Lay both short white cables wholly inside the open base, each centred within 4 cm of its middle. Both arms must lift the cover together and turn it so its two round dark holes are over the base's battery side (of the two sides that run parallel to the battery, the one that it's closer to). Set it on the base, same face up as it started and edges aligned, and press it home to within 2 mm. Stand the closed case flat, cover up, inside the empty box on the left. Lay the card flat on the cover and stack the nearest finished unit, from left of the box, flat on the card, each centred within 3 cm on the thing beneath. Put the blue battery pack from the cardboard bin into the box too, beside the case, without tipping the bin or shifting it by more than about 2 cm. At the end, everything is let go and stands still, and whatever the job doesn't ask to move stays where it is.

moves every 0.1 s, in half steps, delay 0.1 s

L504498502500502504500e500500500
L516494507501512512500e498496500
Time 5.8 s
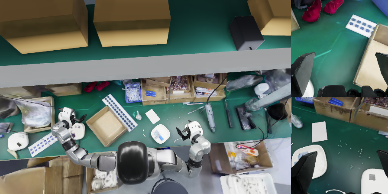C567 R552722303459559570587504548082e559720242 L398730321533560573593494463082e413713257

L537490513502524522500e496492498
L559488518504538534500e496490496
L587490520505550540500e494486496
L609500514505562542500e494484496
L632510501503570538500e494484496
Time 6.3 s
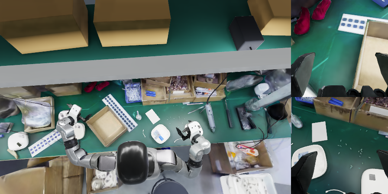C567 R552722303459559570587504548082e559720242 L408728324536567565580514442082e412711256

L649522485504576532500e494482496
L659530463500580524500e494482496
L659538441497580516500e494482496
L650536427495574508500e496484496
L632534415494566500500e496486496
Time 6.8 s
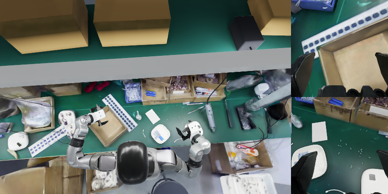C567 R552722303459559570587504548082e559720242 L443735316552577537525527407082e411707255

L610526416492556495500e498490496
L584518426490542493500e498492496
L554508450494526494500e500496498
L526502476496512494500e500498498
L511500493
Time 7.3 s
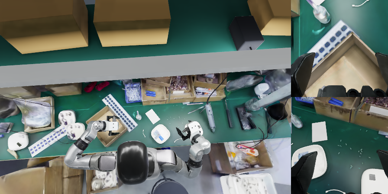C567 R552722303459559570587504548082e559720242 L459739303562577516498522403082e410705255

hold
hold
L500498504
L500496504
hold
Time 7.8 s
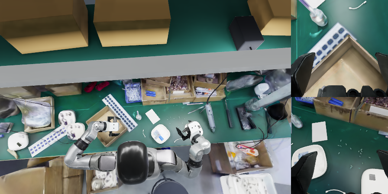C567 R552722303459559570587504548082e559720242 L459739302563577515497522402082e410705254

hold
hold
hold
R500504498500496496460 L506500498502504502460
R500510498501492492460 L510504497502508504460
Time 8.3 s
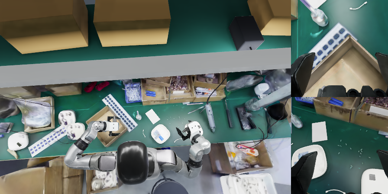C567 R552722303459559569587503549069e559720241 L460738303563576516497523403068e410705255

R500518494499482484460 L521510491501514508461
R501524492500476478478 L525514488499520510480
R500518494499480480490e504478470 L521514487499516510492
R500518496501482480500e506474468 L519518485497518510500
R494518496501476482500 L523518486499520512500
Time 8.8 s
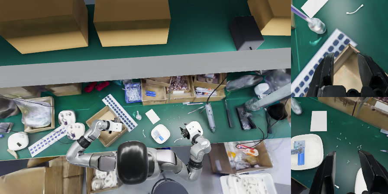C567 R553727301459566563580494560030e559719237 L465739302561578510486524404029e411706260

R496518496503474482500 L527518486499522512500
R498520494501472480500 L525520484499522514500
R501524492499472480500e509470483 L525522484499524514500
R501524492499474480500e511466483 L523520486499524514500
R499522492499472482500 L523520488499524514500
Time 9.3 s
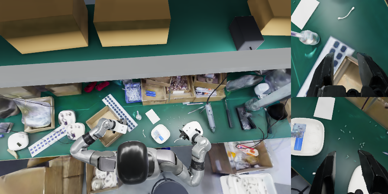C567 R552732299457571555567485573030e560715233 L471741300557582502469524408029e414709266

R496520494501470484500 L523522488501524516500
R501520492499472484500 L519520489501522514500
R503524488497472482500e512474497 L519522489499522514500
R501526486495470482500e514468499 L521522489499524514500
R501522490497472484500 L519520493501522514500
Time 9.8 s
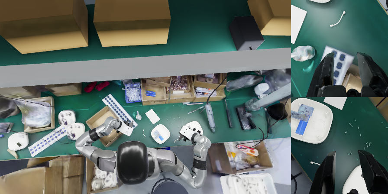C567 R552738296455579542546480586030e562710233 L477744298549587492449521416029e418711275

R499520492499472486500 L517520493501522514500
R503524490497470484500 L521522491501524514500e523490536
R503522490495472486500e513474509 L519518493501522512500e522486534
R503522488495472486500e517470513 L519522491501522512500
R501524488495470486500 L523524490499524512500
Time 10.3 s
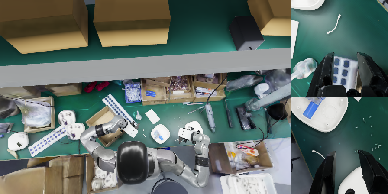C567 R551743294456585530525480595030e565706234 L482747297539591486435516426029e424710283

R499518492497474488500 L519520493501522512500
R503520492495472486500 L514520497501524512500
R503522488493470485500 L514520497501524512500e528484530
R505522490493472485500e515476521 L516518497501524510500e528480530
R503520490493474487500e515472521 L514520495501522510500
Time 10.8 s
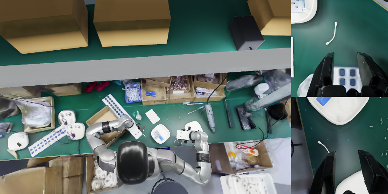C567 R551748292458589516503483599030e567703238 L487751297529594481422512439029e430710288

R503518490495476488500 L515520491499522510500
R501518492495478490500 L514518497501520510500
R502514494497482492500 L508514501501516508500
R504512496497482492500 L508512501501514508500e521484518
R504512494497482492500 L508510501503514508500e523480518
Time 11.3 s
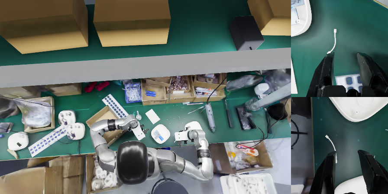C567 R551752289462592506487488598030e569700242 L490754296521595477414507450029e436708292

R504512494495482490500e507484519 L510512497502516506500
R502510494495484492500e507484519 L508514495500514506500
R502510496497486492500 L508510499500512506500
R502508498498490496500 L506506500502510504500
R504506500498490494500 L504506502502510504500
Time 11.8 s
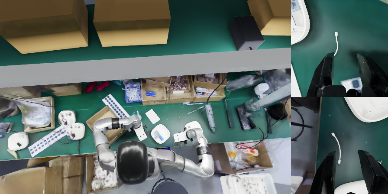C567 R551755288467594498476493597030e570698245 L492756295517595475410504457029e440707295

R504506500498490494500 L504504502502510504500e515482511
R504506500498490494500 L504504502504510504500e515480511
R504504498498490494500 L504506498502508504500
R504504498498490494500 L504508494500508504500
R502504500498490494500 L506504498500508504500
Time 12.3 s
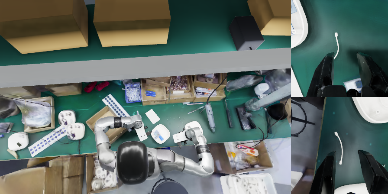C567 R551757287470595494469496595030e570698247 L493758295512596475407502463029e443705296

R502504500498490494500 L504504500502508504500
R504504500498490494500 L504504500502508502500
R504502500498492496500 L502502502502506502500
R504502500500492496500 L504502504502506502500e512484507
R504504498498492494500 L504502502502506504500e516484507
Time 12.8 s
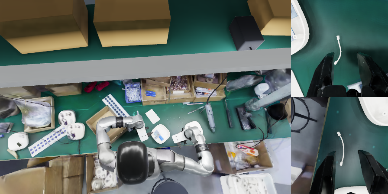C567 R551758286473596491464498593030e570698248 L494758295510596474406501466029e445705297

R504504500498490494500e503488512 L504504498500508504500
R502504502498490494500e503488512 L504506496500506502500
R502502502500494496500
hold
R504496504
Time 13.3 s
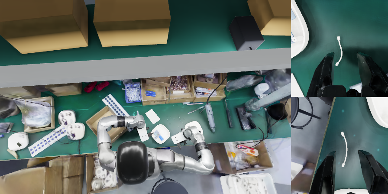C567 R551759285476596488460502591030e570698250 L495759295508596473405499469029e447704298

R502496504
R502496504
R502496506
R502496506
R502498504
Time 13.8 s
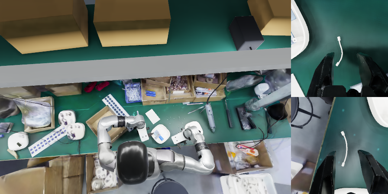C567 R552759285477596488459501591030e570697250 L495759295508596474405499470029e447704298

hold
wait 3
R502504500 L500504502
R502508498 L500508504
R502512498 L500510504500502500500
R498512494 L500508502
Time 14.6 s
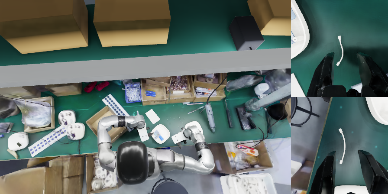C567 R552759286478597489459501591030e570698250 L495760295508596474405500470029e447704298

R498512496 L500508500
R498512494 L500510500
R498512496 L500512500
R498512494 L500512500
R496512496 L500510500
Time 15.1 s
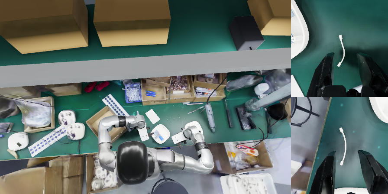C567 R552761286478597489459501591030e570699250 L495761296507596474404500471029e448705298

R496512494498502502500 L500510500
R498512496 L498510500
R498510496 L498508500
R498510496 L500508500
R496510494 L500510498
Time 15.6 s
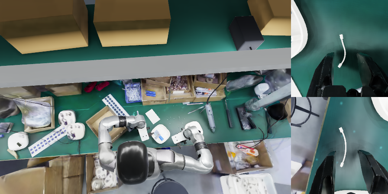C567 R553763286478597489460501591030e570700251 L495763296507596474404500471029e448705297

R496510496 L500510498500502502500
R496510496 L498510498
R496510496 L498508500
R496508494 L498506500
R496506496 L498504498
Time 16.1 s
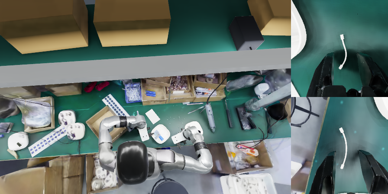C567 R553764286478597489460501591030e570701251 L496764296506597475404499472029e449706297

R496504496 L498504498
R496504496 L498502498
R496504496 L498502498
R498502496
hold
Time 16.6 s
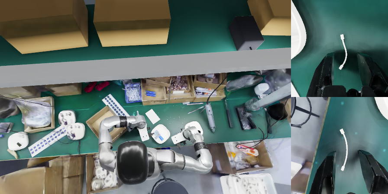C567 R552764286477597488460501591030e570701251 L496764296507596475404499472029e449706297

hold
hold
hold
R500502500
R500504500
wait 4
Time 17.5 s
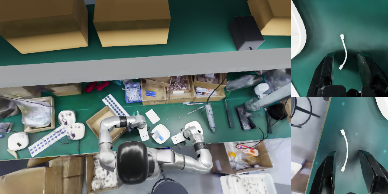C567 R552764286477597488459501591030e570701251 L496764296507596474404499472029e449706297

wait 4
R500504500502502500471 L498502498498500500471
R500504500502502500471 L498502498498500500471
R500500502502502500484 L500502500500498500485
R495500508504504502500 L496502500
R498500504 L496502500
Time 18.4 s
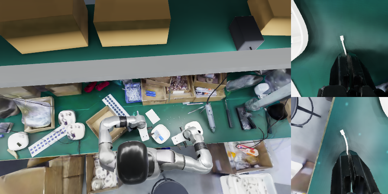C567 R552764285477597487458502591001e570701250 L496764296508596474404500472001e449706297

R498500504 L496502498
R500500504 L496502498
R500500504 L496502498
R500500504 L496502500
R500500504 L496502500
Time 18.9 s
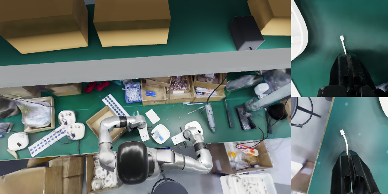C567 R552764285477597487458502591001e570700250 L496764296508596474404500471001e448706297

R496488506 L492490499
R491476507 L488478499
R481456509 L482458497
R475442512 L482440497
R473446512 L482444495
R475454512 L486452493
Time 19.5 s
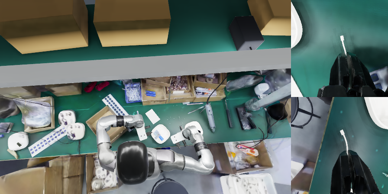C567 R550758286477597488460502592001e570697250 L492758297506597475404499470001e445703297

R483472509 L494470494
R492484505 L500482496
R498494504 L504492498
R500496502 L504492502
R500496502 L504492502e502486502
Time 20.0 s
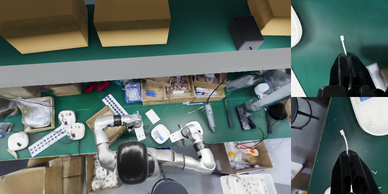C567 R548754287477597489460501592001e571695250 L490754296506596474404499471001e443700297

R500496502 L504492502
hold
hold
hold
hold
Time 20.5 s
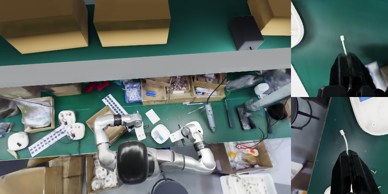C567 R548753287477597489460501592001e571695250 L490753296507596474404499471001e442698297

R496496502 L494498500500496500500
R492494505500504500500 L490494497500490500500
R483490509500508500500 L482486495502480502500
R479488513500512500500 L480480493502472502500
R483492507500508502500 L486484495502480500500
R481494507500510502500e501484512 L490484495502478498500
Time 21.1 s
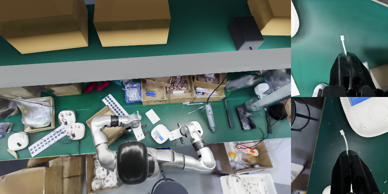C567 R545751290476597491465500594001e571694252 L486751295509597476409497458001e438697296

R477494508500514502500e501482514 L490484495504474498500
R477494508498514502500 L488484495504474498500
R475498510498518502500 L488484495502474498500
R475500512498518500500 L488482499502470498500
R477502508498518500500 L490484499502472498500
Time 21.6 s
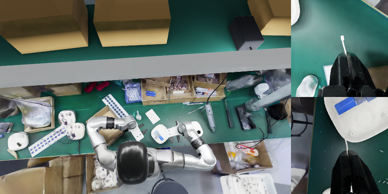C567 R540749293475597494474499597001e571692255 L483748294514597479419499441001e434695294

R478506504496518500500 L490486497500474500500
R480508505496518500500 L488488499500474500500
R479510507498516498500 L486488499500472500500
R488510499496512498500 L492494499500482500500
R488512497496510500500 L492494499500484500500
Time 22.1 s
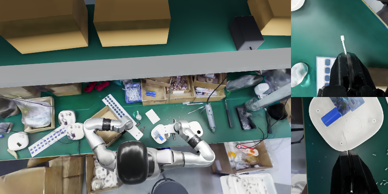C567 R535750296475597497486500599001e571694259 L481745294517597482432499427001e431694292

R488512499498512500500 L492494501500482500500
R484510505500512500500 L492494501498480500500
R486510503498512500500 L492494501500482500500
R490510501498508500500 L494496502500486500500
R492510499498508498500 L494496502500486500500
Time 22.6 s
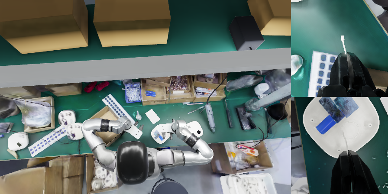C567 R533751297475597498494501600001e570697262 L479744294519597484441498419001e429694291

R490508501500506498500 L494498502500484500500
R490508503500506500500 L494498502500484498500
R492508503500506500500 L494498502500486498500
R492508503500506500500 L496496502500488500500
R494508506502506498500 L496496502502488500500
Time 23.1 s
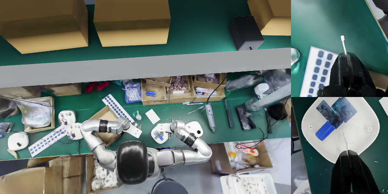C567 R530752297474597498499502600001e570699264 L478744294521597485450498414001e428694290

R494506504 L496498502502488500500
R494506506502504498500 L496498502500488498500
R494506506502504500500 L496498502500486500500
R494506506502506500500 L496498502500486500500
R494506506 L494498502502486500500
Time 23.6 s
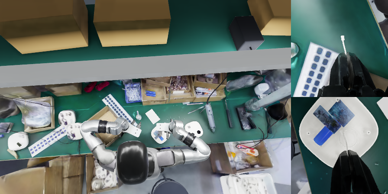C567 R529753297474597498503503600001e569701265 L477743294523597487457498410001e427695290

R493506508502504500500 L494498502502486498500
R496506506 L496498504502488498500
R496506506502504500500 L496498504500490500500e496492498
R495504508 L496498504500488500500e498492498
R495504508504504498500 L494500502500490500500
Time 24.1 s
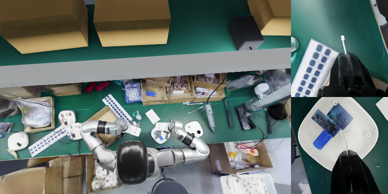C567 R528754298473596498506503600001e569702266 L477742294525596490464499407001e427695289

R498504506 L496502502500492500500
R498502504
R498500504
R498500504
R498500506
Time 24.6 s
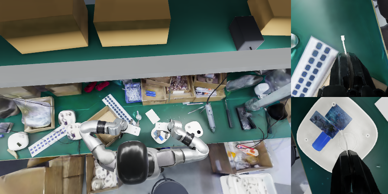C567 R528754298474597499508503600001e568703266 L476742294525596490468499405001e426694289

R500502504
hold
hold
hold
hold
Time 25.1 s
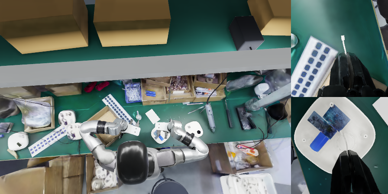C567 R527754298474597501507501600001e568704267 L476743294525596490468499405001e426695289

R500506500
R500512500
R502514500
R502514498
R502512500
R502512500
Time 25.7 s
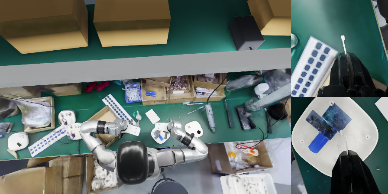C567 R527757298474597501507501600001e568705266 L476743294525596490468499405001e426695289

R502512500
R500510500
R500508500
R502508500
R502508500
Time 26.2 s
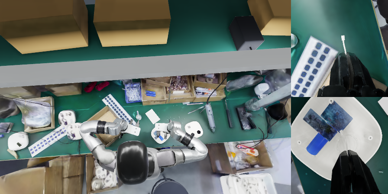C567 R528759298474597501507501600001e568706266 L476743294525596490468499405001e426695289

R502508500
R500506500
R500508500
R500510500
R502510498
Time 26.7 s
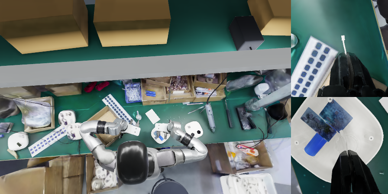C567 R528760298474597501507501600001e568706266 L476743294525596490468499405001e426695289

R502510498
R502510498
R502508498
R502506498
R502504498
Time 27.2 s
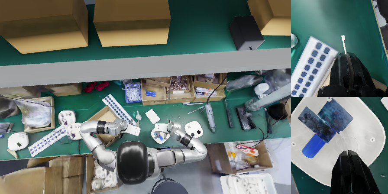C567 R527761299474597501507501600001e567707266 L476743294525596490468499405001e426695289

R502502498
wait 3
R502502498498502500520
R502502498498502500520
R498500500500500502514
hold
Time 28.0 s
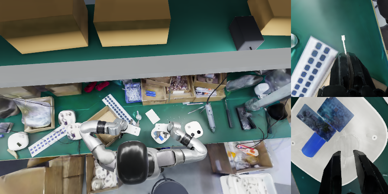C567 R528762298475597500508502600019e567707265 L476743294525596490468499405001e426695289

hold
R498498502
hold
hold
hold
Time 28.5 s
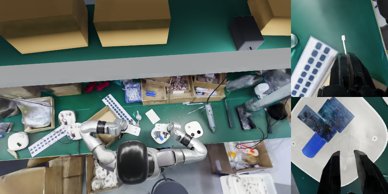C567 R528762298474597501508501600019e567707265 L476743294525596490468499405001e426695289

R502492500
R502486500500498500500
R502476494500488500500
R505470488498480498500
R507470482500468500500
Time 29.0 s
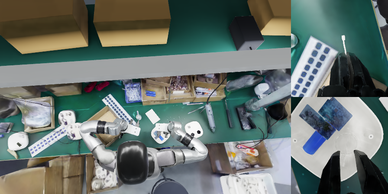C567 R529759298474597501505501600019e568705265 L476743294525596490468499405001e426695289

R508472478500462500500
R506480478500456502500
R505484482500456502500
R509492481500456502500
R513496481500456500500
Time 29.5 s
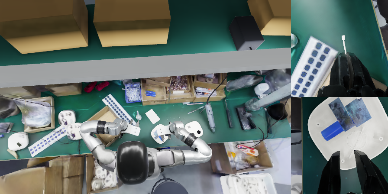C567 R530755293474596491473501596019e570697263 L476743294525596490468499405001e426695289

R513498483502454498500
R513500483502456498500
R511502487500470498500
R513506487498474498500
R513508485498474498500
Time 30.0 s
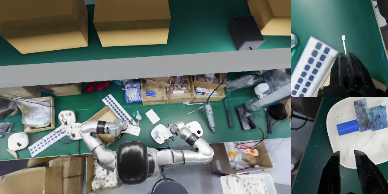C567 R532754290477596486448500585019e570694262 L476743294525596490468499405001e426695289

R513508485498472498500
R513510485498476498500
R511510487498480496500
R509512489498484498500
R507512490498486498500
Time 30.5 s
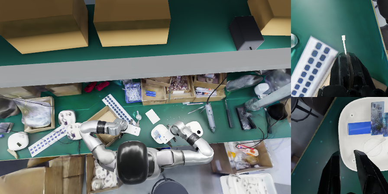C567 R534756288480597483434500575019e570695262 L476743294525596490468499405001e426695289

R507510492498488498500
R507510492498492498500
R507510492
R504510494
R504510494498498500500
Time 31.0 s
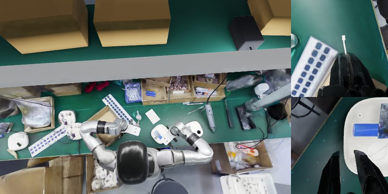C567 R535758287482597482430500571019e570696262 L476743294525596490468499405001e426695289

R502510496
R502510496498496498500
R502510496
R504508494
R504510494
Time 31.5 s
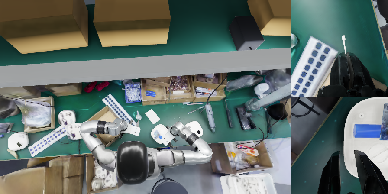C567 R534759287482597482429500570019e570697262 L476743294525596490468499405001e426695289

R504510496
R504510496
R504508496
R502506496
R502504496
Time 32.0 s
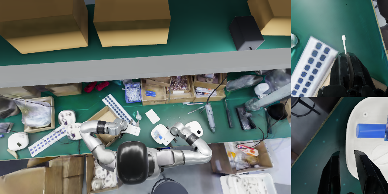C567 R535761286482597481429501570019e570698262 L476743294525596490468499405001e426695289

R502502496
hold
hold
hold
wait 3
R500500500500500500481
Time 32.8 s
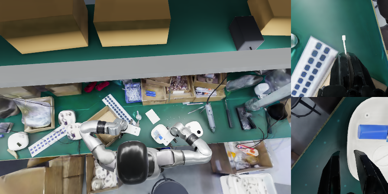C567 R535761286482596480428501570019e570699262 L476743294525596490468499405001e426695289

R500500500500500500481
R500500500500500500492
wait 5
R500496500500498500497
R498490502
R488484505500488500497
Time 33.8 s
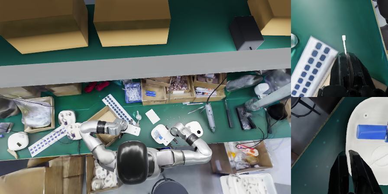C567 R535761286482597481428501570005e570699263 L476743294525596490468499405001e426695289

R479480507500480500497
R469484508500474502497
R464492505498470504497
R464496505500468502497
R478500502500480500497
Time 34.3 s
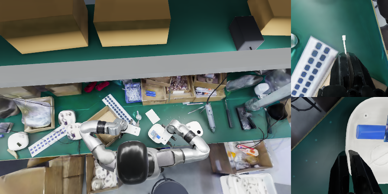C567 R529758289486597478416500555004e568702268 L476743294525596490468499405001e426695289

R482502503498480500497e492500529
R473500506500476502497e487498537
R467500508500472502497
R474502496496482504497
R476502502498480502497
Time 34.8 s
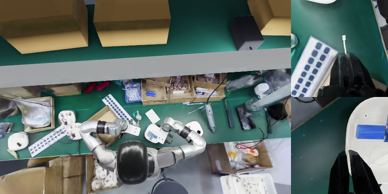C567 R524758290490597476409501540004e565704275 L476743294525596490468499405001e426695289

R475500508500478500497e483500537
R467498512500476502497e479496543
R473500506498480502497
R480502495494488504497
R480500499498488504497
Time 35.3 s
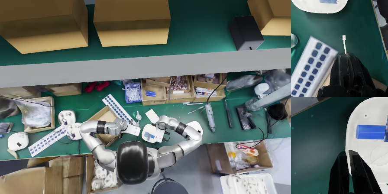C567 R520758292495597475404502527004e562705282 L476743294525596490468499405001e426695289

R478498502500486502497e486490527
R473498506500484504497e484486533
R478500504498486502497
R482502499496490504497
R478500500498488504497
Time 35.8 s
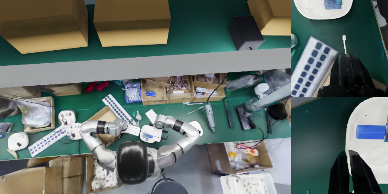C567 R517759293498597475402502518004e559704286 L476743294525596490468499405001e426695289

R480498503500490504497
R482496503500490504497e488482521
R488498505500492502497e488476521
R486500501498494504497
R486504495496494504497
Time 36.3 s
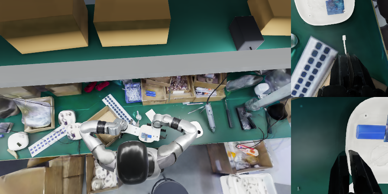C567 R516759294500597475401503512004e556702290 L476743294525596490468499405001e426695289

R482500499498494504497
R480500499500492504497
R482500501500492504497e487490515
R484500501500492504497e487488515
R482502501498494504497
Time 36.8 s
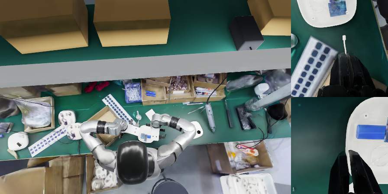C567 R514759295502597475400503507004e555702291 L476743294525596490468499405001e426695289

R482504499498496506497
R482502497498496506497
R480504497498496506497
R480506499500496506497
R482506499500496506497e489494511
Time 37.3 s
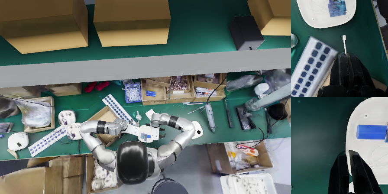C567 R513761295502597474400503505005e554701293 L476743294525596490468499405001e426695289

R486502499500496506496e491492509
R486502497
R488500497
R488500497
R488500497
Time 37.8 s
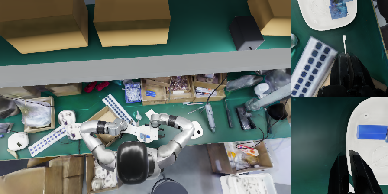C567 R513761295501597475400502504005e553701294 L476743294525596490468499405001e426695289

R488498497
R488498497
R488498497
R488498497500500504540
R488498497500500504540
R488498497500498504540
R492498499500498502533
R496498500500498502520
R498498502500500500509
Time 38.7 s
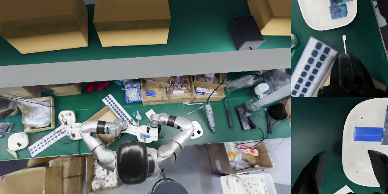C567 R512761294500597474400501503063e552701294 L476743294525596490468499405001e426695289

hold
hold
hold
hold
R502486502
R504472502
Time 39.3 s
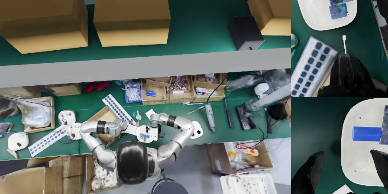C567 R511761295500597474400501504064e553700294 L476743294525596490468499405001e426695289

R518446505500498504500
R527428510499498508500
R541418511497496510500
R543420511495494512500
R537438511495496510500
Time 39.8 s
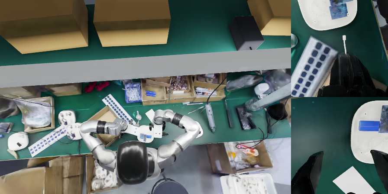C567 R518748297497597474400498503064e557692291 L476743294525596490468499405001e426695289

R527454510497496510500
R514476505500498506500e505476492
R506488502e502482496
hold
R504504496
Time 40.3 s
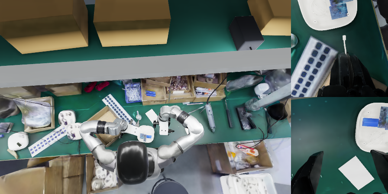C567 R522740299494596473400494501064e559686288 L476743294525596490468499405001e426695289

hold
hold
hold
R506504504498508500500e502500498
R519516515498526498500e507498492
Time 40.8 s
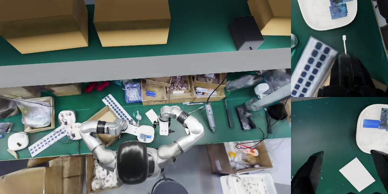C567 R522740299494596473400494501064e560686287 L476743294525596490468499405001e426695289

R544532531500550496500e511496483
R577548550507574490500e518494475
R618562561513590481500e520492467
R662564562522598474500e521490465
R705558551529596464500e519490461
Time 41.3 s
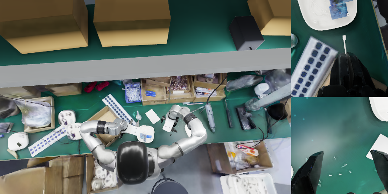C567 R536749307486597481412497547064e563685283 L476743294525596490468499405001e426695289

R735542529533590454500e519490459
R743522501534576448500e515490461
R728498480530560448500e513490465
R691486468521542453500e508492474
R630486471512526467500e505496484
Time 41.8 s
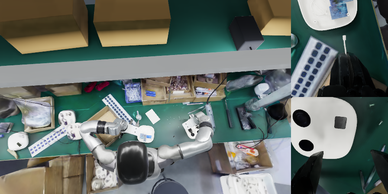C567 R585754311516598508458499591064e566682274 L476743294525596490468499405001e426695289

R570492479503512480500e503498492
R531496488499504490500
R519498489498502494500
R517498491498502494500
R515498491498502494500
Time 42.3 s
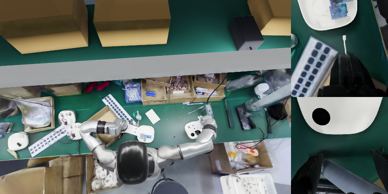C567 R592753309523597510462499593064e567682273 L476743294525596490468499405001e426695289

R515500491496502494500
R509500493
R506500494
hold
hold
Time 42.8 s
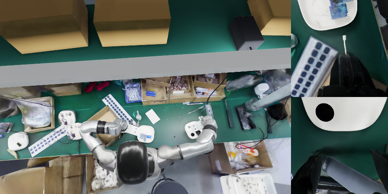C567 R594753308525596509463501593064e567682272 L476743294525596490468499405001e426695289

hold
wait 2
L504502498e502498502
L514506497496502498500e510498507
L528512496492502493500e517498513
L542518495491502491500e525496518
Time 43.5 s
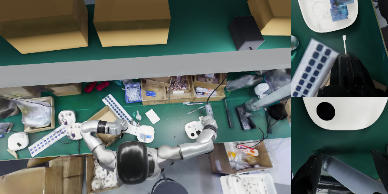C567 R594753308526596509463501593064e567682272 L479743294526596490467499406001e429694291

L554524496489498489500e534494525
L560528496489492489500e540492525
L560530500489486489500e542492523
L558530506493480489500e545490521
L551530516497474492500e543488519
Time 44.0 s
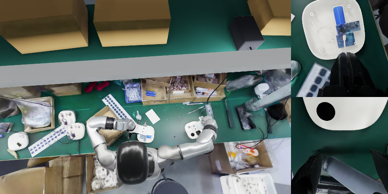C567 R594753308526596509463501593064e567682272 L492749294535593486471497404001e437693296

L542528523498470496500e541488515
L532526526502470498500e537490513
L522520528504474500500e529492508
L511512521502482500500e518494505
L505504512502490500500e508496503
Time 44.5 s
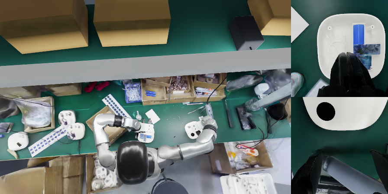C567 R594753308526596509463501593064e567682272 L499754298538592494488499401001e444692298

L502500506
hold
hold
hold
hold
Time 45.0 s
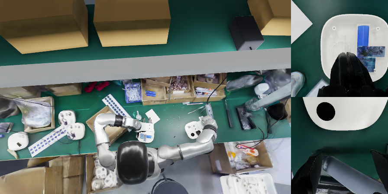C567 R594753308526596509463501593064e567682273 L499755299539592495490499401001e445691299

hold
hold
R500508500 L502506500
R502514500 L502510500
R504518500 L502514502
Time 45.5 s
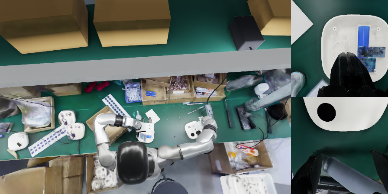C567 R594755308526596508462502593064e567683273 L499755299539592495490499400001e445692299

R506518502 L500514502
R506518502 L500514502
R504516502 L500514500
R504512502 L500512500
R504508502 L500510500
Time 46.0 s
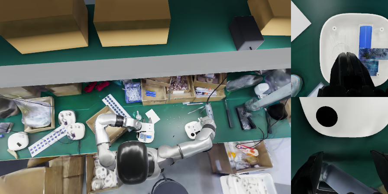C567 R595758308526596508462503592064e567685275 L499757299539592495490499400001e446693299

R504508502 L500508500
R502508502 L500510500
R502510502 L500510500
R502508502 L500508500
R504508502 L500508500
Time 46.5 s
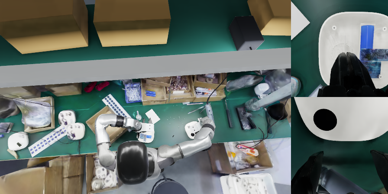C567 R595761308526596508462503592064e566686276 L499759299539592495490499400001e446694299

R502506502 L500508500
R502506500 L500508500
R502506500 L500508500
R502508500 L500508500
R502506502 L500506500
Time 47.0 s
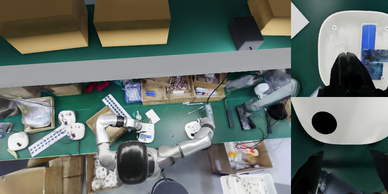C567 R595763308526596508462503592064e566688277 L500760299539592495491499400001e446695299

R504504500 L500506500
R502506500 L500508498
R502506500 L500508498
R502506502 L500508498
R504504502 L500506500
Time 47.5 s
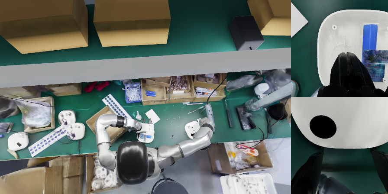C567 R595764308526596508462503592064e566689277 L500761299539592495491499400001e446696299

R504502500 L498506500
hold
hold
hold
hold
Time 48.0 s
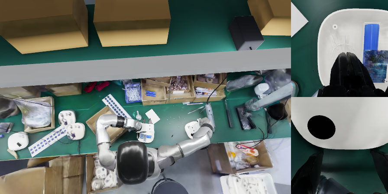C567 R595765308526596508462502592064e566689278 L500762299539592495490499400001e446696299

hold
hold
hold
R492498495500500502500 L500500500498500500517
R483498491500500504500 L500500498498500500517
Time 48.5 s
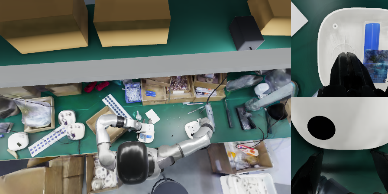C567 R595765308526596508463502593064e566689277 L499762299539592495490499400005e446696299

R471500488497498510500 L500500500500500500512
R467502486495498512500
R465502483493498514500
R459504481493498516500
R463504483493498514500
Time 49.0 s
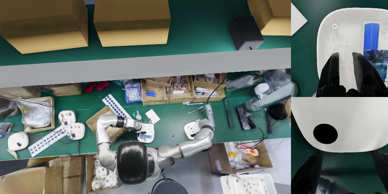C567 R591764305520598507464501593064e567686275 L499762299539592495490499400017e446696299

R461504483493498516500 L500494500
R457506483493500518500 L502490498
R453506481492500522500 L502486498
R451506478492500524500 L504482498
R447506478490498523500 L504482498
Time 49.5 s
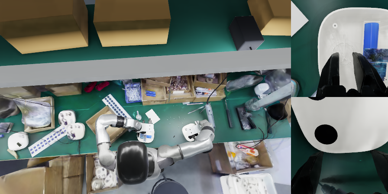C567 R587763302513599504466500594065e567685273 L499761300538592496490499400017e446695299

R446508476490498525500 L510480495
R442508476488498525500 L517476491498500496500
R438510473488500527500 L519472491
R436510471488498529500 L521472489
R436510471488498529500 L519474489498500496500
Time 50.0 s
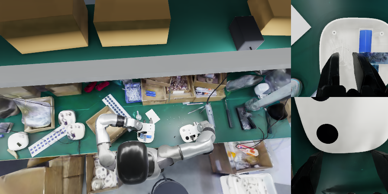C567 R582763299503600502471499596065e567684272 L502756299539592496491499400017e447694299

R436510473488498529500 L525480486
R436510473488498529500 L529486484496500496500
R434512475488498529500 L533488486
R432512473488498531500 L533488490498498496500
R432512475488498531500 L533488490498498494500
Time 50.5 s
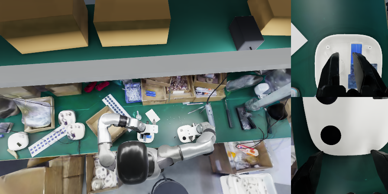C567 R578762297493600500477499597065e568684271 L507754295541591493490498401017e451693300

R431510477490496529500 L529490492
R431510477490496529500 L529498492500496496500
R429512477490496531500 L531504490500494496500
R427510477490498531500 L531506488498494496500
R500500500500500500500 L500500500500500500500
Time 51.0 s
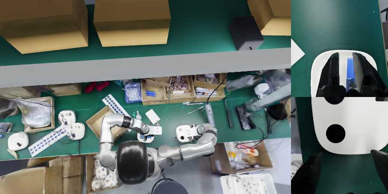C567 R574762295486599499480498598065e568683270 L513754293544590495491498400017e455694300

R500500500500500500500 L500500500
R494504500498494500500
R498504496 L506502494
R498504496
R498504496
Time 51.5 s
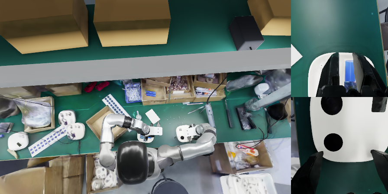C567 R573762296484599500481497598065e568684271 L513755293543590494491498400017e456695300

R498504496
R498504496
R502502498
R506500500
R512500503496498500500
R516500505
R520500505496502500500
R522500508
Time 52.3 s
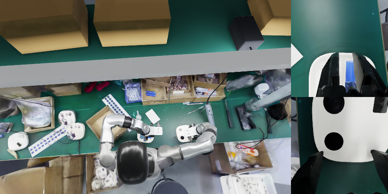C567 R573762296481598496477499597065e568685272 L513755293543590494491498400017e456695300

R524500508498506496500
R526500508500508494500
R526500508501508492500
R525502510503508490500
R527504510503508490500
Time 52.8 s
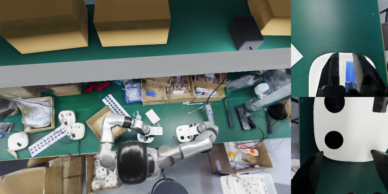C567 R575762296481598495478501598065e567688274 L513755293543590494491498400017e456695300

R506502504
R506502506
R505502508500502500500
R507504509
R509504509
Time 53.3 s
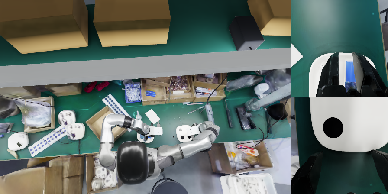C567 R578762296483598494479502598065e567689275 L513755293543590494491498400017e456695300

R509504509
R509508509
R509510509
R509512509
R509510509500504496500
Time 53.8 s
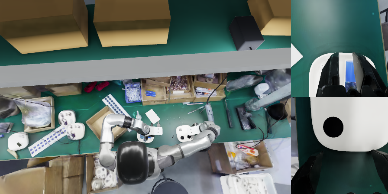C567 R578762296481598494478502598065e567691276 L513755293543590494491498400017e456695300

R509510509500506496500
R509510509500506494500
R509510509500506494500
R507510509500506494500
R509510509502506494500
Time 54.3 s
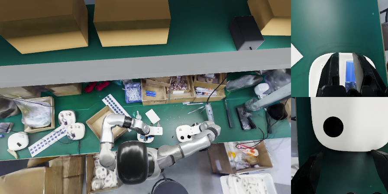C567 R578762296480598493478502597065e567692276 L513755293543590494491498400017e456695300

R507510509502506494500
R507510509502506494500
R507506509502504494500
R507502511502504494500
R507502511502504494500
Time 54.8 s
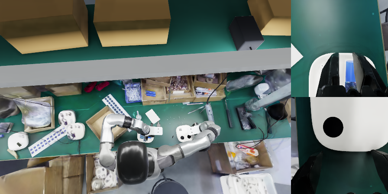C567 R578763297481598494479502598065e567692276 L513755293543590494491498400017e456695300

R504498506
R498496500
hold
R504498500
R504500500
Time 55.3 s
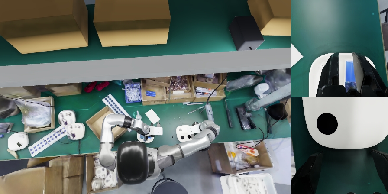C567 R579763298483598495481502598065e567691276 L513755293543590494491498400017e456695300

R504502500
R500506500
R498506502
R498504502
R500502502
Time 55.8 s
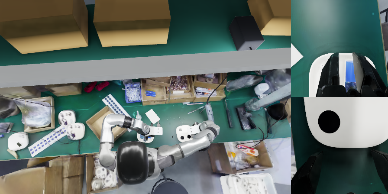C567 R579764298484598494481502598065e567692276 L513755293543590494491498400017e456695300

hold
hold
hold
hold
R496500502 L502500498500498500500
R492500501
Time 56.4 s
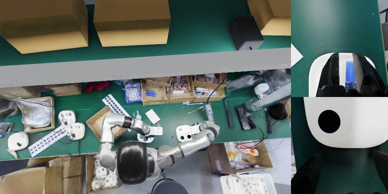C567 R579764298484599494481503598065e567692276 L513754293543590494491498400017e456695300

R490500499500498502500 L504500498
R494500496 L504500498498498500500
R496500496 L504500498
R494500494 L502500500500496498500
R492500493498498502500 L502500498
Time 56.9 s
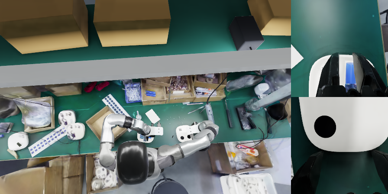C567 R578764298483598495481501598065e567691276 L514754293544590495492499400017e457695300

R490500493 L504502498
R492500493498496504500 L504502496
R490500493 L504502496
R490500495 L504502498e500518498
R488500495498498504500 L504502498498496500500e500520498
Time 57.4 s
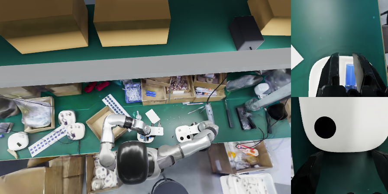C567 R576764298481598495479501598065e567691276 L515755292544589495493498400017e457696300

R490500493 L504502500
R490500493498498504500 L504500504
R488500493 L504502500
R488500493498496504500 L504502500502498500500
R488500493 L504502500
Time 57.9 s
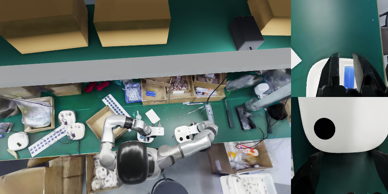C567 R574764297479598494479501598065e567690276 L516755292544590496494498400017e458698299

R490500495 L504502500
R488500495498496502500 L504502498498496500500
R490500493 L502502498
R490500493498496504500 L502502498e498518498
R488502493498498506500 L504504498e500518498
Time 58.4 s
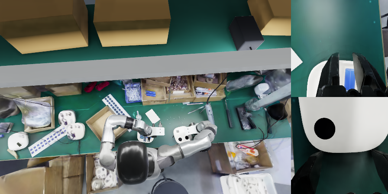C567 R573764297478597493477502597065e567689275 L516755292544589496496498400017e458699299

R490500495 L504502500502498498500
R488500495 L504500504
R486500495498498506500 L504502500
R486500495 L504502498500498500500
R488500495 L506502498
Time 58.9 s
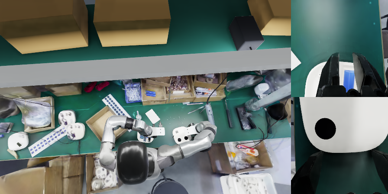C567 R572764296477597493477502597065e567689275 L517755292545589497496499400017e459701299

R484502495498498506500 L506502498
R486502495498498506500 L504502496500496500500
R486502495498498506500 L504502496
R484500495498498506500 L502504496
R484502495498498506500 L504504496e500518496
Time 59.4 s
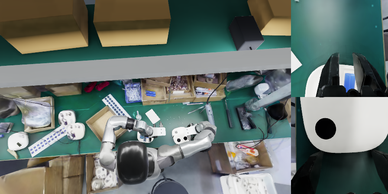C567 R570764296475597492476502597065e567689275 L518756292545589499498500400017e459702299

R482502495498498506500 L504504496498498498500e500520496
R486500497500498504500 L504502500
R484500495500498506500 L504500502
R484500495500498506500 L504502500502498500500
R488500495 L504502500
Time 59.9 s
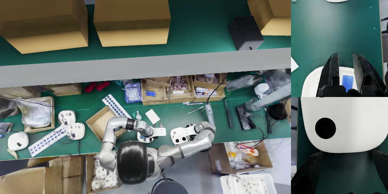C567 R568764295472596491476502597065e567689275 L519756292546589499500499400017e460704298

R488500495498498504500 L504502498
R488500495498498504500 L504502496498498500500
R488500495498498504500 L504502496
R486500495498500506500 L504502494498496500500
R484500495498500506500 L504504494e502518494
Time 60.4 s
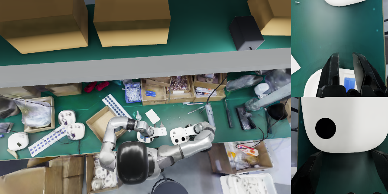C567 R567764295471595491476502597065e567689275 L520756293545589500501500400017e461704298

R486500497500500506500 L504504494e502520494
R484500497500500506500 L504502498
R486500497500502506500 L504500502502498498500
R484500495498502506500 L504502500
R484500495498502506500 L506502498
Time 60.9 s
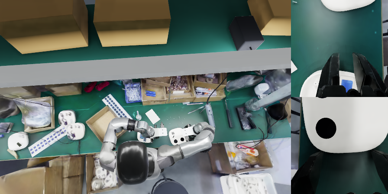C567 R565764294468594490476502597065e567688275 L520757292545589500503498400017e461706297

R486500497500502506500 L506502498502498498500
R486498497500502506500 L506502498
R486498497 L506502496
R484498497500502506500 L506502494498498500500
R486500497 L506504496
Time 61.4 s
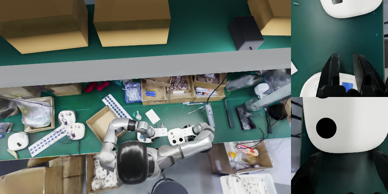C567 R563764293466593490477502597065e567688274 L521757292546589501504500400017e462707297

R488500497500502506500 L504504496
R486500497500502506500 L504504494498498498500
R486498497498502506500 L504502494e502518494
R486498499 L504502494e502518494
R486500499 L504502498
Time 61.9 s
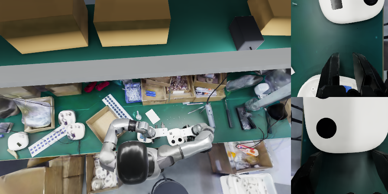C567 R561764293463592490478502598065e567688274 L522758291547589500505498400017e462708296

R488500499500502504500 L504502500502498500500
R486500499500504506500 L504502496
R486498499500504506500 L504502496
R486498499500504506500 L502502496500498500500
R486498497500504506500 L504504494
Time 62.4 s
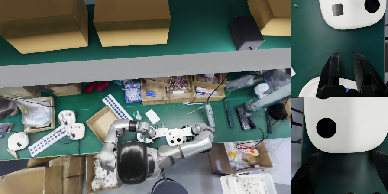C567 R560764293461592490480502598065e567688274 L523758292546589503507500400017e463710296

R486498497500504506500 L505504492
R486500497500504506500 L505504492
R486500499500504504500 L502504494498498500500
R488500499500504504500 L504504494
R486498499500504506500 L505504492
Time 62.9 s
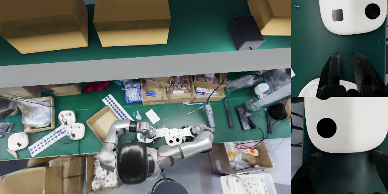C567 R558764292459591491483502598065e567688274 L524758292546589504508500400017e464710296

R486498499500504506500 L505504492
R484498499500504506500 L503504492498498500500
R484498497500504506500 L503504492
R486500497500504506500 L505504490
R486500499500504506500 L505504492498498500500
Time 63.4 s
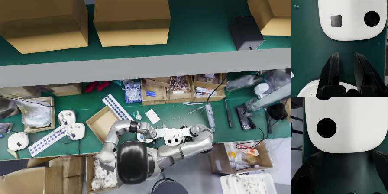C567 R556764292456590492485502599065e567688273 L524759292546588504509500400017e464711295

R486500499500506506500 L504506494e503516492
R486498499500504506500 L502506494e503516492
R488498499
R492498497
R494500500
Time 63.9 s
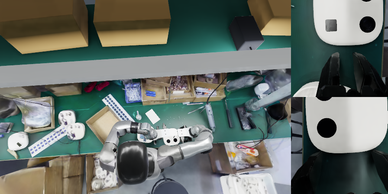C567 R555764292454589493487502599065e568688273 L525759291546589503510498401017e465713294

R496500500
R496498500
R496498500
R496498500
hold
hold
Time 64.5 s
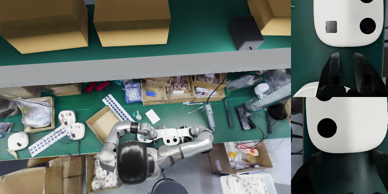C567 R554764292454588493488502599065e568688273 L525760291546589504510499401017e465713294

hold
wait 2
R500500502500498500500 L500500494500496498495
R500502504502494500500 L501502490500492498495
R500502504502492500500 L501502484500490500500
R500504504502490498500 L501502482498490500500
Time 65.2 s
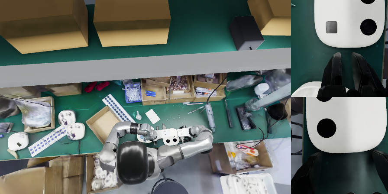C567 R554763292453588493487501599065e568688273 L525760290547588506513500401013e465714293

R502504502500494498500 L501508486
R502504500 L500514494
R502504500 L500512496
L500514498
L498516498
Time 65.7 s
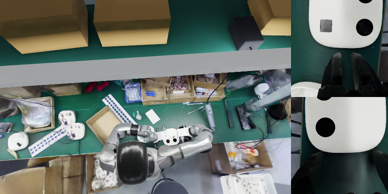C567 R554764293453588492484501599065e567688274 L525761288547588507517499401013e465717292

L498516500e501512492
L502512500
R500502500 L506510502
L508504503
R498502500 L508504503
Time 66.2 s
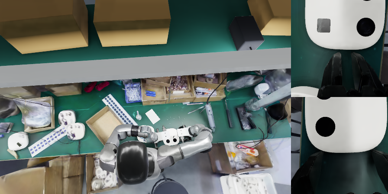C567 R554764293454588491483501599065e567689274 L526764288547588507517499401013e466718291

R496502498 L506504502
R496502498 L508502503
R494500500 L508502503
R494500500 L510502505
R492500497 L512500505
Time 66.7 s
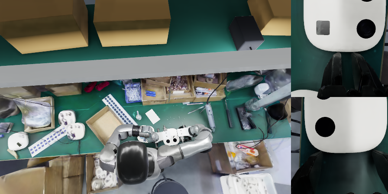C567 R554764293455589492484501599065e567688274 L527764288546589506516499401013e467718291

R488500497500498502500 L514498503
R484498497 L514498503
R482498497500496504500 L514496503
R478498496500494504500 L518494503
R476496494500494506500 L520494503
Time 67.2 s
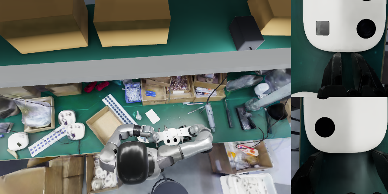C567 R554764293457590492484501599065e567687273 L527764288544590506515499401013e469717291

R476496494500494506500 L520494503500496494500
R476496496499494508500 L520494503501496492500
R476496496499494508500 L518494503501496492500
R476496496499494510500 L520494503501496492500
R476496496499494510500 L518494503501494492500
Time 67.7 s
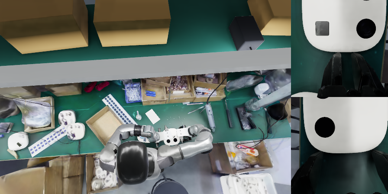C567 R555764293459591493485501599065e567687273 L528764288543590506514499401013e470716291

R474496494499494510500 L516494503501496492500
R472496494497494510500 L516494501501496492500
R472498494497494510500 L514494503501496492500
R472498494497494510500 L514494503500496494500
R472496494499494512500 L514494501500496494500
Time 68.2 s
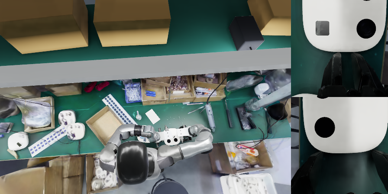C567 R555764293459591493484501599065e568686273 L528764289543590506515499401013e470716291

R472496494499494512500 L514494503500496494500
R472494494497494512500 L514492503500496494500
R472494494497494510500 L514490501501496492500
R472492494497494510500 L514488501500496494500
R472488494499494512500 L514486501501496492500
R466478494499498512500 L508476505498502494500
R460470493499502512500 L504466506499506492500
R447460490499510512500 L487452509501516492500
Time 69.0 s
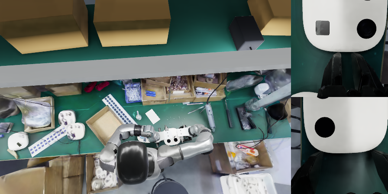C567 R554762293459591495487500599065e568684270 L527762289543590505513499401013e468715292

R435454487497518512500 L477446510499522492500
R427452485497524512500 L471444512498528494500
R425456485495526510500 L469448510498530494500
R433466489497518510500 L479458509501524492500
R444474492497512510500 L492466503501518492500
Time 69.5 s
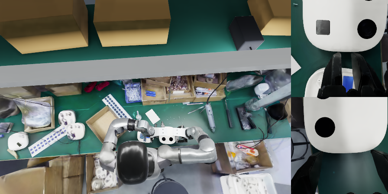C567 R546754291458591502505500600065e568677262 L519754292543590497497498400013e462708297

R460484495499504510500 L506478500501510492500
R468488500501500510500 L512482501501504492500
R472490502501496510500 L516486501499502492500
R474490502501496510500 L516486501501500492500
R474490502501496510500 L516488501501500492500
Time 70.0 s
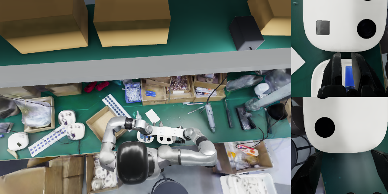C567 R544752290458591503510501599065e567676259 L516752293542590494490498400013e459705298

R474490502501496510500 L516488501501500492500
R474490502501494510500 L516488501499500490500
R474490502503494510500 L516488501499500492500
R474490502503494510500 L518488501501500492500
R474490502501496510500 L518490501501498492500
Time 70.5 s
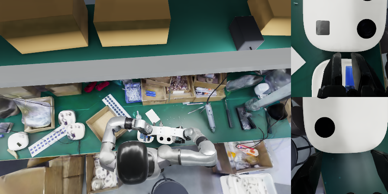C567 R544752290458591503510501599065e567676259 L516752293543590494490498401013e459705298

R474490502501494510500 L516490501501498492500
R474490502501494510500 L516490499501498492500
R474490502501494510500 L516488499499500492500
R474492500501496510500 L516488499499500492500
R474492500501496510500 L516488499499500492500
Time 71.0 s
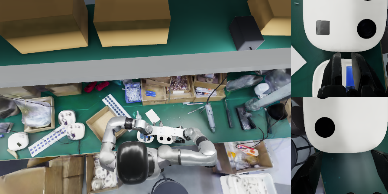C567 R544752290458591503510501599065e567676259 L516752293543590495490499401013e459705298

R474492502503496510500 L516488501499498492500
R474492502501496510500 L516488501499498492500
R462490501501496510500 L504490502499500492500
R450490502501496510500 L494490504501500492500
R450490504501496510500 L494488500501500490500
R450490502501496508500 L492490499501500492500
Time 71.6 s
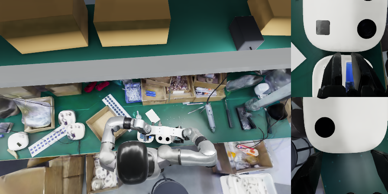C567 R541752291458591504511501599065e567676259 L514752293543590494490498400013e456705298

R446490504501496510500 L488490499499500492500
R440492504501496510500 L484490501499500492500
R440492502501496510500 L484490499499502492500
R442492502501496508500 L484490501501502490500
R446490502501496508500 L488490499499502490500
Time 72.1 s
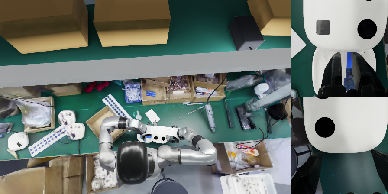C567 R534752291458591504511501599065e567676261 L507752294543590495491499400013e449705298

R446492502501496508500 L488492497499502492500
R444492500501496508500 L488492497499502492500
R442490500499496510500 L484492497499502492500
R442488500499496510500 L484492497499502492500
R442490500501496510500 L486492497499504492500
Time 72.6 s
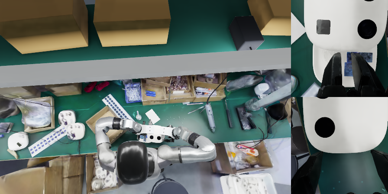C567 R527752292458591504512501599065e567678265 L500752295543590495492499400013e442704296

R444490500501496508500 L486494495499504492500
R448490500501496508500 L490494495499504492500
R450490500501496508500 L494494496499504490500
R452490499501496510500 L496494496499504490500
R454490499501496510500 L498494494499504492500
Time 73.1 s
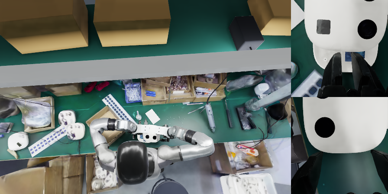C567 R521753293458591504512501599065e567679271 L493753296543590495492499400013e435702294

R456488499501494510500 L500494494499504492500
R458488499501494510500 L500494494499504492500
R460488501503494510500 L502494494499504492500
R460488499503496510500 L504494494499504492500
R462488499503496510500 L504494494499504492500
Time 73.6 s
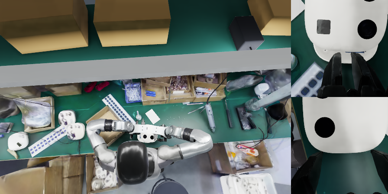C567 R517753293458591504513501599065e566681275 L490753296543590496492499400013e432702292

R462488499501494510500 L506494494499504490500
R464488499501494510500 L506494494499504492500
R466486500503494508500 L508494495499504492500
R466486502503496510500 L508494495499504492500
R466486500503494510500 L508494495499504492500
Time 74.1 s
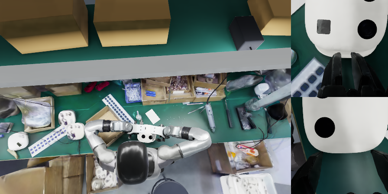C567 R515754293459591504513501599065e565682277 L488753296543590496492499400013e430701291

R466488500501494510500 L509494493499504492500
R466488500503494510500 L510496495499504492500
R468490500503496510500 L510496495499504492500
R468490502503496510500 L510496495499504492500
R466490500501494510500 L508496495497504492500
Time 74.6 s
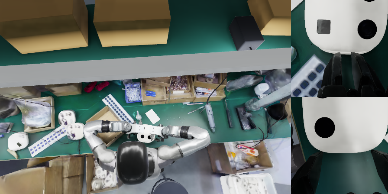C567 R514754293459591505513501599065e564683279 L486754296543590496492499400013e428701290

R466490500501494510500 L509498493497504492500
R468490500503496510500 L510498495499504490500
R470488502503496510500 L512496495499504492500
R470486500503496512500 L512494495499504492500
R472486498501494512500 L515492493499504492500
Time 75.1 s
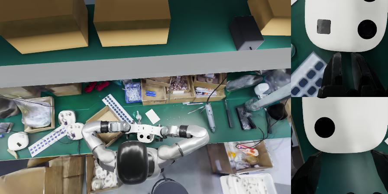C567 R512755293459591504513501599065e564683281 L485755296543590495492499400013e427701289

R472486500503494512500 L516492495499504492500
R472484500503494510500 L516492495499504492500
R472484502503494510500 L516492495499504492500
R472484500503494510500 L516492495499504492500
R472486500503496512500 L516492495499504492500
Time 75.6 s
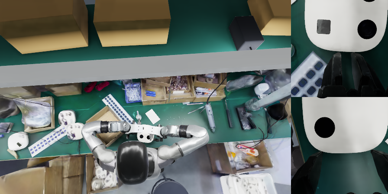C567 R512755293459591504512501599065e564683281 L485755296543590495492498400013e427701289

R472484500503496512500 L516492495501504492500
R472486500503494510500 L515496493499504492500
R472488500503492510500 L515498493499502490500
R472490500503492508500 L515500491499502490500
R472492500503494510500 L515500493499502490500
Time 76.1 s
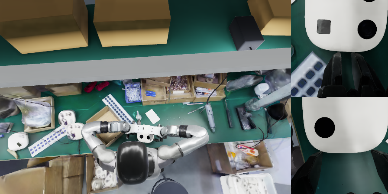C567 R512755293459591504512501599065e564684281 L485755296544590495492498400013e427701289

R474492500503494508500 L517500493499504490500
R474492500501494510500 L516500495499504490500
R474492500503494510500 L516498495499504492500
R474490500503496510500 L516496495499502492500
R474488500503496510500 L514494495499502492500
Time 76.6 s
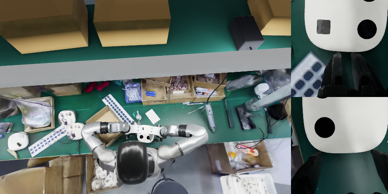C567 R512757293460592503512502599065e563684282 L485756296545589495492499400013e426702288

R474486500503496510500 L516494495499502492500
R474486502503494510500 L516494495501504492500
R474486502503494512500 L514494495501504492500
R474486502503494512500 L516494495501504492500
R472486502503494512500 L516494495499504492500
R472486500503494510500 L514494495498502494500
R472486500503496510500 L514494495498502494500
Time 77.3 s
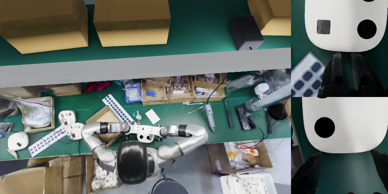C567 R512757293460592503512502599065e563685282 L485757296545589495492499400013e426702288

R482492501503496512500 L510496497498502494500
R492496501505496514500 L506496498
R490496501505494514500 L506496498500504494500
R496496500503494508500 L502498498
R504498498502496506500 L494500498
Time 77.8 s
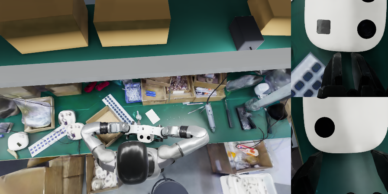C567 R512757293456590503511502599065e564684280 L485756296546589495491499400013e426702288

R502486498502498506500 L496488498
R498474498 L498478498
R488474497502496506500 L502480498498500500500
R482482495500496506500 L506486498496498496500
R480488495499496508500 L506492500496498496500
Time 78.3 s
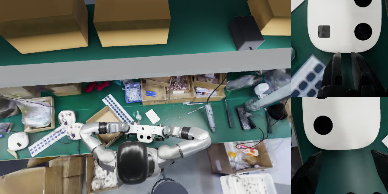C567 R513754294454588505511500599065e565683278 L486753295548587495490500401013e425700287

R478488494499498508500 L508492501498498494500
R478488496499498508500 L508494501
R482490495499498508500 L506496500
R484494497502496506500 L504500500498498498500
R484496497502496506500 L502502500
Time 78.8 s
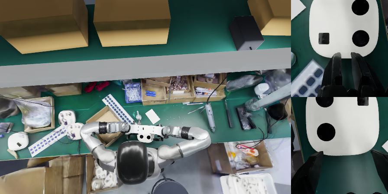C567 R511753293450587504511501599065e565683278 L488752295551586494490500401013e425701288

R484498499 L506504500498498498500
R484500499502498506500 L506504502
R486500499 L504506502498498498500
R490502499 L502506504
R492502499 L500508504
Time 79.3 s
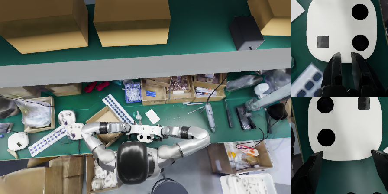C567 R509754294449586505510501599065e565684279 L489753295553585493490499401013e426702288

R492504497 L496512504
R492504497 L496510502
R492504497 L494512502
R494504498 L494512502
R494504498 L494512502
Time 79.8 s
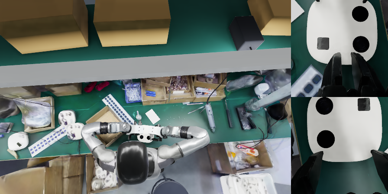C567 R509755294448585505511501599065e565685280 L489754295553585493490499401013e426703288

R494504496 L496506504
R494502496 L496504502
R494502496 L496504502
R494502496 L496504502
R494502496 L496504502
R496502496 L498502502
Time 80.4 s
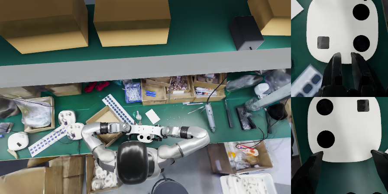C567 R509755294448585505510501599065e565685279 L489755295553584493490499401013e426703288

R496502496
R494502496
R494502496
R494502496
R496496496 L498496500
R496490496 L500490502
R504492494498498496500 L490492503502498504500
R514494495499498492500 L484492503502500506500
R513496493498498494500 L488492501
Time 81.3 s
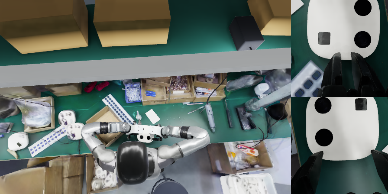C567 R511755294450587506510499599065e565684279 L487755296550587495491499400013e426702288

R511502491498498496500 L490498499500502502500
R509506493498498496500 L490504497500502502500
R509510493 L492508499500502502500
R506508496 L496504500
R502508494 L500506500
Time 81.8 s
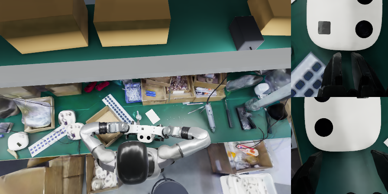C567 R513756294453588505511500599065e565684278 L484756296547588494491498400013e425701287

R496508496500496500500 L502508500
R494510496 L504510500
R494510498 L506508498502502498500
R494508498 L506506498
R494504498 L506504500
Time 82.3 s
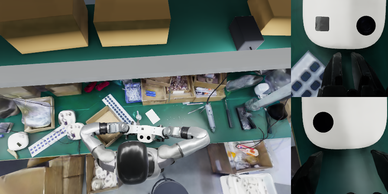C567 R514759293454589504511501599065e565685279 L484758295546588494491498400013e425702287

R490502497 L508502501
R488500497 L510498501
R488498497 L510498499
R490496497 L508496499
R488494497 L510494499
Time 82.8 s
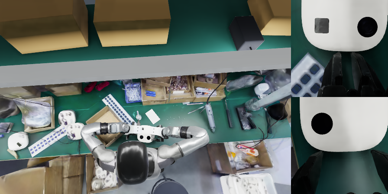C567 R513759293455589504510500600065e564686280 L485759296546589495490499400013e426703287

R486492497 L512494499
R484490497 L514492499
R484490497 L514490499
R484490497 L516490501
R480490497 L518488499
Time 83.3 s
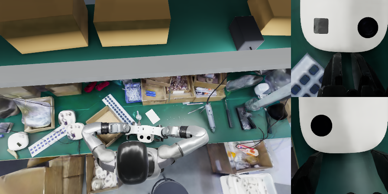C567 R513759294456590504511500599065e564686281 L485759295544589495491498400013e427703288

R478490496500496504500 L520488499
R476490498500494506500 L520488499500502494500
R476488498502496506500 L520488499501502492500
R476488498501496508500 L520488499501502492500
R476488498501496508500 L520488499501502492500
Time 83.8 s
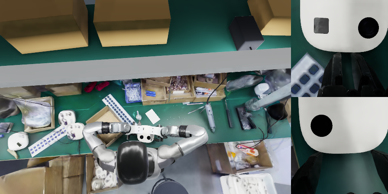C567 R513759294458591504511501599065e563686282 L485759295543590494492498400013e428704289

R476488498501496508500 L520488499501502492500
R476488498501496508500 L520488499503504490500
R476488498501496508500 L520488499503504490500
R476488498501494510500 L520488499503504490500
R476488498501494510500 L520488497501504490500
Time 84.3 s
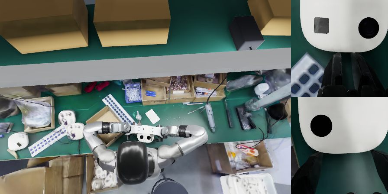C567 R513759293458591503511501599065e563686282 L485759295543590494492497400013e428704289

R476486498501492510500 L520486497501504490500
R476484498501488510500 L520484497501504490500
R476480498503488510500 L520480497503504490500
R480478499503492508500 L520476499503504490500
R480470497501494508500 L522466500503504488500
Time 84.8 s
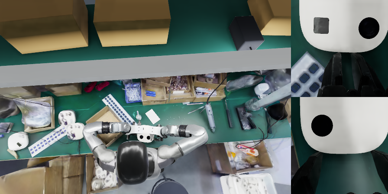C567 R512758294457590503508501600065e563685282 L485759295542591495493497400013e427703289

R478464496502494506500 L520458499501504488500
R472448496500494506500 L512442497501504488500
R464436493497496508500 L506428496501504488500
R450426494497494508500 L490418495501504488500
R438424494496492506500 L478414494501502488500
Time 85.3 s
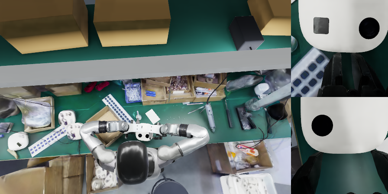C567 R509748296456590504507499600065e562680282 L481749297542591496495498400013e424696286

R430430495496490504500 L470422494501502488500
R430440495494492504500 L470430494501502488500
R442456496496494506500 L482446495501504488500
R456466499498498506500 L496456500505506488500
R470478498498498506500 L510470503507508488500
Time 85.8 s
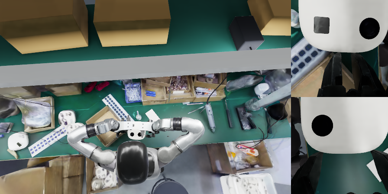C567 R498738296457590501502500600065e556675289 L471739296542591495500495400013e417688278

R476484498499498508500 L518478503507510488500
R482488499499498508500 L522482506507510488500
R482486501499498508500 L524484506507508488500
R482486501499498508500 L524484504507508488500
R482486499501498508500 L522486506507506488500
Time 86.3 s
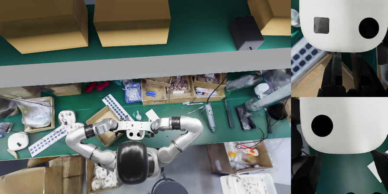C567 R497737296458591500502501600065e555675290 L470737295543590495499495400013e416687276

R482488501501496508500 L522486506507506490500
R480488499501496508500 L522486506507508490500
R480486501501496510500 L520486503507506490500
R480486501501496510500 L520486505507506490500
R480486501501496510500 L522486506507506490500
R470484502501496510500 L509486509507506492500
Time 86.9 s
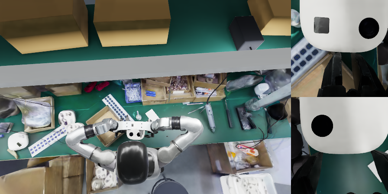C567 R497737296458591500502501600065e554675290 L470737296543590495499495400013e415687275

R460482505501494512500 L499484510506504494500
R449480510501494514500 L491484513506504496500
R447480512501496516500 L489486515506504496500
R447480514501496516500 L487488515506506496500
R445480512501496516500 L487488515506506498500
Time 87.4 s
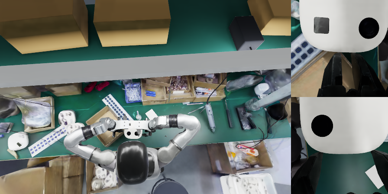C567 R493737297456590499500501600065e551675293 L465737297541591496501495400013e414686273

R447480510501496516500 L489490513506506498500
R447478510501498516500 L487490513506506498500
R445476512503498516500 L487488515506508496500
R443478512501498514500 L485490515504508498500
R443476510501498514500 L483492515504508498500
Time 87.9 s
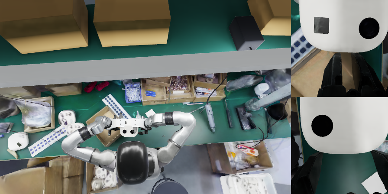C567 R486737300453588499499501600065e546676297 L458736299537593497502496400013e413685269

R443476510501498516500 L483492515504508498500
R445474510501498516500 L485492515506508498500
R443476510503498516500 L485494515506510498500
R443476508501498514500 L483494513504510498500
R441474508501500514500 L481494513504510498500
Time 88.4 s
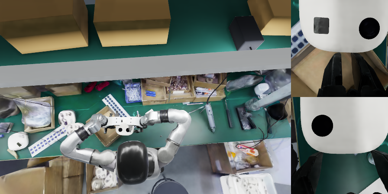C567 R479737302451587499500501600065e541676300 L451736302535594497502497400013e412684266

R441472508501500514500 L481494515504510496500
R441472508501500514500 L481494513504510496500
R443472508503500514500e473510510 L483494513504510498500
R441474506503500514500e471512510 L483494513504510498500
R443474506501500512500 L483496511504510496500
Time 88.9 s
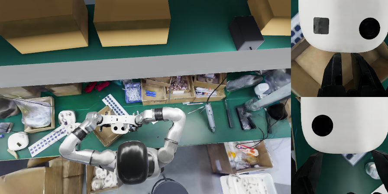C567 R472737304450587500502501600065e534677303 L444736304533594497500497400013e412684264

R441472506501500512500 L481496511504512494500
R441472506501502512500 L481494511504512496500
R441472506501502512500 L481494511502512496500
R444472504501502512500 L485494509502510496500
R444472504501502512500e468516506 L483496509502510494500
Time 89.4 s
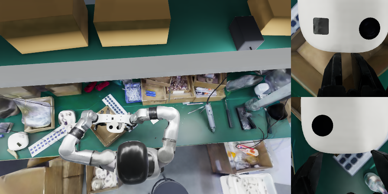C567 R465737306451587501503501600065e527680305 L437736306532595496498497400013e411685263

R442472502501502510500e466520506 L483496507504510494500
R440472502501502510500 L481496507504512494500
R442470504503502510500 L483494507504512494500
R444472502503502512500 L485496507502512494500
R446472502501502512500 L488496505502510494500
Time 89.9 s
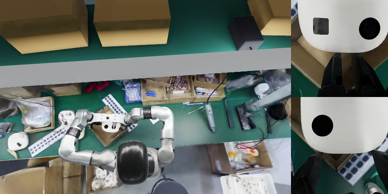C567 R458737306452588502505501600065e521683305 L431736307532595496496497400013e411685263

R454472501501500512500e478518500 L496496506502510494500
R456472499501500512500e480522501 L500496504504510494500
R456472499503500512500 L498496504504510494500
R456470501503500512500 L498496504504508494500
R456472501501502512500 L498496504502508494500
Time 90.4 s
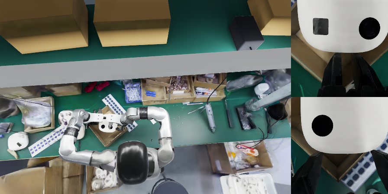C567 R453737305453588502506502600065e516687305 L426737307532595495494497400013e411685263

R456472499501500512500e478514496 L500496504502508494500
R458472499503500512500e478518496 L500496502502508494500
R462472501503500512500 L504496502502508494500
R464470499503500512500 L506494504504510494500
R464472499503500514500 L506496504502508494500
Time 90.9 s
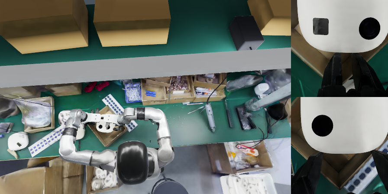C567 R450737305453588502507502600065e512690305 L422737307532595496494497400013e411686263

R464474499503500512500 L508496503502508494500
R464474499503500512500e484514495 L508496503502508494500
R466472500501500512500e484516495 L508496503502508494500
R468472502501500514500 L510496503503508492500
R468470500503500512500 L512496505503508492500
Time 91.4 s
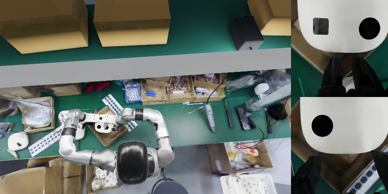C567 R448738305453588502507502600065e510692304 L420737307531595495493497400013e411686263

R468474500503500512500 L510496503503508492500e504492506
R468474500501500512500 L510496503503508492500e504490506
R468474500501500512500 L510498501503508492500
R466474498501500512500e484506495 L508502497501506492500
R468474500503500512500e484508493 L510498501501506492500
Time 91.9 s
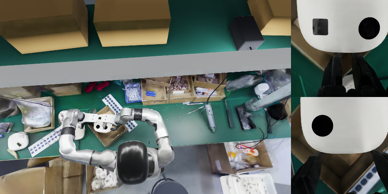C567 R446738305453588501507502600065e508692303 L418737306531595495492497400013e412685264

R468474502503502512500 L510494503503506492500
R470474500503500512500 L514494505503506492500
R474474500503500512500 L516496503503508492500
R476474500503500512500 L518496503503508492500
R476474500503500512500 L520496503503508492500
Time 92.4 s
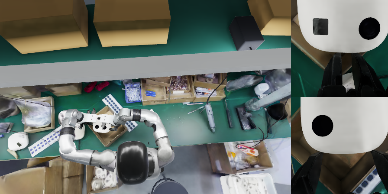C567 R445738305453588502508502600065e506694302 L417737306531595495492498400013e412685264

R476474498503500512500 L520496503503506492500
R476474498503500512500 L520496503503506492500
R476474498501500512500 L520496503503506492500
R476474498501498514500 L520496501501508492500
R476474498501498514500 L518496501501508492500
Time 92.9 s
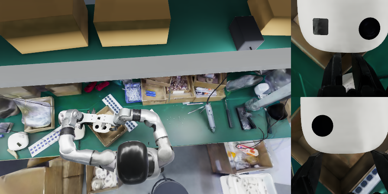C567 R445738305454589503508501600065e506694302 L417737307531595496493498400013e412685264

R474482498501500514500 L518502503501508492500
R472488500503502512500 L516508505502508494500
R470498500503502512500 L513516509502510494500
R470504504503504512500 L511522509502512494500
R470506504503506512500 L511524511502514494500
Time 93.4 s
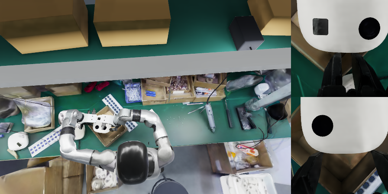C567 R445741305453588502509502600065e506696302 L417741307531595494491497400013e412686265

R470508504503508512500 L511524509502516494500
R470508504505508512500 L511526511504516494500
R470508504505508512500 L513526509505516492500
R472502504505508512500 L513520509505514492500
R472500502505508512500 L515516509502516494500
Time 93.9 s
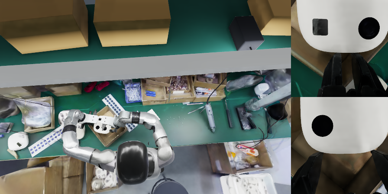C567 R444747304454589504514503599065e505700301 L416746308531595492485496401013e412690269

R474498502505510512500 L517516509502516494500
R474498502505510512500 L518516507502516494500
R472494502505508512500 L516516505503516492500
R474492502503508512500 L516514505503514492500
R474492502503506512500 L518512505503514492500
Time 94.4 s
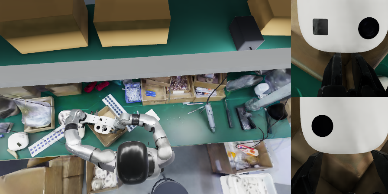C567 R443752304454589508520502598065e505704299 L416751309531595490479497402013e414693272

R474486502503504512500 L518506503502510494500e505498512
R474486504505504512500 L518506503502510494500e505498512
R476486502505504512500 L518508501501510492500
R476488502505504512500 L520512499501510492500
R476486504505504512500 L518508503503510492500
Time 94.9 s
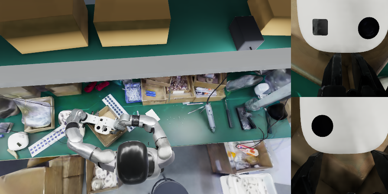C567 R443754304454588509523502597065e505706299 L416753310530595489476497403013e415694275

R474486504505504512500 L518506501503510492500
R474486502505504512500 L518508501501510492500
R474484504505504510500 L518506501501510492500
R475484506505504510500 L518506503501510492500
R475484506505504512500 L518504501503510492500
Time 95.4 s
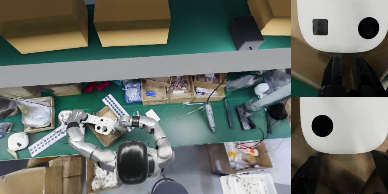C567 R443756303455589510525502597065e505708298 L416755310530595489474497404013e415696276

R475484506505504512500 L520504503503508492500
R475484506505502512500 L520506501503508492500
R475484506505502512500 L518508501500508494500
R474484504505502512500 L518508501500510494500
R474484504505502512500 L518508501500510494500
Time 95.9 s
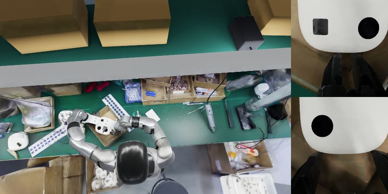C567 R443758303455589511526502596065e505709297 L416757310530595489473497404013e416697277

R474484504505502512500 L516506499500510494500
R474480504505500512500 L516504499500508494500
R474480504505500512500 L518502499501508492500
R476480504505500510500 L518500499501508492500
R476480504505502510500 L518500499503508492500
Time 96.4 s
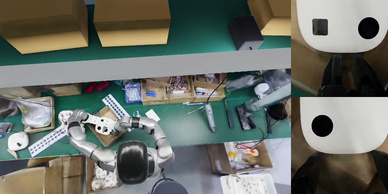C567 R443759303454588511526502596065e505709297 L416758310530595489473497404013e416698277

R476480504505502510500 L520498499501508492500
R476478504505502510500 L520498499501508492500
R476478504503502512500 L520500499501508492500
R476480504503502512500 L520500499501508492500
R480480505503502512500 L518500499501508492500
R482482503503502510500 L516500499501508492500
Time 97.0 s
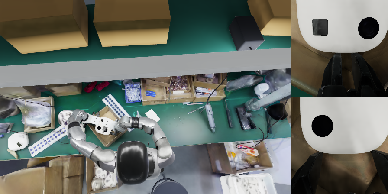C567 R443759303454588511526501596065e505710297 L416758310530595489473497404013e416698277

R488488501503504510500 L510500499500508494500
R494492502505508510500 L504500498500506494500
R502478500501508510500 L498486498502504494500
R508462501499506508500 L494472498506502494500
R516426497493500510500 L490442501512496495500
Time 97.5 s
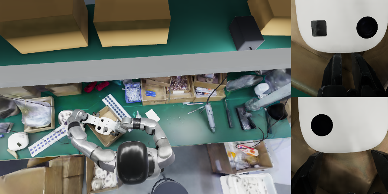C567 R444758304452586515531501595065e508711297 L416757310532594488470498405013e416698277

R523404492491496509500 L488420503518492495500
R541406487497488516500 L490426505525486490500
R553416482502486524500 L496442504527486484500
R547444481506488525500e566528497 L498464506523488484500
R533464480507492521500e547532487 L500478506519492487500
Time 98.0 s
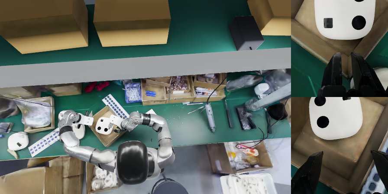C567 R454742304442581513531506595065e520711300 L412743309537593506480515403013e412690269

R525478486507496517500 L500486506517494489500
R528482498509500515500 L496486504515492489500
R528484498507500513500 L496486504515492489500
R528484498509502513500 L492486505515492491500
R516486497507500511500 L494488506512494495500
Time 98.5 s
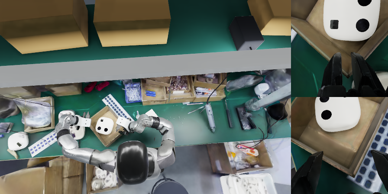C567 R461741302435575515531508595065e529717296 L412742310543589516486524404013e411690266

R518490499505502510500 L494488506512494495500
R522494502503506508500 L494488504513494493500
R530498502503508508500 L494488502513494491500
R528496502505508508500 L490486503515492491500
R528496504505508508500 L490484505515490491500
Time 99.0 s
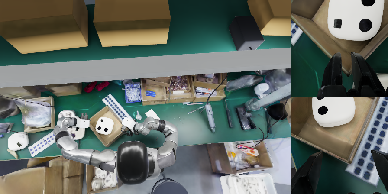C567 R467741302432571519537510592065e537720292 L411741310547586522490530405013e411691265

R528496502505508510500 L490484505517490491500
R522494502505506508500 L490486505515492493500
R524496506506506504500 L490486503512494495500
R524498506504508502500 L490484503512492495500
R530502506502510502500 L492486503515492493500
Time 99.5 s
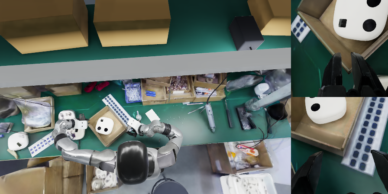C567 R472742303431568524543511590065e543722287 L410740310549582530496537407013e411692263

R530502506502510502500 L490486503515492493500
R529502508502508502500 L490486503515494493500
R529502508502508502500e531490482 L490486505515492493500
R529502508502508502500 L490486503515492493500
R518498505502506502500 L492486503510494497500
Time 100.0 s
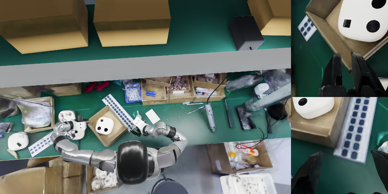C567 R481745305434568530552513585065e550722281 L409739310553576539503544410013e410693262

R516500505502504500500 L490486503510494497500
R521502510502506496500 L490486501510494497500
R529506510500508494500 L488486501512492495500
R529504512500508496500 L488486501512492495500
R529506512498508496500 L486486503514492495500
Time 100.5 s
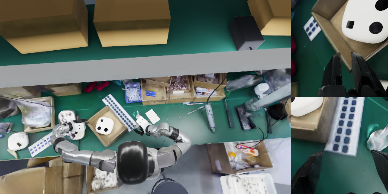C567 R486746307437570534557512581065e554721279 L408738310554572544508548413013e410694261

R529506512498508496500 L488486503514492495500
R531506514498510494500 L488486503514494495500
R527506510500508496500 L488486501512494497500
R525506512500506494500 L486484503512494497500
R527508514500506494500 L486484501510494497500
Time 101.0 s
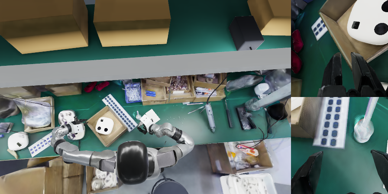C567 R491748309442573536563513576065e557719276 L408737310556565551514553416013e410697261

R529508518501508492500 L484484501512492497500
R531508518499508492500 L486486499512492497500
R531508518499508492500 L488486499512492497500
R531510516499508492500 L488486501512492497500
R531510516499506492500 L486486501512492497500
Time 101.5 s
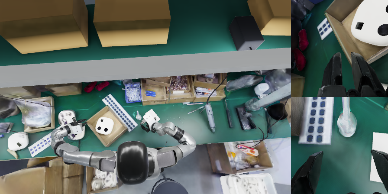C567 R497750313448576539569510572065e558718275 L407736310556560557520557420013e410698260

R529510514499506492500 L486486501512492497500
R531510518501506490500 L486486501512494499500
R529510518501506490500 L486486499512494499500
R529510518501506490500 L486488499510494499500
R527508516501506492500 L486488499510494499500
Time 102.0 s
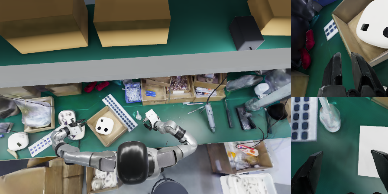C567 R503753316454579541574508567065e559716275 L406735310557553563526561425013e410700259

R523506516503504492500 L486488499508494501500
R521504514502504494500 L486488499508494501500
R521504514500504494500e508486503 L488490497508494503500
R519504511500502494500e508486503 L486490497508494501500
R515504509500502494500 L488492495506496502500e499508486
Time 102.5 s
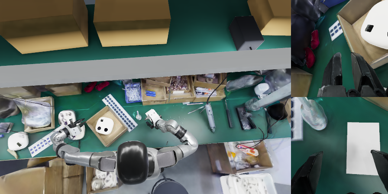C567 R507755320459581543577505564065e560715275 L405734310557548567530563429013e410702259

R512504505 L488490497506496502500
R513502509502502496500 L488490499504496504500
R511502509 L490488501506496502500
R512502507500502496500 L490494497
R512502505 L490496497504496502500
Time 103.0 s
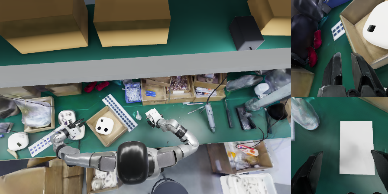C567 R509756321461581543578504563065e560714275 L404734310556546569532565431013e410703257

R510502505 L492494499
R510502503500500494500 L494496498504498500500
R510502505502500494500 L496496500e501510492
R510502505 L496496500502498498500
R510502505
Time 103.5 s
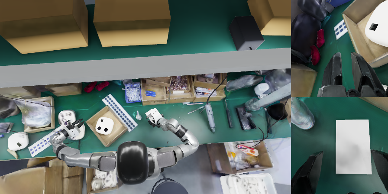C567 R510757322462582544579503562065e561714276 L403733310554545571533567433013e410703257

R510502505500500496500 L500498500502500498500
R510500505
R510500505500502496500 L498498500502498496500
R510502505
R510502505 L496500498502496498500
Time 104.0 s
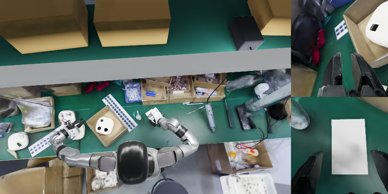C567 R512757323464582544580503561065e561714276 L403733310555544571533567433013e410704257

R508500503
R506498502
R504498500
R504498500
R504498500
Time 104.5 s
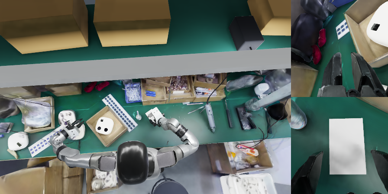C567 R512758323464582544580502560065e561714276 L403733310554543572535567435013e410704256

hold
hold
hold
L502500500e500504502
L504502500500502498500e502506500
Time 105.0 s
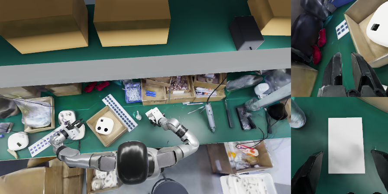C567 R513758323465582544579502561065e561714276 L403733310554543573535567435013e410704256

L508504501e502508500
L510506503502502494500e502510500
L514508501502502494500e502510496
L520506503505504492500e502512496
L524510502505504492500e503512492
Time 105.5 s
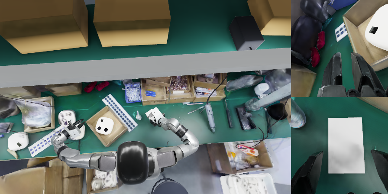C567 R513758323465582544579502561065e561714275 L405734310557540572535567434013e410706255

L526508504507504492500e503516492
L526506502509504493500e503516488
L526504502511504493500e505518488
L524500502510504495500e505518486
L520498501512502497500e505518484
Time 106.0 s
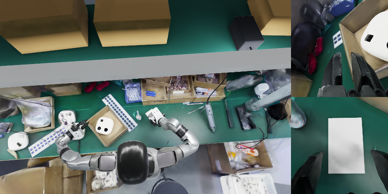C567 R513758323465582544579502561065e561714275 L410736309560534572537568437013e411709252

L516496499512500499500e505518480
L512494497514500501500e506516478
L506492494516498505500e506514476
L500490494516496507500e506514474
L495490488515494511500e506512468
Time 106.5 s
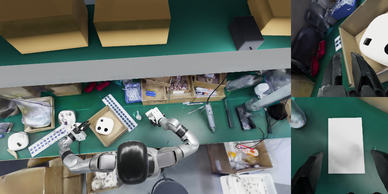C567 R513758323465582544579502561065e561714275 L412737308559530575537573442013e412712247

L487488487515490515500e506510466
L479488482515488519500e509508465
L473486480512486523500e509506465
L468486478512484525500e509504465
L462486475510482527500e511502465
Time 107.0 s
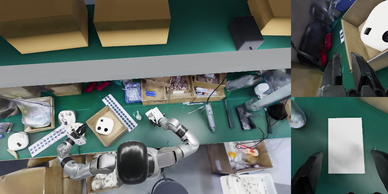C567 R513758323465582544579502561065e561714276 L407736302546531583531582452013e414714239

L456486471510482529500e511502465
L452484466506480530500e511500465
L451484462504480532500e513498463
L449484460502478532500e513496465
L449484460502478532500e512496469
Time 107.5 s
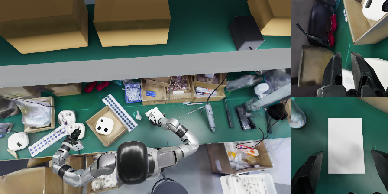C567 R513758323465582544579502561065e561714276 L396734294525537589518589458013e416713231

L451484458500480530500e512494471
L455482461500482528500e510494475
L459482461498484526500e510494477
L465484463498486522500e510494477
L472486468499488518500e509496481
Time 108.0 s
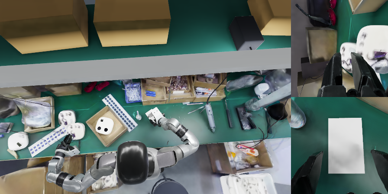C567 R513758323465582544579502561065e561714276 L386731286505542591506590458013e418712226

L480490474499490514500e509498485
L489492483499494510500e507498488
L495494492500496506500e505498492
L498496496
L498496496
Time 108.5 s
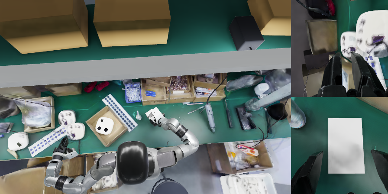C567 R513758323465582544579502561065e561714276 L384730283499543590502590457013e419712224

L498496496
L500496496
hold
hold
hold
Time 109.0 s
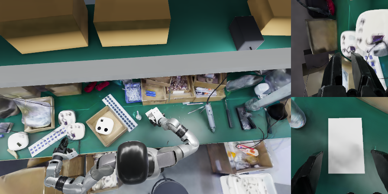C567 R513758323465582544579502561065e561714276 L384730283498543590502590457013e420712224

hold
hold
hold
R500506500500500498511
R500510500500500498511
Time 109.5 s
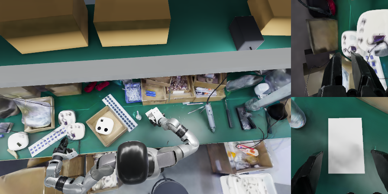C567 R513758323465582544579501561067e561714275 L384730283498543590502590457013e420712223

R500514500500500498507
R498518498
R498518498
R498516498
R498514498
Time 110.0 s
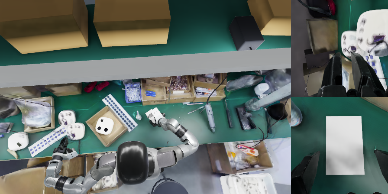C567 R513760324466582545579500561075e560715275 L384730283498543590502590457013e420712223

R496514496
R496514496
R496514496
R498514496
R498514496
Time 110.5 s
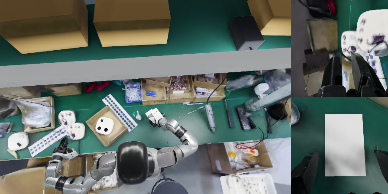C567 R513762323466582545579500561075e560716275 L384730283498543590502590457013e420712223

R496512498
R496512496
R496512496
R496512498
R496514496
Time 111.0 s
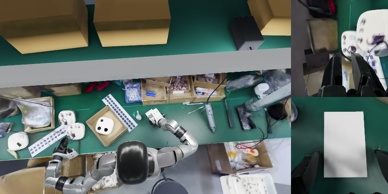C567 R513763324466582545579500561075e560716275 L384730283498543590502590457013e420712223

R496514496
R496510496
R498506496
R498506496
R498506496
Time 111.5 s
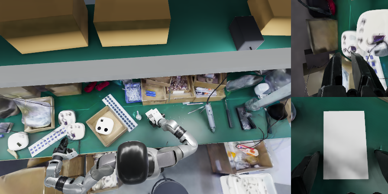C567 R513764324465582545579500561075e560717274 L384730283498543590502590457012e420712223

R498508496
R498506496
R500506494
R500506494
R500506494
R500504494498500500477
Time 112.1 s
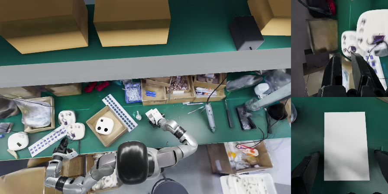C567 R513764324465582546580500561075e559717274 L384730283498543590502590457012e420712223

R500504494498500500477
R504504496498500498486
R504504498498500498494
R504502498498500498494
R504502498498500498494
R504502498498500498504
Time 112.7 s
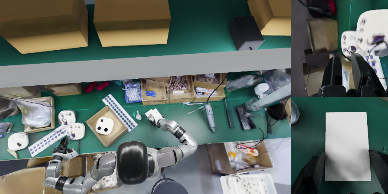C567 R512764323464582545579501561059e559717274 L384730283498543590502590457012e420712223

R504502498
R504502500
R504502500
R504494500
R502486498
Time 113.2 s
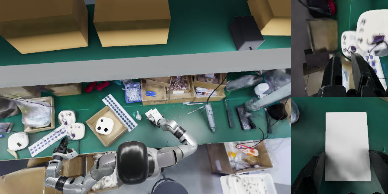C567 R512764323464582545579501561059e559716275 L384730283498543590502590457012e420712223

R500460504502502500500
R493436512
R474406530510498507500
R461390545511496509500
R454388555513496509500
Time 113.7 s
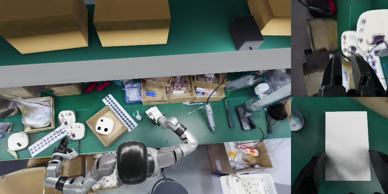C567 R511755326467583546579498561059e559713279 L384730283498543590502590457012e420712223

R450394559513496511500
R448396560513496511500
R447396562511496509500
R452404559511498509500
R454412553509498509500
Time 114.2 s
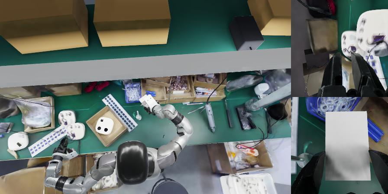C567 R500730340462576553576493565059e551704293 L384730283498543590502590457012e420712223

R465432542507498509500
R472446532505498508500
R485468519504500506500
R489474513506500504500
R491480507506500504500
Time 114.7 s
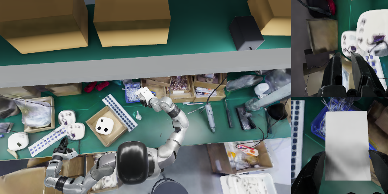C567 R496723346460574554576493565059e546698299 L384730283498543590502590457012e420712223

R490478505506500506500
R488478505506500506500
R488478505506500506500
R490482505504500506500
R494488502
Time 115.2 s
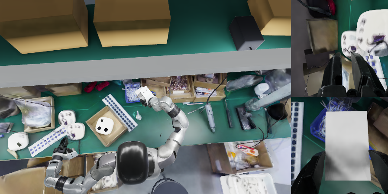C567 R496721346460573555576492565059e545698299 L384730283498543590502590457012e420712223

R496492500
R496496500
hold
hold
hold
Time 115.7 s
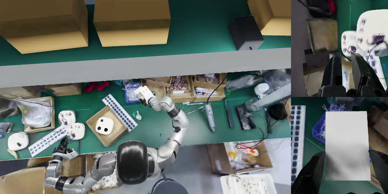C567 R495720347459572556576493565059e544698300 L384730283498543590502590457012e420712223

hold
R494502500e498502502
R476508496498496502500e485506507
R448518492494492504500e469510514
R425530487490488503500e451516519
R405540479486486501500e434516519
R392546466486484499500e421518516
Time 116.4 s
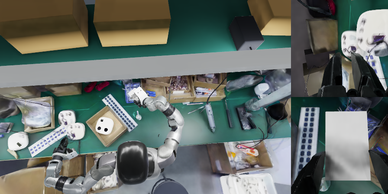C567 R481724343450573546570502572059e536700302 L384730283498543590502590457012e420712223

R381550453486484495500e411516512
R378550439488482493500e404514503
R377550427491478489500e398510495
R386550418493478485500e401508485
R398548410497478484500e403504477
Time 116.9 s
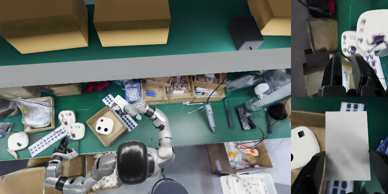C567 R453732329445578530557509582059e517703303 L384730283498543590502590457012e420712223

R414544410501480482500e416504470
R430540417505482484500e428502467
R447534428507484484500e440500468
R464528445507488488500e458500473
R480518467507492490500e473500482
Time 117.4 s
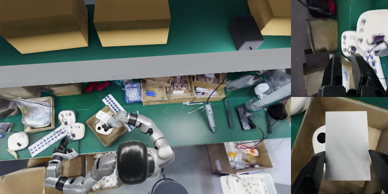C567 R434740308449584520544505590059e500703297 L384730283498543590502590457012e420712223

R495512488506496494500e489502491
R500508498504498496500
R502506500
R502506500
R502504500
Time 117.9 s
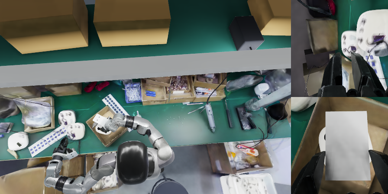C567 R433741305450584521542503591059e497703295 L384730283498543590502590457012e420712223

R502504500
R502504498
hold
hold
hold
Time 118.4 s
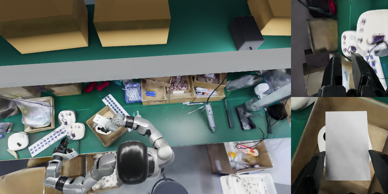C567 R433741305451585521542501591059e497703295 L384730283498543590502590457012e420712223

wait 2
R500510500
R500518500
R498516502
R498516504
R500518504
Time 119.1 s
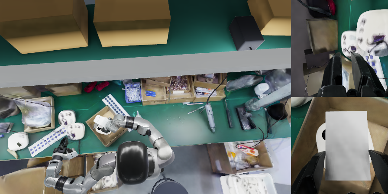C567 R433744305451585521541501591059e497704295 L384730283498543590502590457012e420712223

R500520502
R498516502
R498514504
R498514502
R500514502
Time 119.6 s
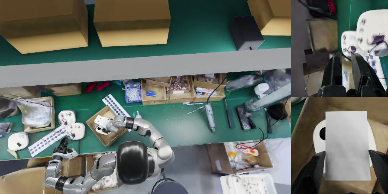C567 R433748306451585521541501591059e497706294 L384730283498543590502590457012e420712223

R500512502
R500510502
R500510502
R500510502
R498508502
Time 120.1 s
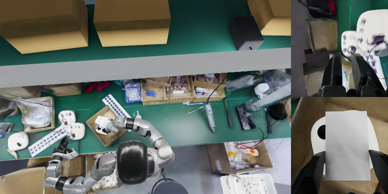C567 R433750306451585521541501591059e497707294 L384730283498543590502590457012e420712223

R498508502
R498508502
R500510502
R500510502
R500506502
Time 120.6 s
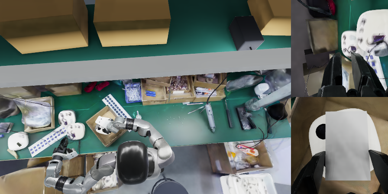C567 R433752306451585521541501591059e497707293 L384730283498543590502590457012e420712223

R500506502
R498508500
R498508502
R500506502
hold
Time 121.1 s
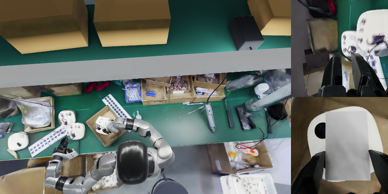C567 R433753306451585522542501591059e497708293 L384730283498543590502590457012e420712223

hold
hold
hold
R500500500500500500514
R500500500500500500514
R500500500500500500510
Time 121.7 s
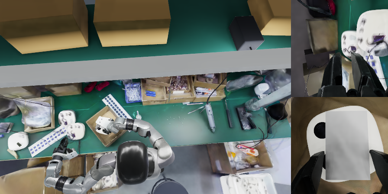C567 R433753306451585522542501591069e497708293 L384730283498543590502590457012e420712223

hold
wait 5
R500490502
R502480504
R511456513496504500500
R519436519490508499500
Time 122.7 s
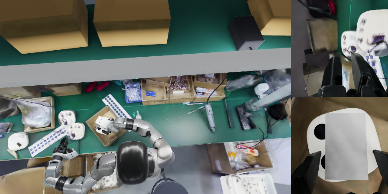C567 R433752307452585523542500591071e497707294 L384730283498543590502590457012e420712223

R530424528486512499500
R534420531484514499500
R528436524486510501500
R519452515486508501500e500486504
R512476507490504499500e494498498
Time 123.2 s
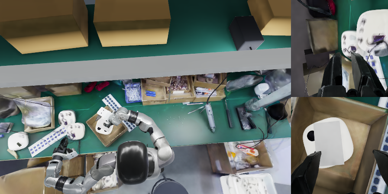C567 R440736314455587521550506586071e500700298 L384730283498543590502590457012e420712223

R506488504
R504496504
hold
hold
hold
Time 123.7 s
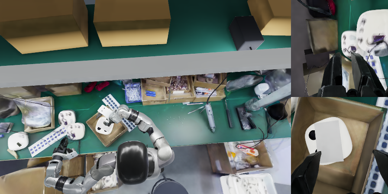C567 R440735314455587518551509586071e500700298 L384730283498543590502590457012e420712223

R507496517502506502500e506502502
R530496562504526504500e519506509
R565496621506552506500e539510519
R614498671508576507500e556510524
R663504690510592505500e570514525
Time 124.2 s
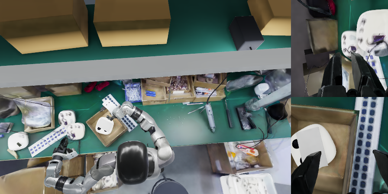C567 R451735332459586532571508570071e506702300 L384730283498543590502590457012e420712223

R705510683510600501500e577516520
R729512655510598497500e577514514
R728514617509588493500e570512507
R699512576507572490500e558508502
R633506542505546492500e536504501
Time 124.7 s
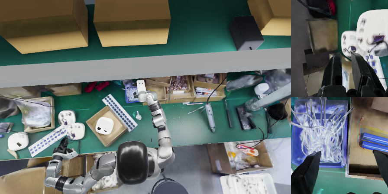C567 R499739363494584553600502507071e520705303 L384730283498543590502590457012e420712223

R565500519504522496500e518502499
R523496510504508498500
R510494507
R508490507
R506490506
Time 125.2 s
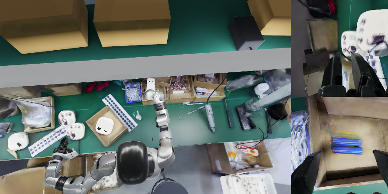C567 R506740365500584554600502497071e524705303 L384730283498543590502590457012e420712223

R506492506
R504494504
R502494502
R500496502
hold
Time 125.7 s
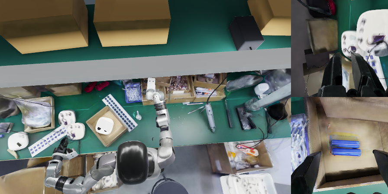C567 R507739366501583555600501497071e524705303 L384730283498543590502590457012e420712223

hold
hold
R502510500498500500511
R502520500498498500511
R504530500498498500507
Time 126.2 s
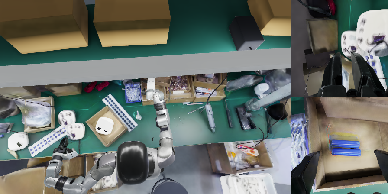C567 R507740366501584555600501497077e524705303 L384730283498543590502590457012e420712223

R504534498
R504538498496498498500
R504536498
R502526498
R500524500
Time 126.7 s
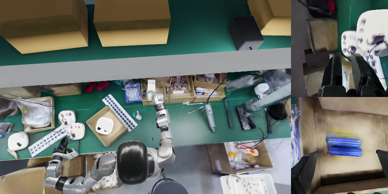C567 R508747366501584554600500499080e524707303 L384730283498543590502590457012e420712223

R500528498
R498532496
R496530496
R496526498498498502500
R498524498
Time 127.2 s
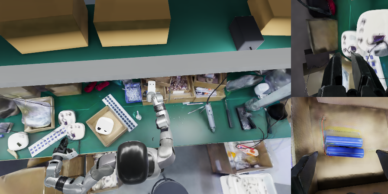C567 R508751366501584554600500499080e524708302 L384730283498543590502590457012e420712223

R498524496
R498520498
R498522496
R496520496
R496518496
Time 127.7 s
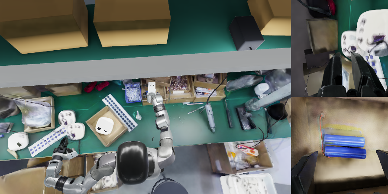C567 R509755366500584554600501499080e524708302 L384730283498543590502590457012e420712223

R496518498
R498516496
R498516496
R496512498
R496512498
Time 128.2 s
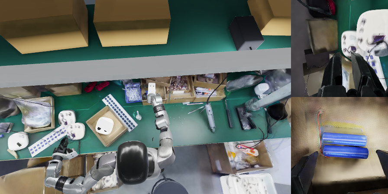C567 R509757366500585553600501499080e523709302 L384730283498543590502590457012e420712223

R496512498
R496514496
R496512498
R494512498
R496514496
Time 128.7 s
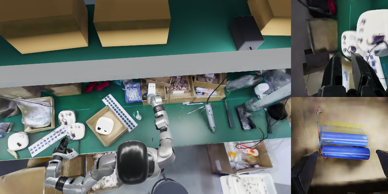C567 R509759365500585553600501499080e523709302 L384730283498543590502590457012e420712223

R494512498
R496512496
R496510498
R496506498
R498506498
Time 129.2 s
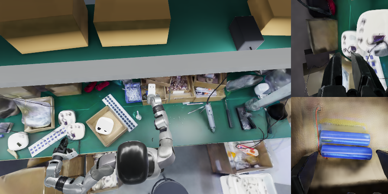C567 R509761365500585553600501498080e522709302 L384730283498543590502590457012e420712223

R496502498
R496504498
R496502498
hold
hold
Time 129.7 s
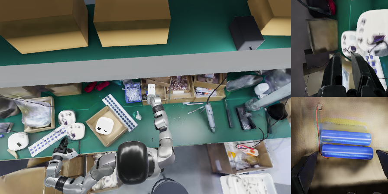C567 R508761365500585553600501499080e522709302 L384730283498543590502590457012e420712223

R498502498498500500475
R498502498500500500475
R500502498500500500485
R500500500500500500489
R500500500498500500489
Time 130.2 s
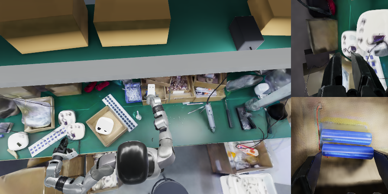C567 R508761365500585553600500499068e522709301 L384730283498543590502590457012e420712223

R502502500498500500489
hold
hold
hold
hold
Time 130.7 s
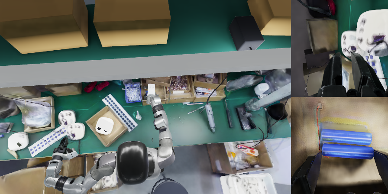C567 R508761365500585553600501499068e522709302 L384730283498543590502590457012e420712223

R500490498
R500480498
R498448494
R498420494
R493392489501496508490
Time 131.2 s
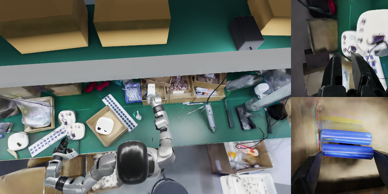C567 R509755364503585552600498499068e524708302 L384730283498543590502590457012e420712223

R489380485501492510490
R487376489497484516490
R482376495497476520490
R484392497492472522490
R482410493488468523490
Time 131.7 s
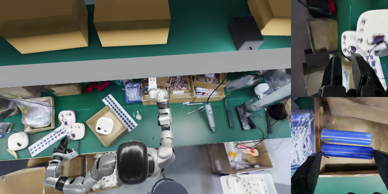C567 R507729363489586551599506511068e526698304 L384730283498543590502590457012e420712223

R484436493489474519490
R494460494489482511490
R500486496494492506490
R508496501
R502498502
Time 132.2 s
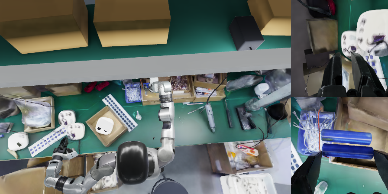C567 R505720362475587543596516523068e526683305 L384730283498543590502590457012e420712223

R500492502
R500490504
R496488504e502490498
R496490502
R496494502
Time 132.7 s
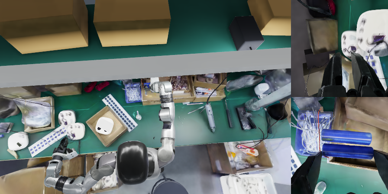C567 R505720363475587544596516523068e527683305 L384730283498543590502590457012e420712223

hold
hold
hold
hold
hold
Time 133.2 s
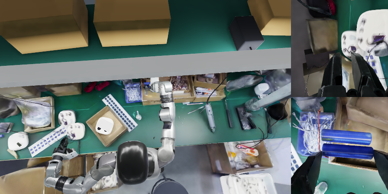C567 R505720363475586544596517523068e527683305 L384730283498543590502590457012e420712223

hold
hold
R494500498498498500490e496496500
R473504490496490502490e488496501
R445510480494480504490e480500501
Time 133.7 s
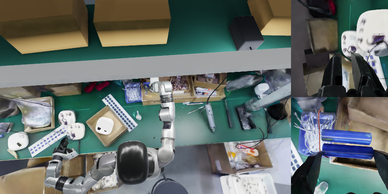C567 R503719362472586543595518525068e525683305 L384730283498543590502590457012e420712223

R416518466492468503490e470504502
R393522448488458505490e462502499
R381526429484452505490e454502497
R372530411479448507490e448504494
R373534393475444506490e445504490
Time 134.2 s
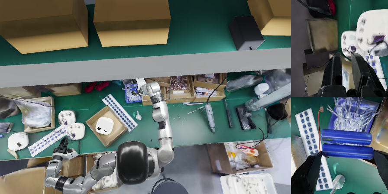C567 R482723352459587527584524548068e517682305 L384730283498543590502590457012e420712223

R382536377471444506490e443504486
R397538368470446502490e443504482
R412538361468448500490e441504478
R428536362468452498490e442504474
R447534370468458496490e448506472
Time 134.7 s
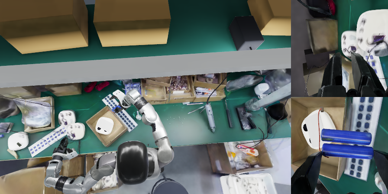C567 R454730321454588486554540574068e502684301 L384730283498543590502590457012e420712223

R463530379468462494490e450506470
R476526392470468494490e456508471
R486522411474476492490e464508473
R493518431478484492490e474508478
R496514448482488495490e477506482
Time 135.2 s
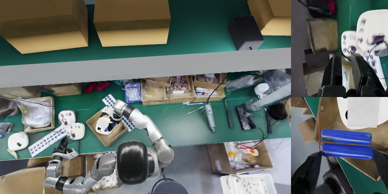C567 R447736296466584458535553577068e493685295 L384730283498543590502590457012e420712223

R500510474488496497490e489506491
R499504490494502500490e496504498
hold
hold
hold
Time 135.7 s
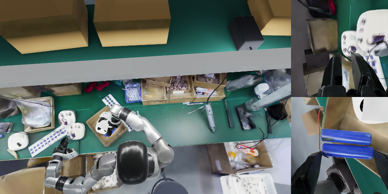C567 R447737293469583454533555577068e491685293 L384730283498543590502590457012e420712223

hold
hold
hold
hold
hold
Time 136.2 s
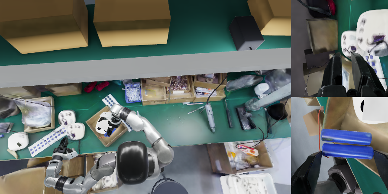C567 R447737293468583453534556576068e491686293 L384730283498543590502590457012e420712223

hold
hold
R502506502 L500512500500498500540
R502510504500498504490 L500524500500494500540
R502512506 L500528500500492500531
R502516504 L500528502500492502512
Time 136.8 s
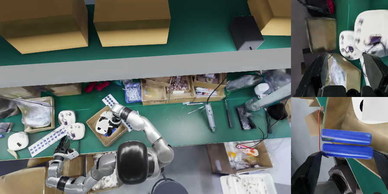C567 R447738293467581452534557575068e492686294 L384732282497543590504590457049e421714224

R502518502504500498490 L502528504500494502500
R502520502506500496490 L502532502500494502500
R500518500504502498490 L502532502498492502500
R498516498 L500532502498492502500
R498516494502502500490 L500530504500492504500
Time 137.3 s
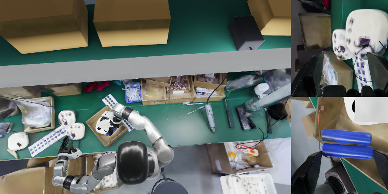C567 R448742294466582454536556575068e493689295 L385740283491543590507590458057e425720224

R498510498 L500520502
R495512492502504498490e500520498 L500522502
R495516492502506494490e494524494 L500524502500498502500
R497520492503508492490 L502534500
R498520496505508490490 L502536500498498500500
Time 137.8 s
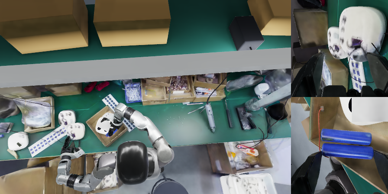C567 R448745294466584457541554573068e494692296 L385745283487542590508591458057e427723225

R496520494505508492490 L502534500498498500500
R493516487502506494490 L502530500
R493514485502506494490 L502526500
R491516487502506494490 L502524502
R491516487502506496490 L504524502
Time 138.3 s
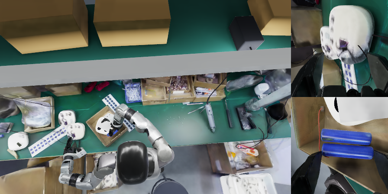C567 R448750294469587462551549571068e494696295 L384751283485542589508591458057e428726227

R491516489504506494490 L504522502
R491512489502506496490 L506522502
R489508487502504496490 L504520504
R491506489 L504514504
R491506489502500498490e497518490 L504512506
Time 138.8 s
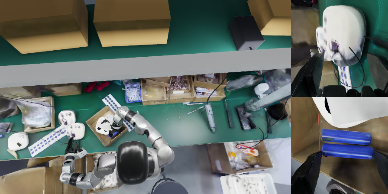C567 R448754293472590466558544568068e494700294 L385755283485543589509590458057e427726228

R493506491504500498490e497520492 L501510510
R496510494506500496490e499520492 L501510510
R494506496 L501510510
R490500495506498500490 L501508508
R492500495506496500490 L501506510
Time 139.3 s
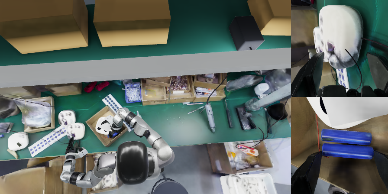C567 R448756292473590467561543567068e494702293 L384757284485543589509590458057e427726229

R492500495 L501504510
R492500495 L501502512
R492498495 L501502512
R492500495 L503504512
R494498496 L503504512
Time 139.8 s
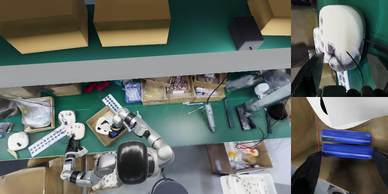C567 R448756293473591468561542567067e494703293 L384757285485542589509591459057e427727230

R496498496 L501502512
R498498496 L503502512
L503502512
R498498496 L501502512
R498498498 L503502510
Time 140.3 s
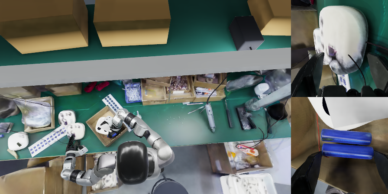C567 R447756292473591469560541569067e493703292 L384757287485542589509591458057e426727231

L504502506
L504502504
R504502502 L504502504
R502502502 L504502504
L504502504
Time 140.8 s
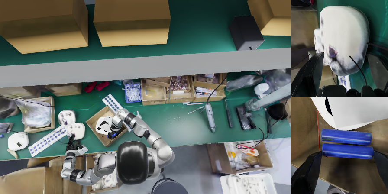C567 R447756292473591469560541568067e493703292 L384757287486543589508590458057e426727231

L502502504
hold
hold
hold
hold
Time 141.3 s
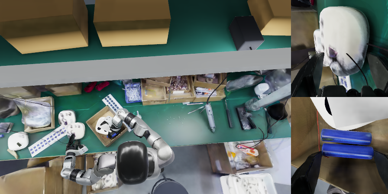C567 R447756292473591468560542568067e493703292 L384757288486543589508590458057e426727231

R500500500500500500514 L500502500500498500475
R500500500500500500512 L500500500500498500475
R502500500500500500508 L500494502502500502486
L498492502502500502489
L498494502502500500489
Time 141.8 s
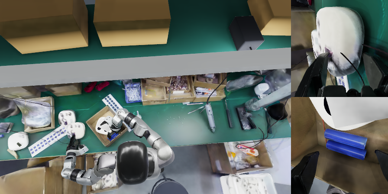C567 R447756292473591469560541569077e493703292 L384758288486544589509590457045e426727231

R496498498 L498494500502500500489
L498494500
L498494500
R504490502502502494500 L498496500
R504478502505502490500
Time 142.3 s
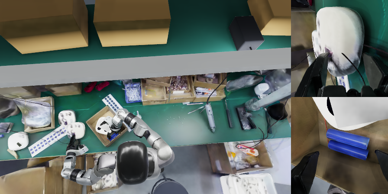C567 R447756292473591469560541568077e493703292 L385758288486544589509590457045e426727231

R500474498501504492500
R496472500502502496500 L498496500
R496470506504500500500 L500494500
R495466510506500502500 L500492500
R493462508506500502500 L500492502
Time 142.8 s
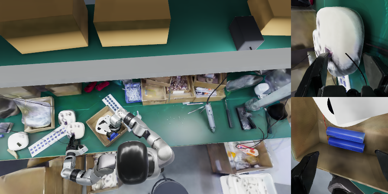C567 R447750294478594474563535569077e493702292 L384757287486543589509590457045e426727231

R495468508504500502500 L502494502
R488462523509496515500 L504472502
R485454543518492525500 L506448504
R487462541518490523500 L512444507502502502490
R490474531515492517500 L514452507
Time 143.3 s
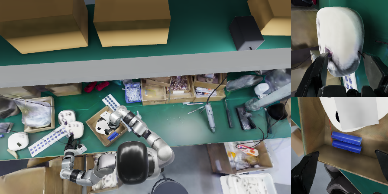C567 R445741298468592479557536574077e493701293 L385750288486544589508590457045e427727230

R494484522511494511500 L512464507500502502490
R496486522509496509500 L512466507
R496486522509496511500 L512468507498500502490
R496486524509496511500 L514468507
R496488522509496509500 L514472507
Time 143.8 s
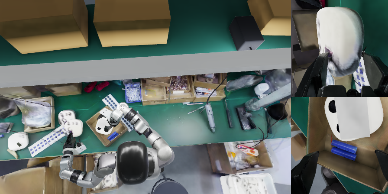C567 R443738302460590483550537578077e495699295 L386742289485544589506590456045e428727228

R496488524511496509500 L515474509498502502490
R496486522511496509500 L517476509
R496484524511496511500 L519476509498504502490
R496486524509496511500 L517476509
R494486524509496511500 L518478507
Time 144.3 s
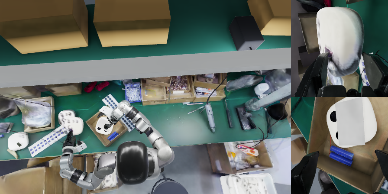C567 R442735306454587486545537582077e497698297 L389736291486545588504589456045e429726226

R494488522509496509500 L515478509498502502490
R497488520509498509500 L514480507
R497490518508498507500 L510488505
R492478531513496515500e523478518 L514482507496500502490
R488468549518492523500e532470522 L517474509496502502490
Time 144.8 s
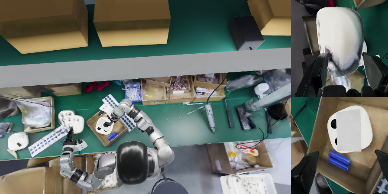C567 R441732310448585489540535585077e499696299 L392731292486545588503589455045e429726226

R487472535515492521500 L514480507
R487486511509492513500 L506492502
R495492512506498506500
R499490514506500506500 L500504500
R501492516506502504500 L500504500
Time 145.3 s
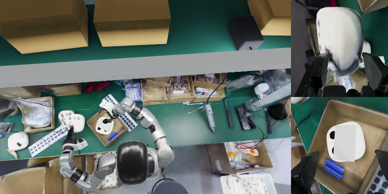C567 R439728313440580491532534588077e503693301 L393728293487545588502589454045e428725225

R499490516504500504500 L500504498
R499492516504500504500 L500504500
R501494516
R501496512
R501496510
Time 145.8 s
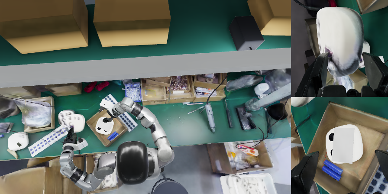C567 R439728315438578492530533589077e503692301 L393729293487546588502589454045e428725225

R501496510
R501496510
R501496508
R500496504
hold
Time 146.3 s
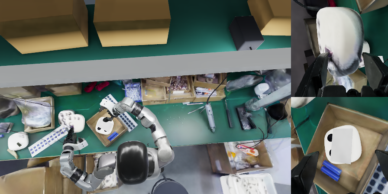C567 R439727316438578493531532589077e504693302 L393729293487546588502589454045e428725225

hold
R502496504500502504500e504502502
R507492513497504510500e518510507
R518484525493506520500e533520510
R531476536492508529500e551530514
R550470554495512536500e571540513
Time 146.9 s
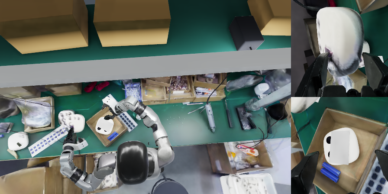C567 R443726321431572494532539586077e511696303 L393729293487546588502589454045e428725225

R572464563499514540500e586546506
R595462569507518541500e594550497
R621464571515522537500e605552484
R644466564524524530500e610548470
R659470550531526518500e609540456
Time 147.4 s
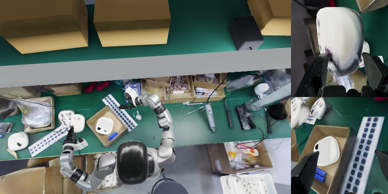C567 R465722336415553508536546581077e530706302 L393729293487546588502589454045e428725225

R664474532538524505500e604532443
R662476510539520493500e597520437
R649476493539516483500e587506434
R632480479536512475500e575498433
R606480470530506470500e560490440
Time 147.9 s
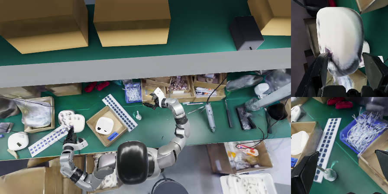C567 R503719340421550536552524582077e552711289 L393729293487546588502589454045e428725225

R583484468524504470500e546486449
R560488474518502475500e533486460
R537494483511502483500e520492475
R519496493507500492500e509496489
R508500497
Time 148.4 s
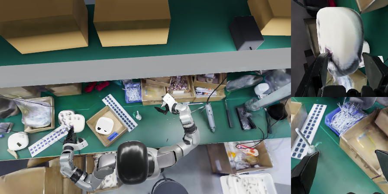C567 R517716335431557545556501583077e561709280 L393729293487546588502589454045e428725225

R508502499
R508504501
R506504500
R506504500
R506504500
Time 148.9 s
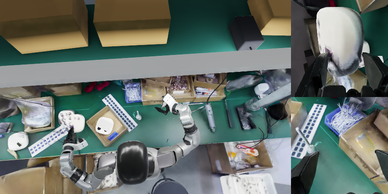C567 R518716334431557545555501583077e562709279 L393729293487546588502589454045e428725225

R504502500
hold
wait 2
L522504508498508500490e502504502
L574510527492528495490e503510510
L637514542484552493490e503516518
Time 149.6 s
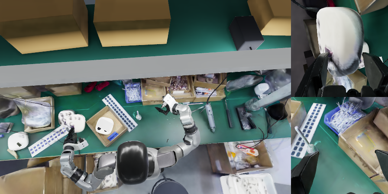C567 R518716335432557545556501583077e562709279 L397730294491549587500587451045e429726226

L683510543482570493490e502520526
L683508523482572495490e504518524
L638506506486554497490e503514518
L574504499492530497490e501506508
L528502498496512496490
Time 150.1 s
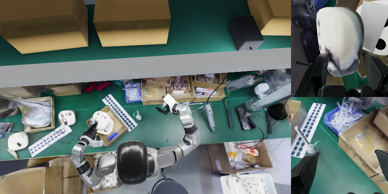C567 R518716334432557545556501583077e562709279 L427731300526557578480582446045e429729230

L510500501
L506500500
hold
hold
hold
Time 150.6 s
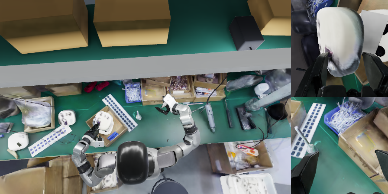C567 R518716335432557546556501583077e562709279 L429731300529558576480582446045e429729230

hold
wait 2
L500502500498496502490
L500502500498490502490
L502508498494482504490
L502514496490476503490e515500481
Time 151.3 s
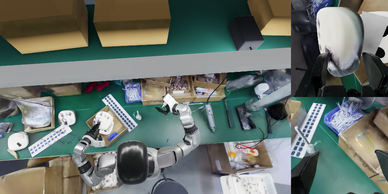C567 R518716335432557546556501583077e562709279 L429732300526558577483581444045e430729230

L502520496488476503490e516498479
L500524498490478503490
L500526502496486504490
L498530500498492504490
L498526500
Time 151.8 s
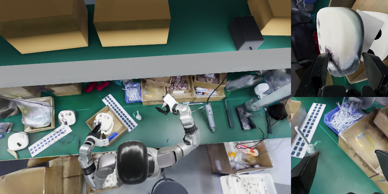C567 R518716335432557546556501583077e562709279 L430736300515563576490578438045e434731227

L498524498
L498520498
L500520500
L500518500
L500516498
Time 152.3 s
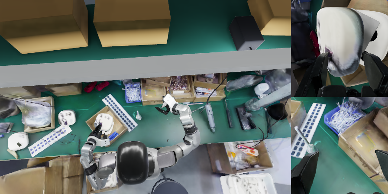C567 R518716335432557546556501583077e562709279 L430741300515563576490577438045e437732227

L500516498
L500512498
L500506498
L500502498
hold
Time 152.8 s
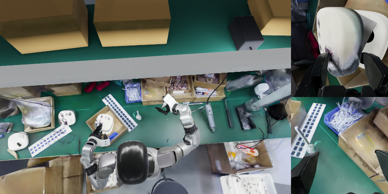C567 R518716335432557546556501583077e562709279 L430742300515563576489577438045e438732227

hold
L500502500500500500521
L500502500500500500521
L500504498498500500514
hold
hold
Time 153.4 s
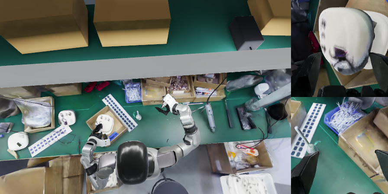C567 R518716335432557546556501583077e562709279 L430742300515563577489578438064e438732226

hold
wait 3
L498500496
L499500492
L497486480
L496472470
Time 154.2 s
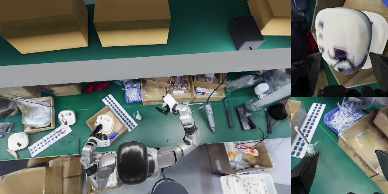C567 R518716335432557546556501583077e562709279 L430743298515564576490577437064e438730224

L495448456502502496500
L498430450504504494500
L499432458504506494500
L500442470504504494500
L501464484
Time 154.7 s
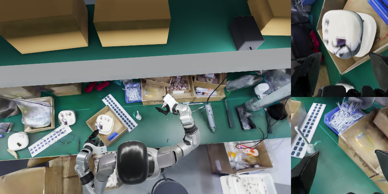C567 R518716335432557546556501583077e562709279 L429732288518563575490577437064e436724217

L500482494
L498492498
L498496498
L498496500
hold
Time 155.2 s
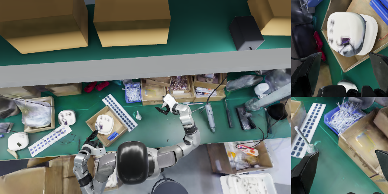C567 R518716335432557546556501583077e562709279 L429730288519562576491578438064e435722216

hold
hold
hold
hold
hold
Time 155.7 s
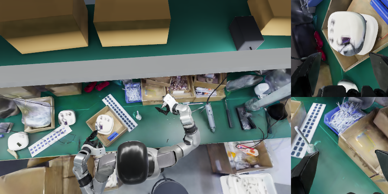C567 R518716335432557546556501583077e562709279 L429729288519562576491578438064e435722216

hold
hold
hold
hold
hold
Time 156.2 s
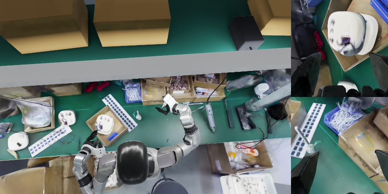C567 R518716335432557546556501583077e562709279 L429729288519562576491578438064e435722216

hold
hold
hold
hold
hold
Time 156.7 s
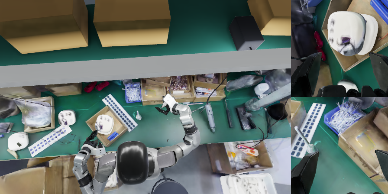C567 R518716335432557546556501583077e562709279 L429730288519562576491578438064e435722216

done
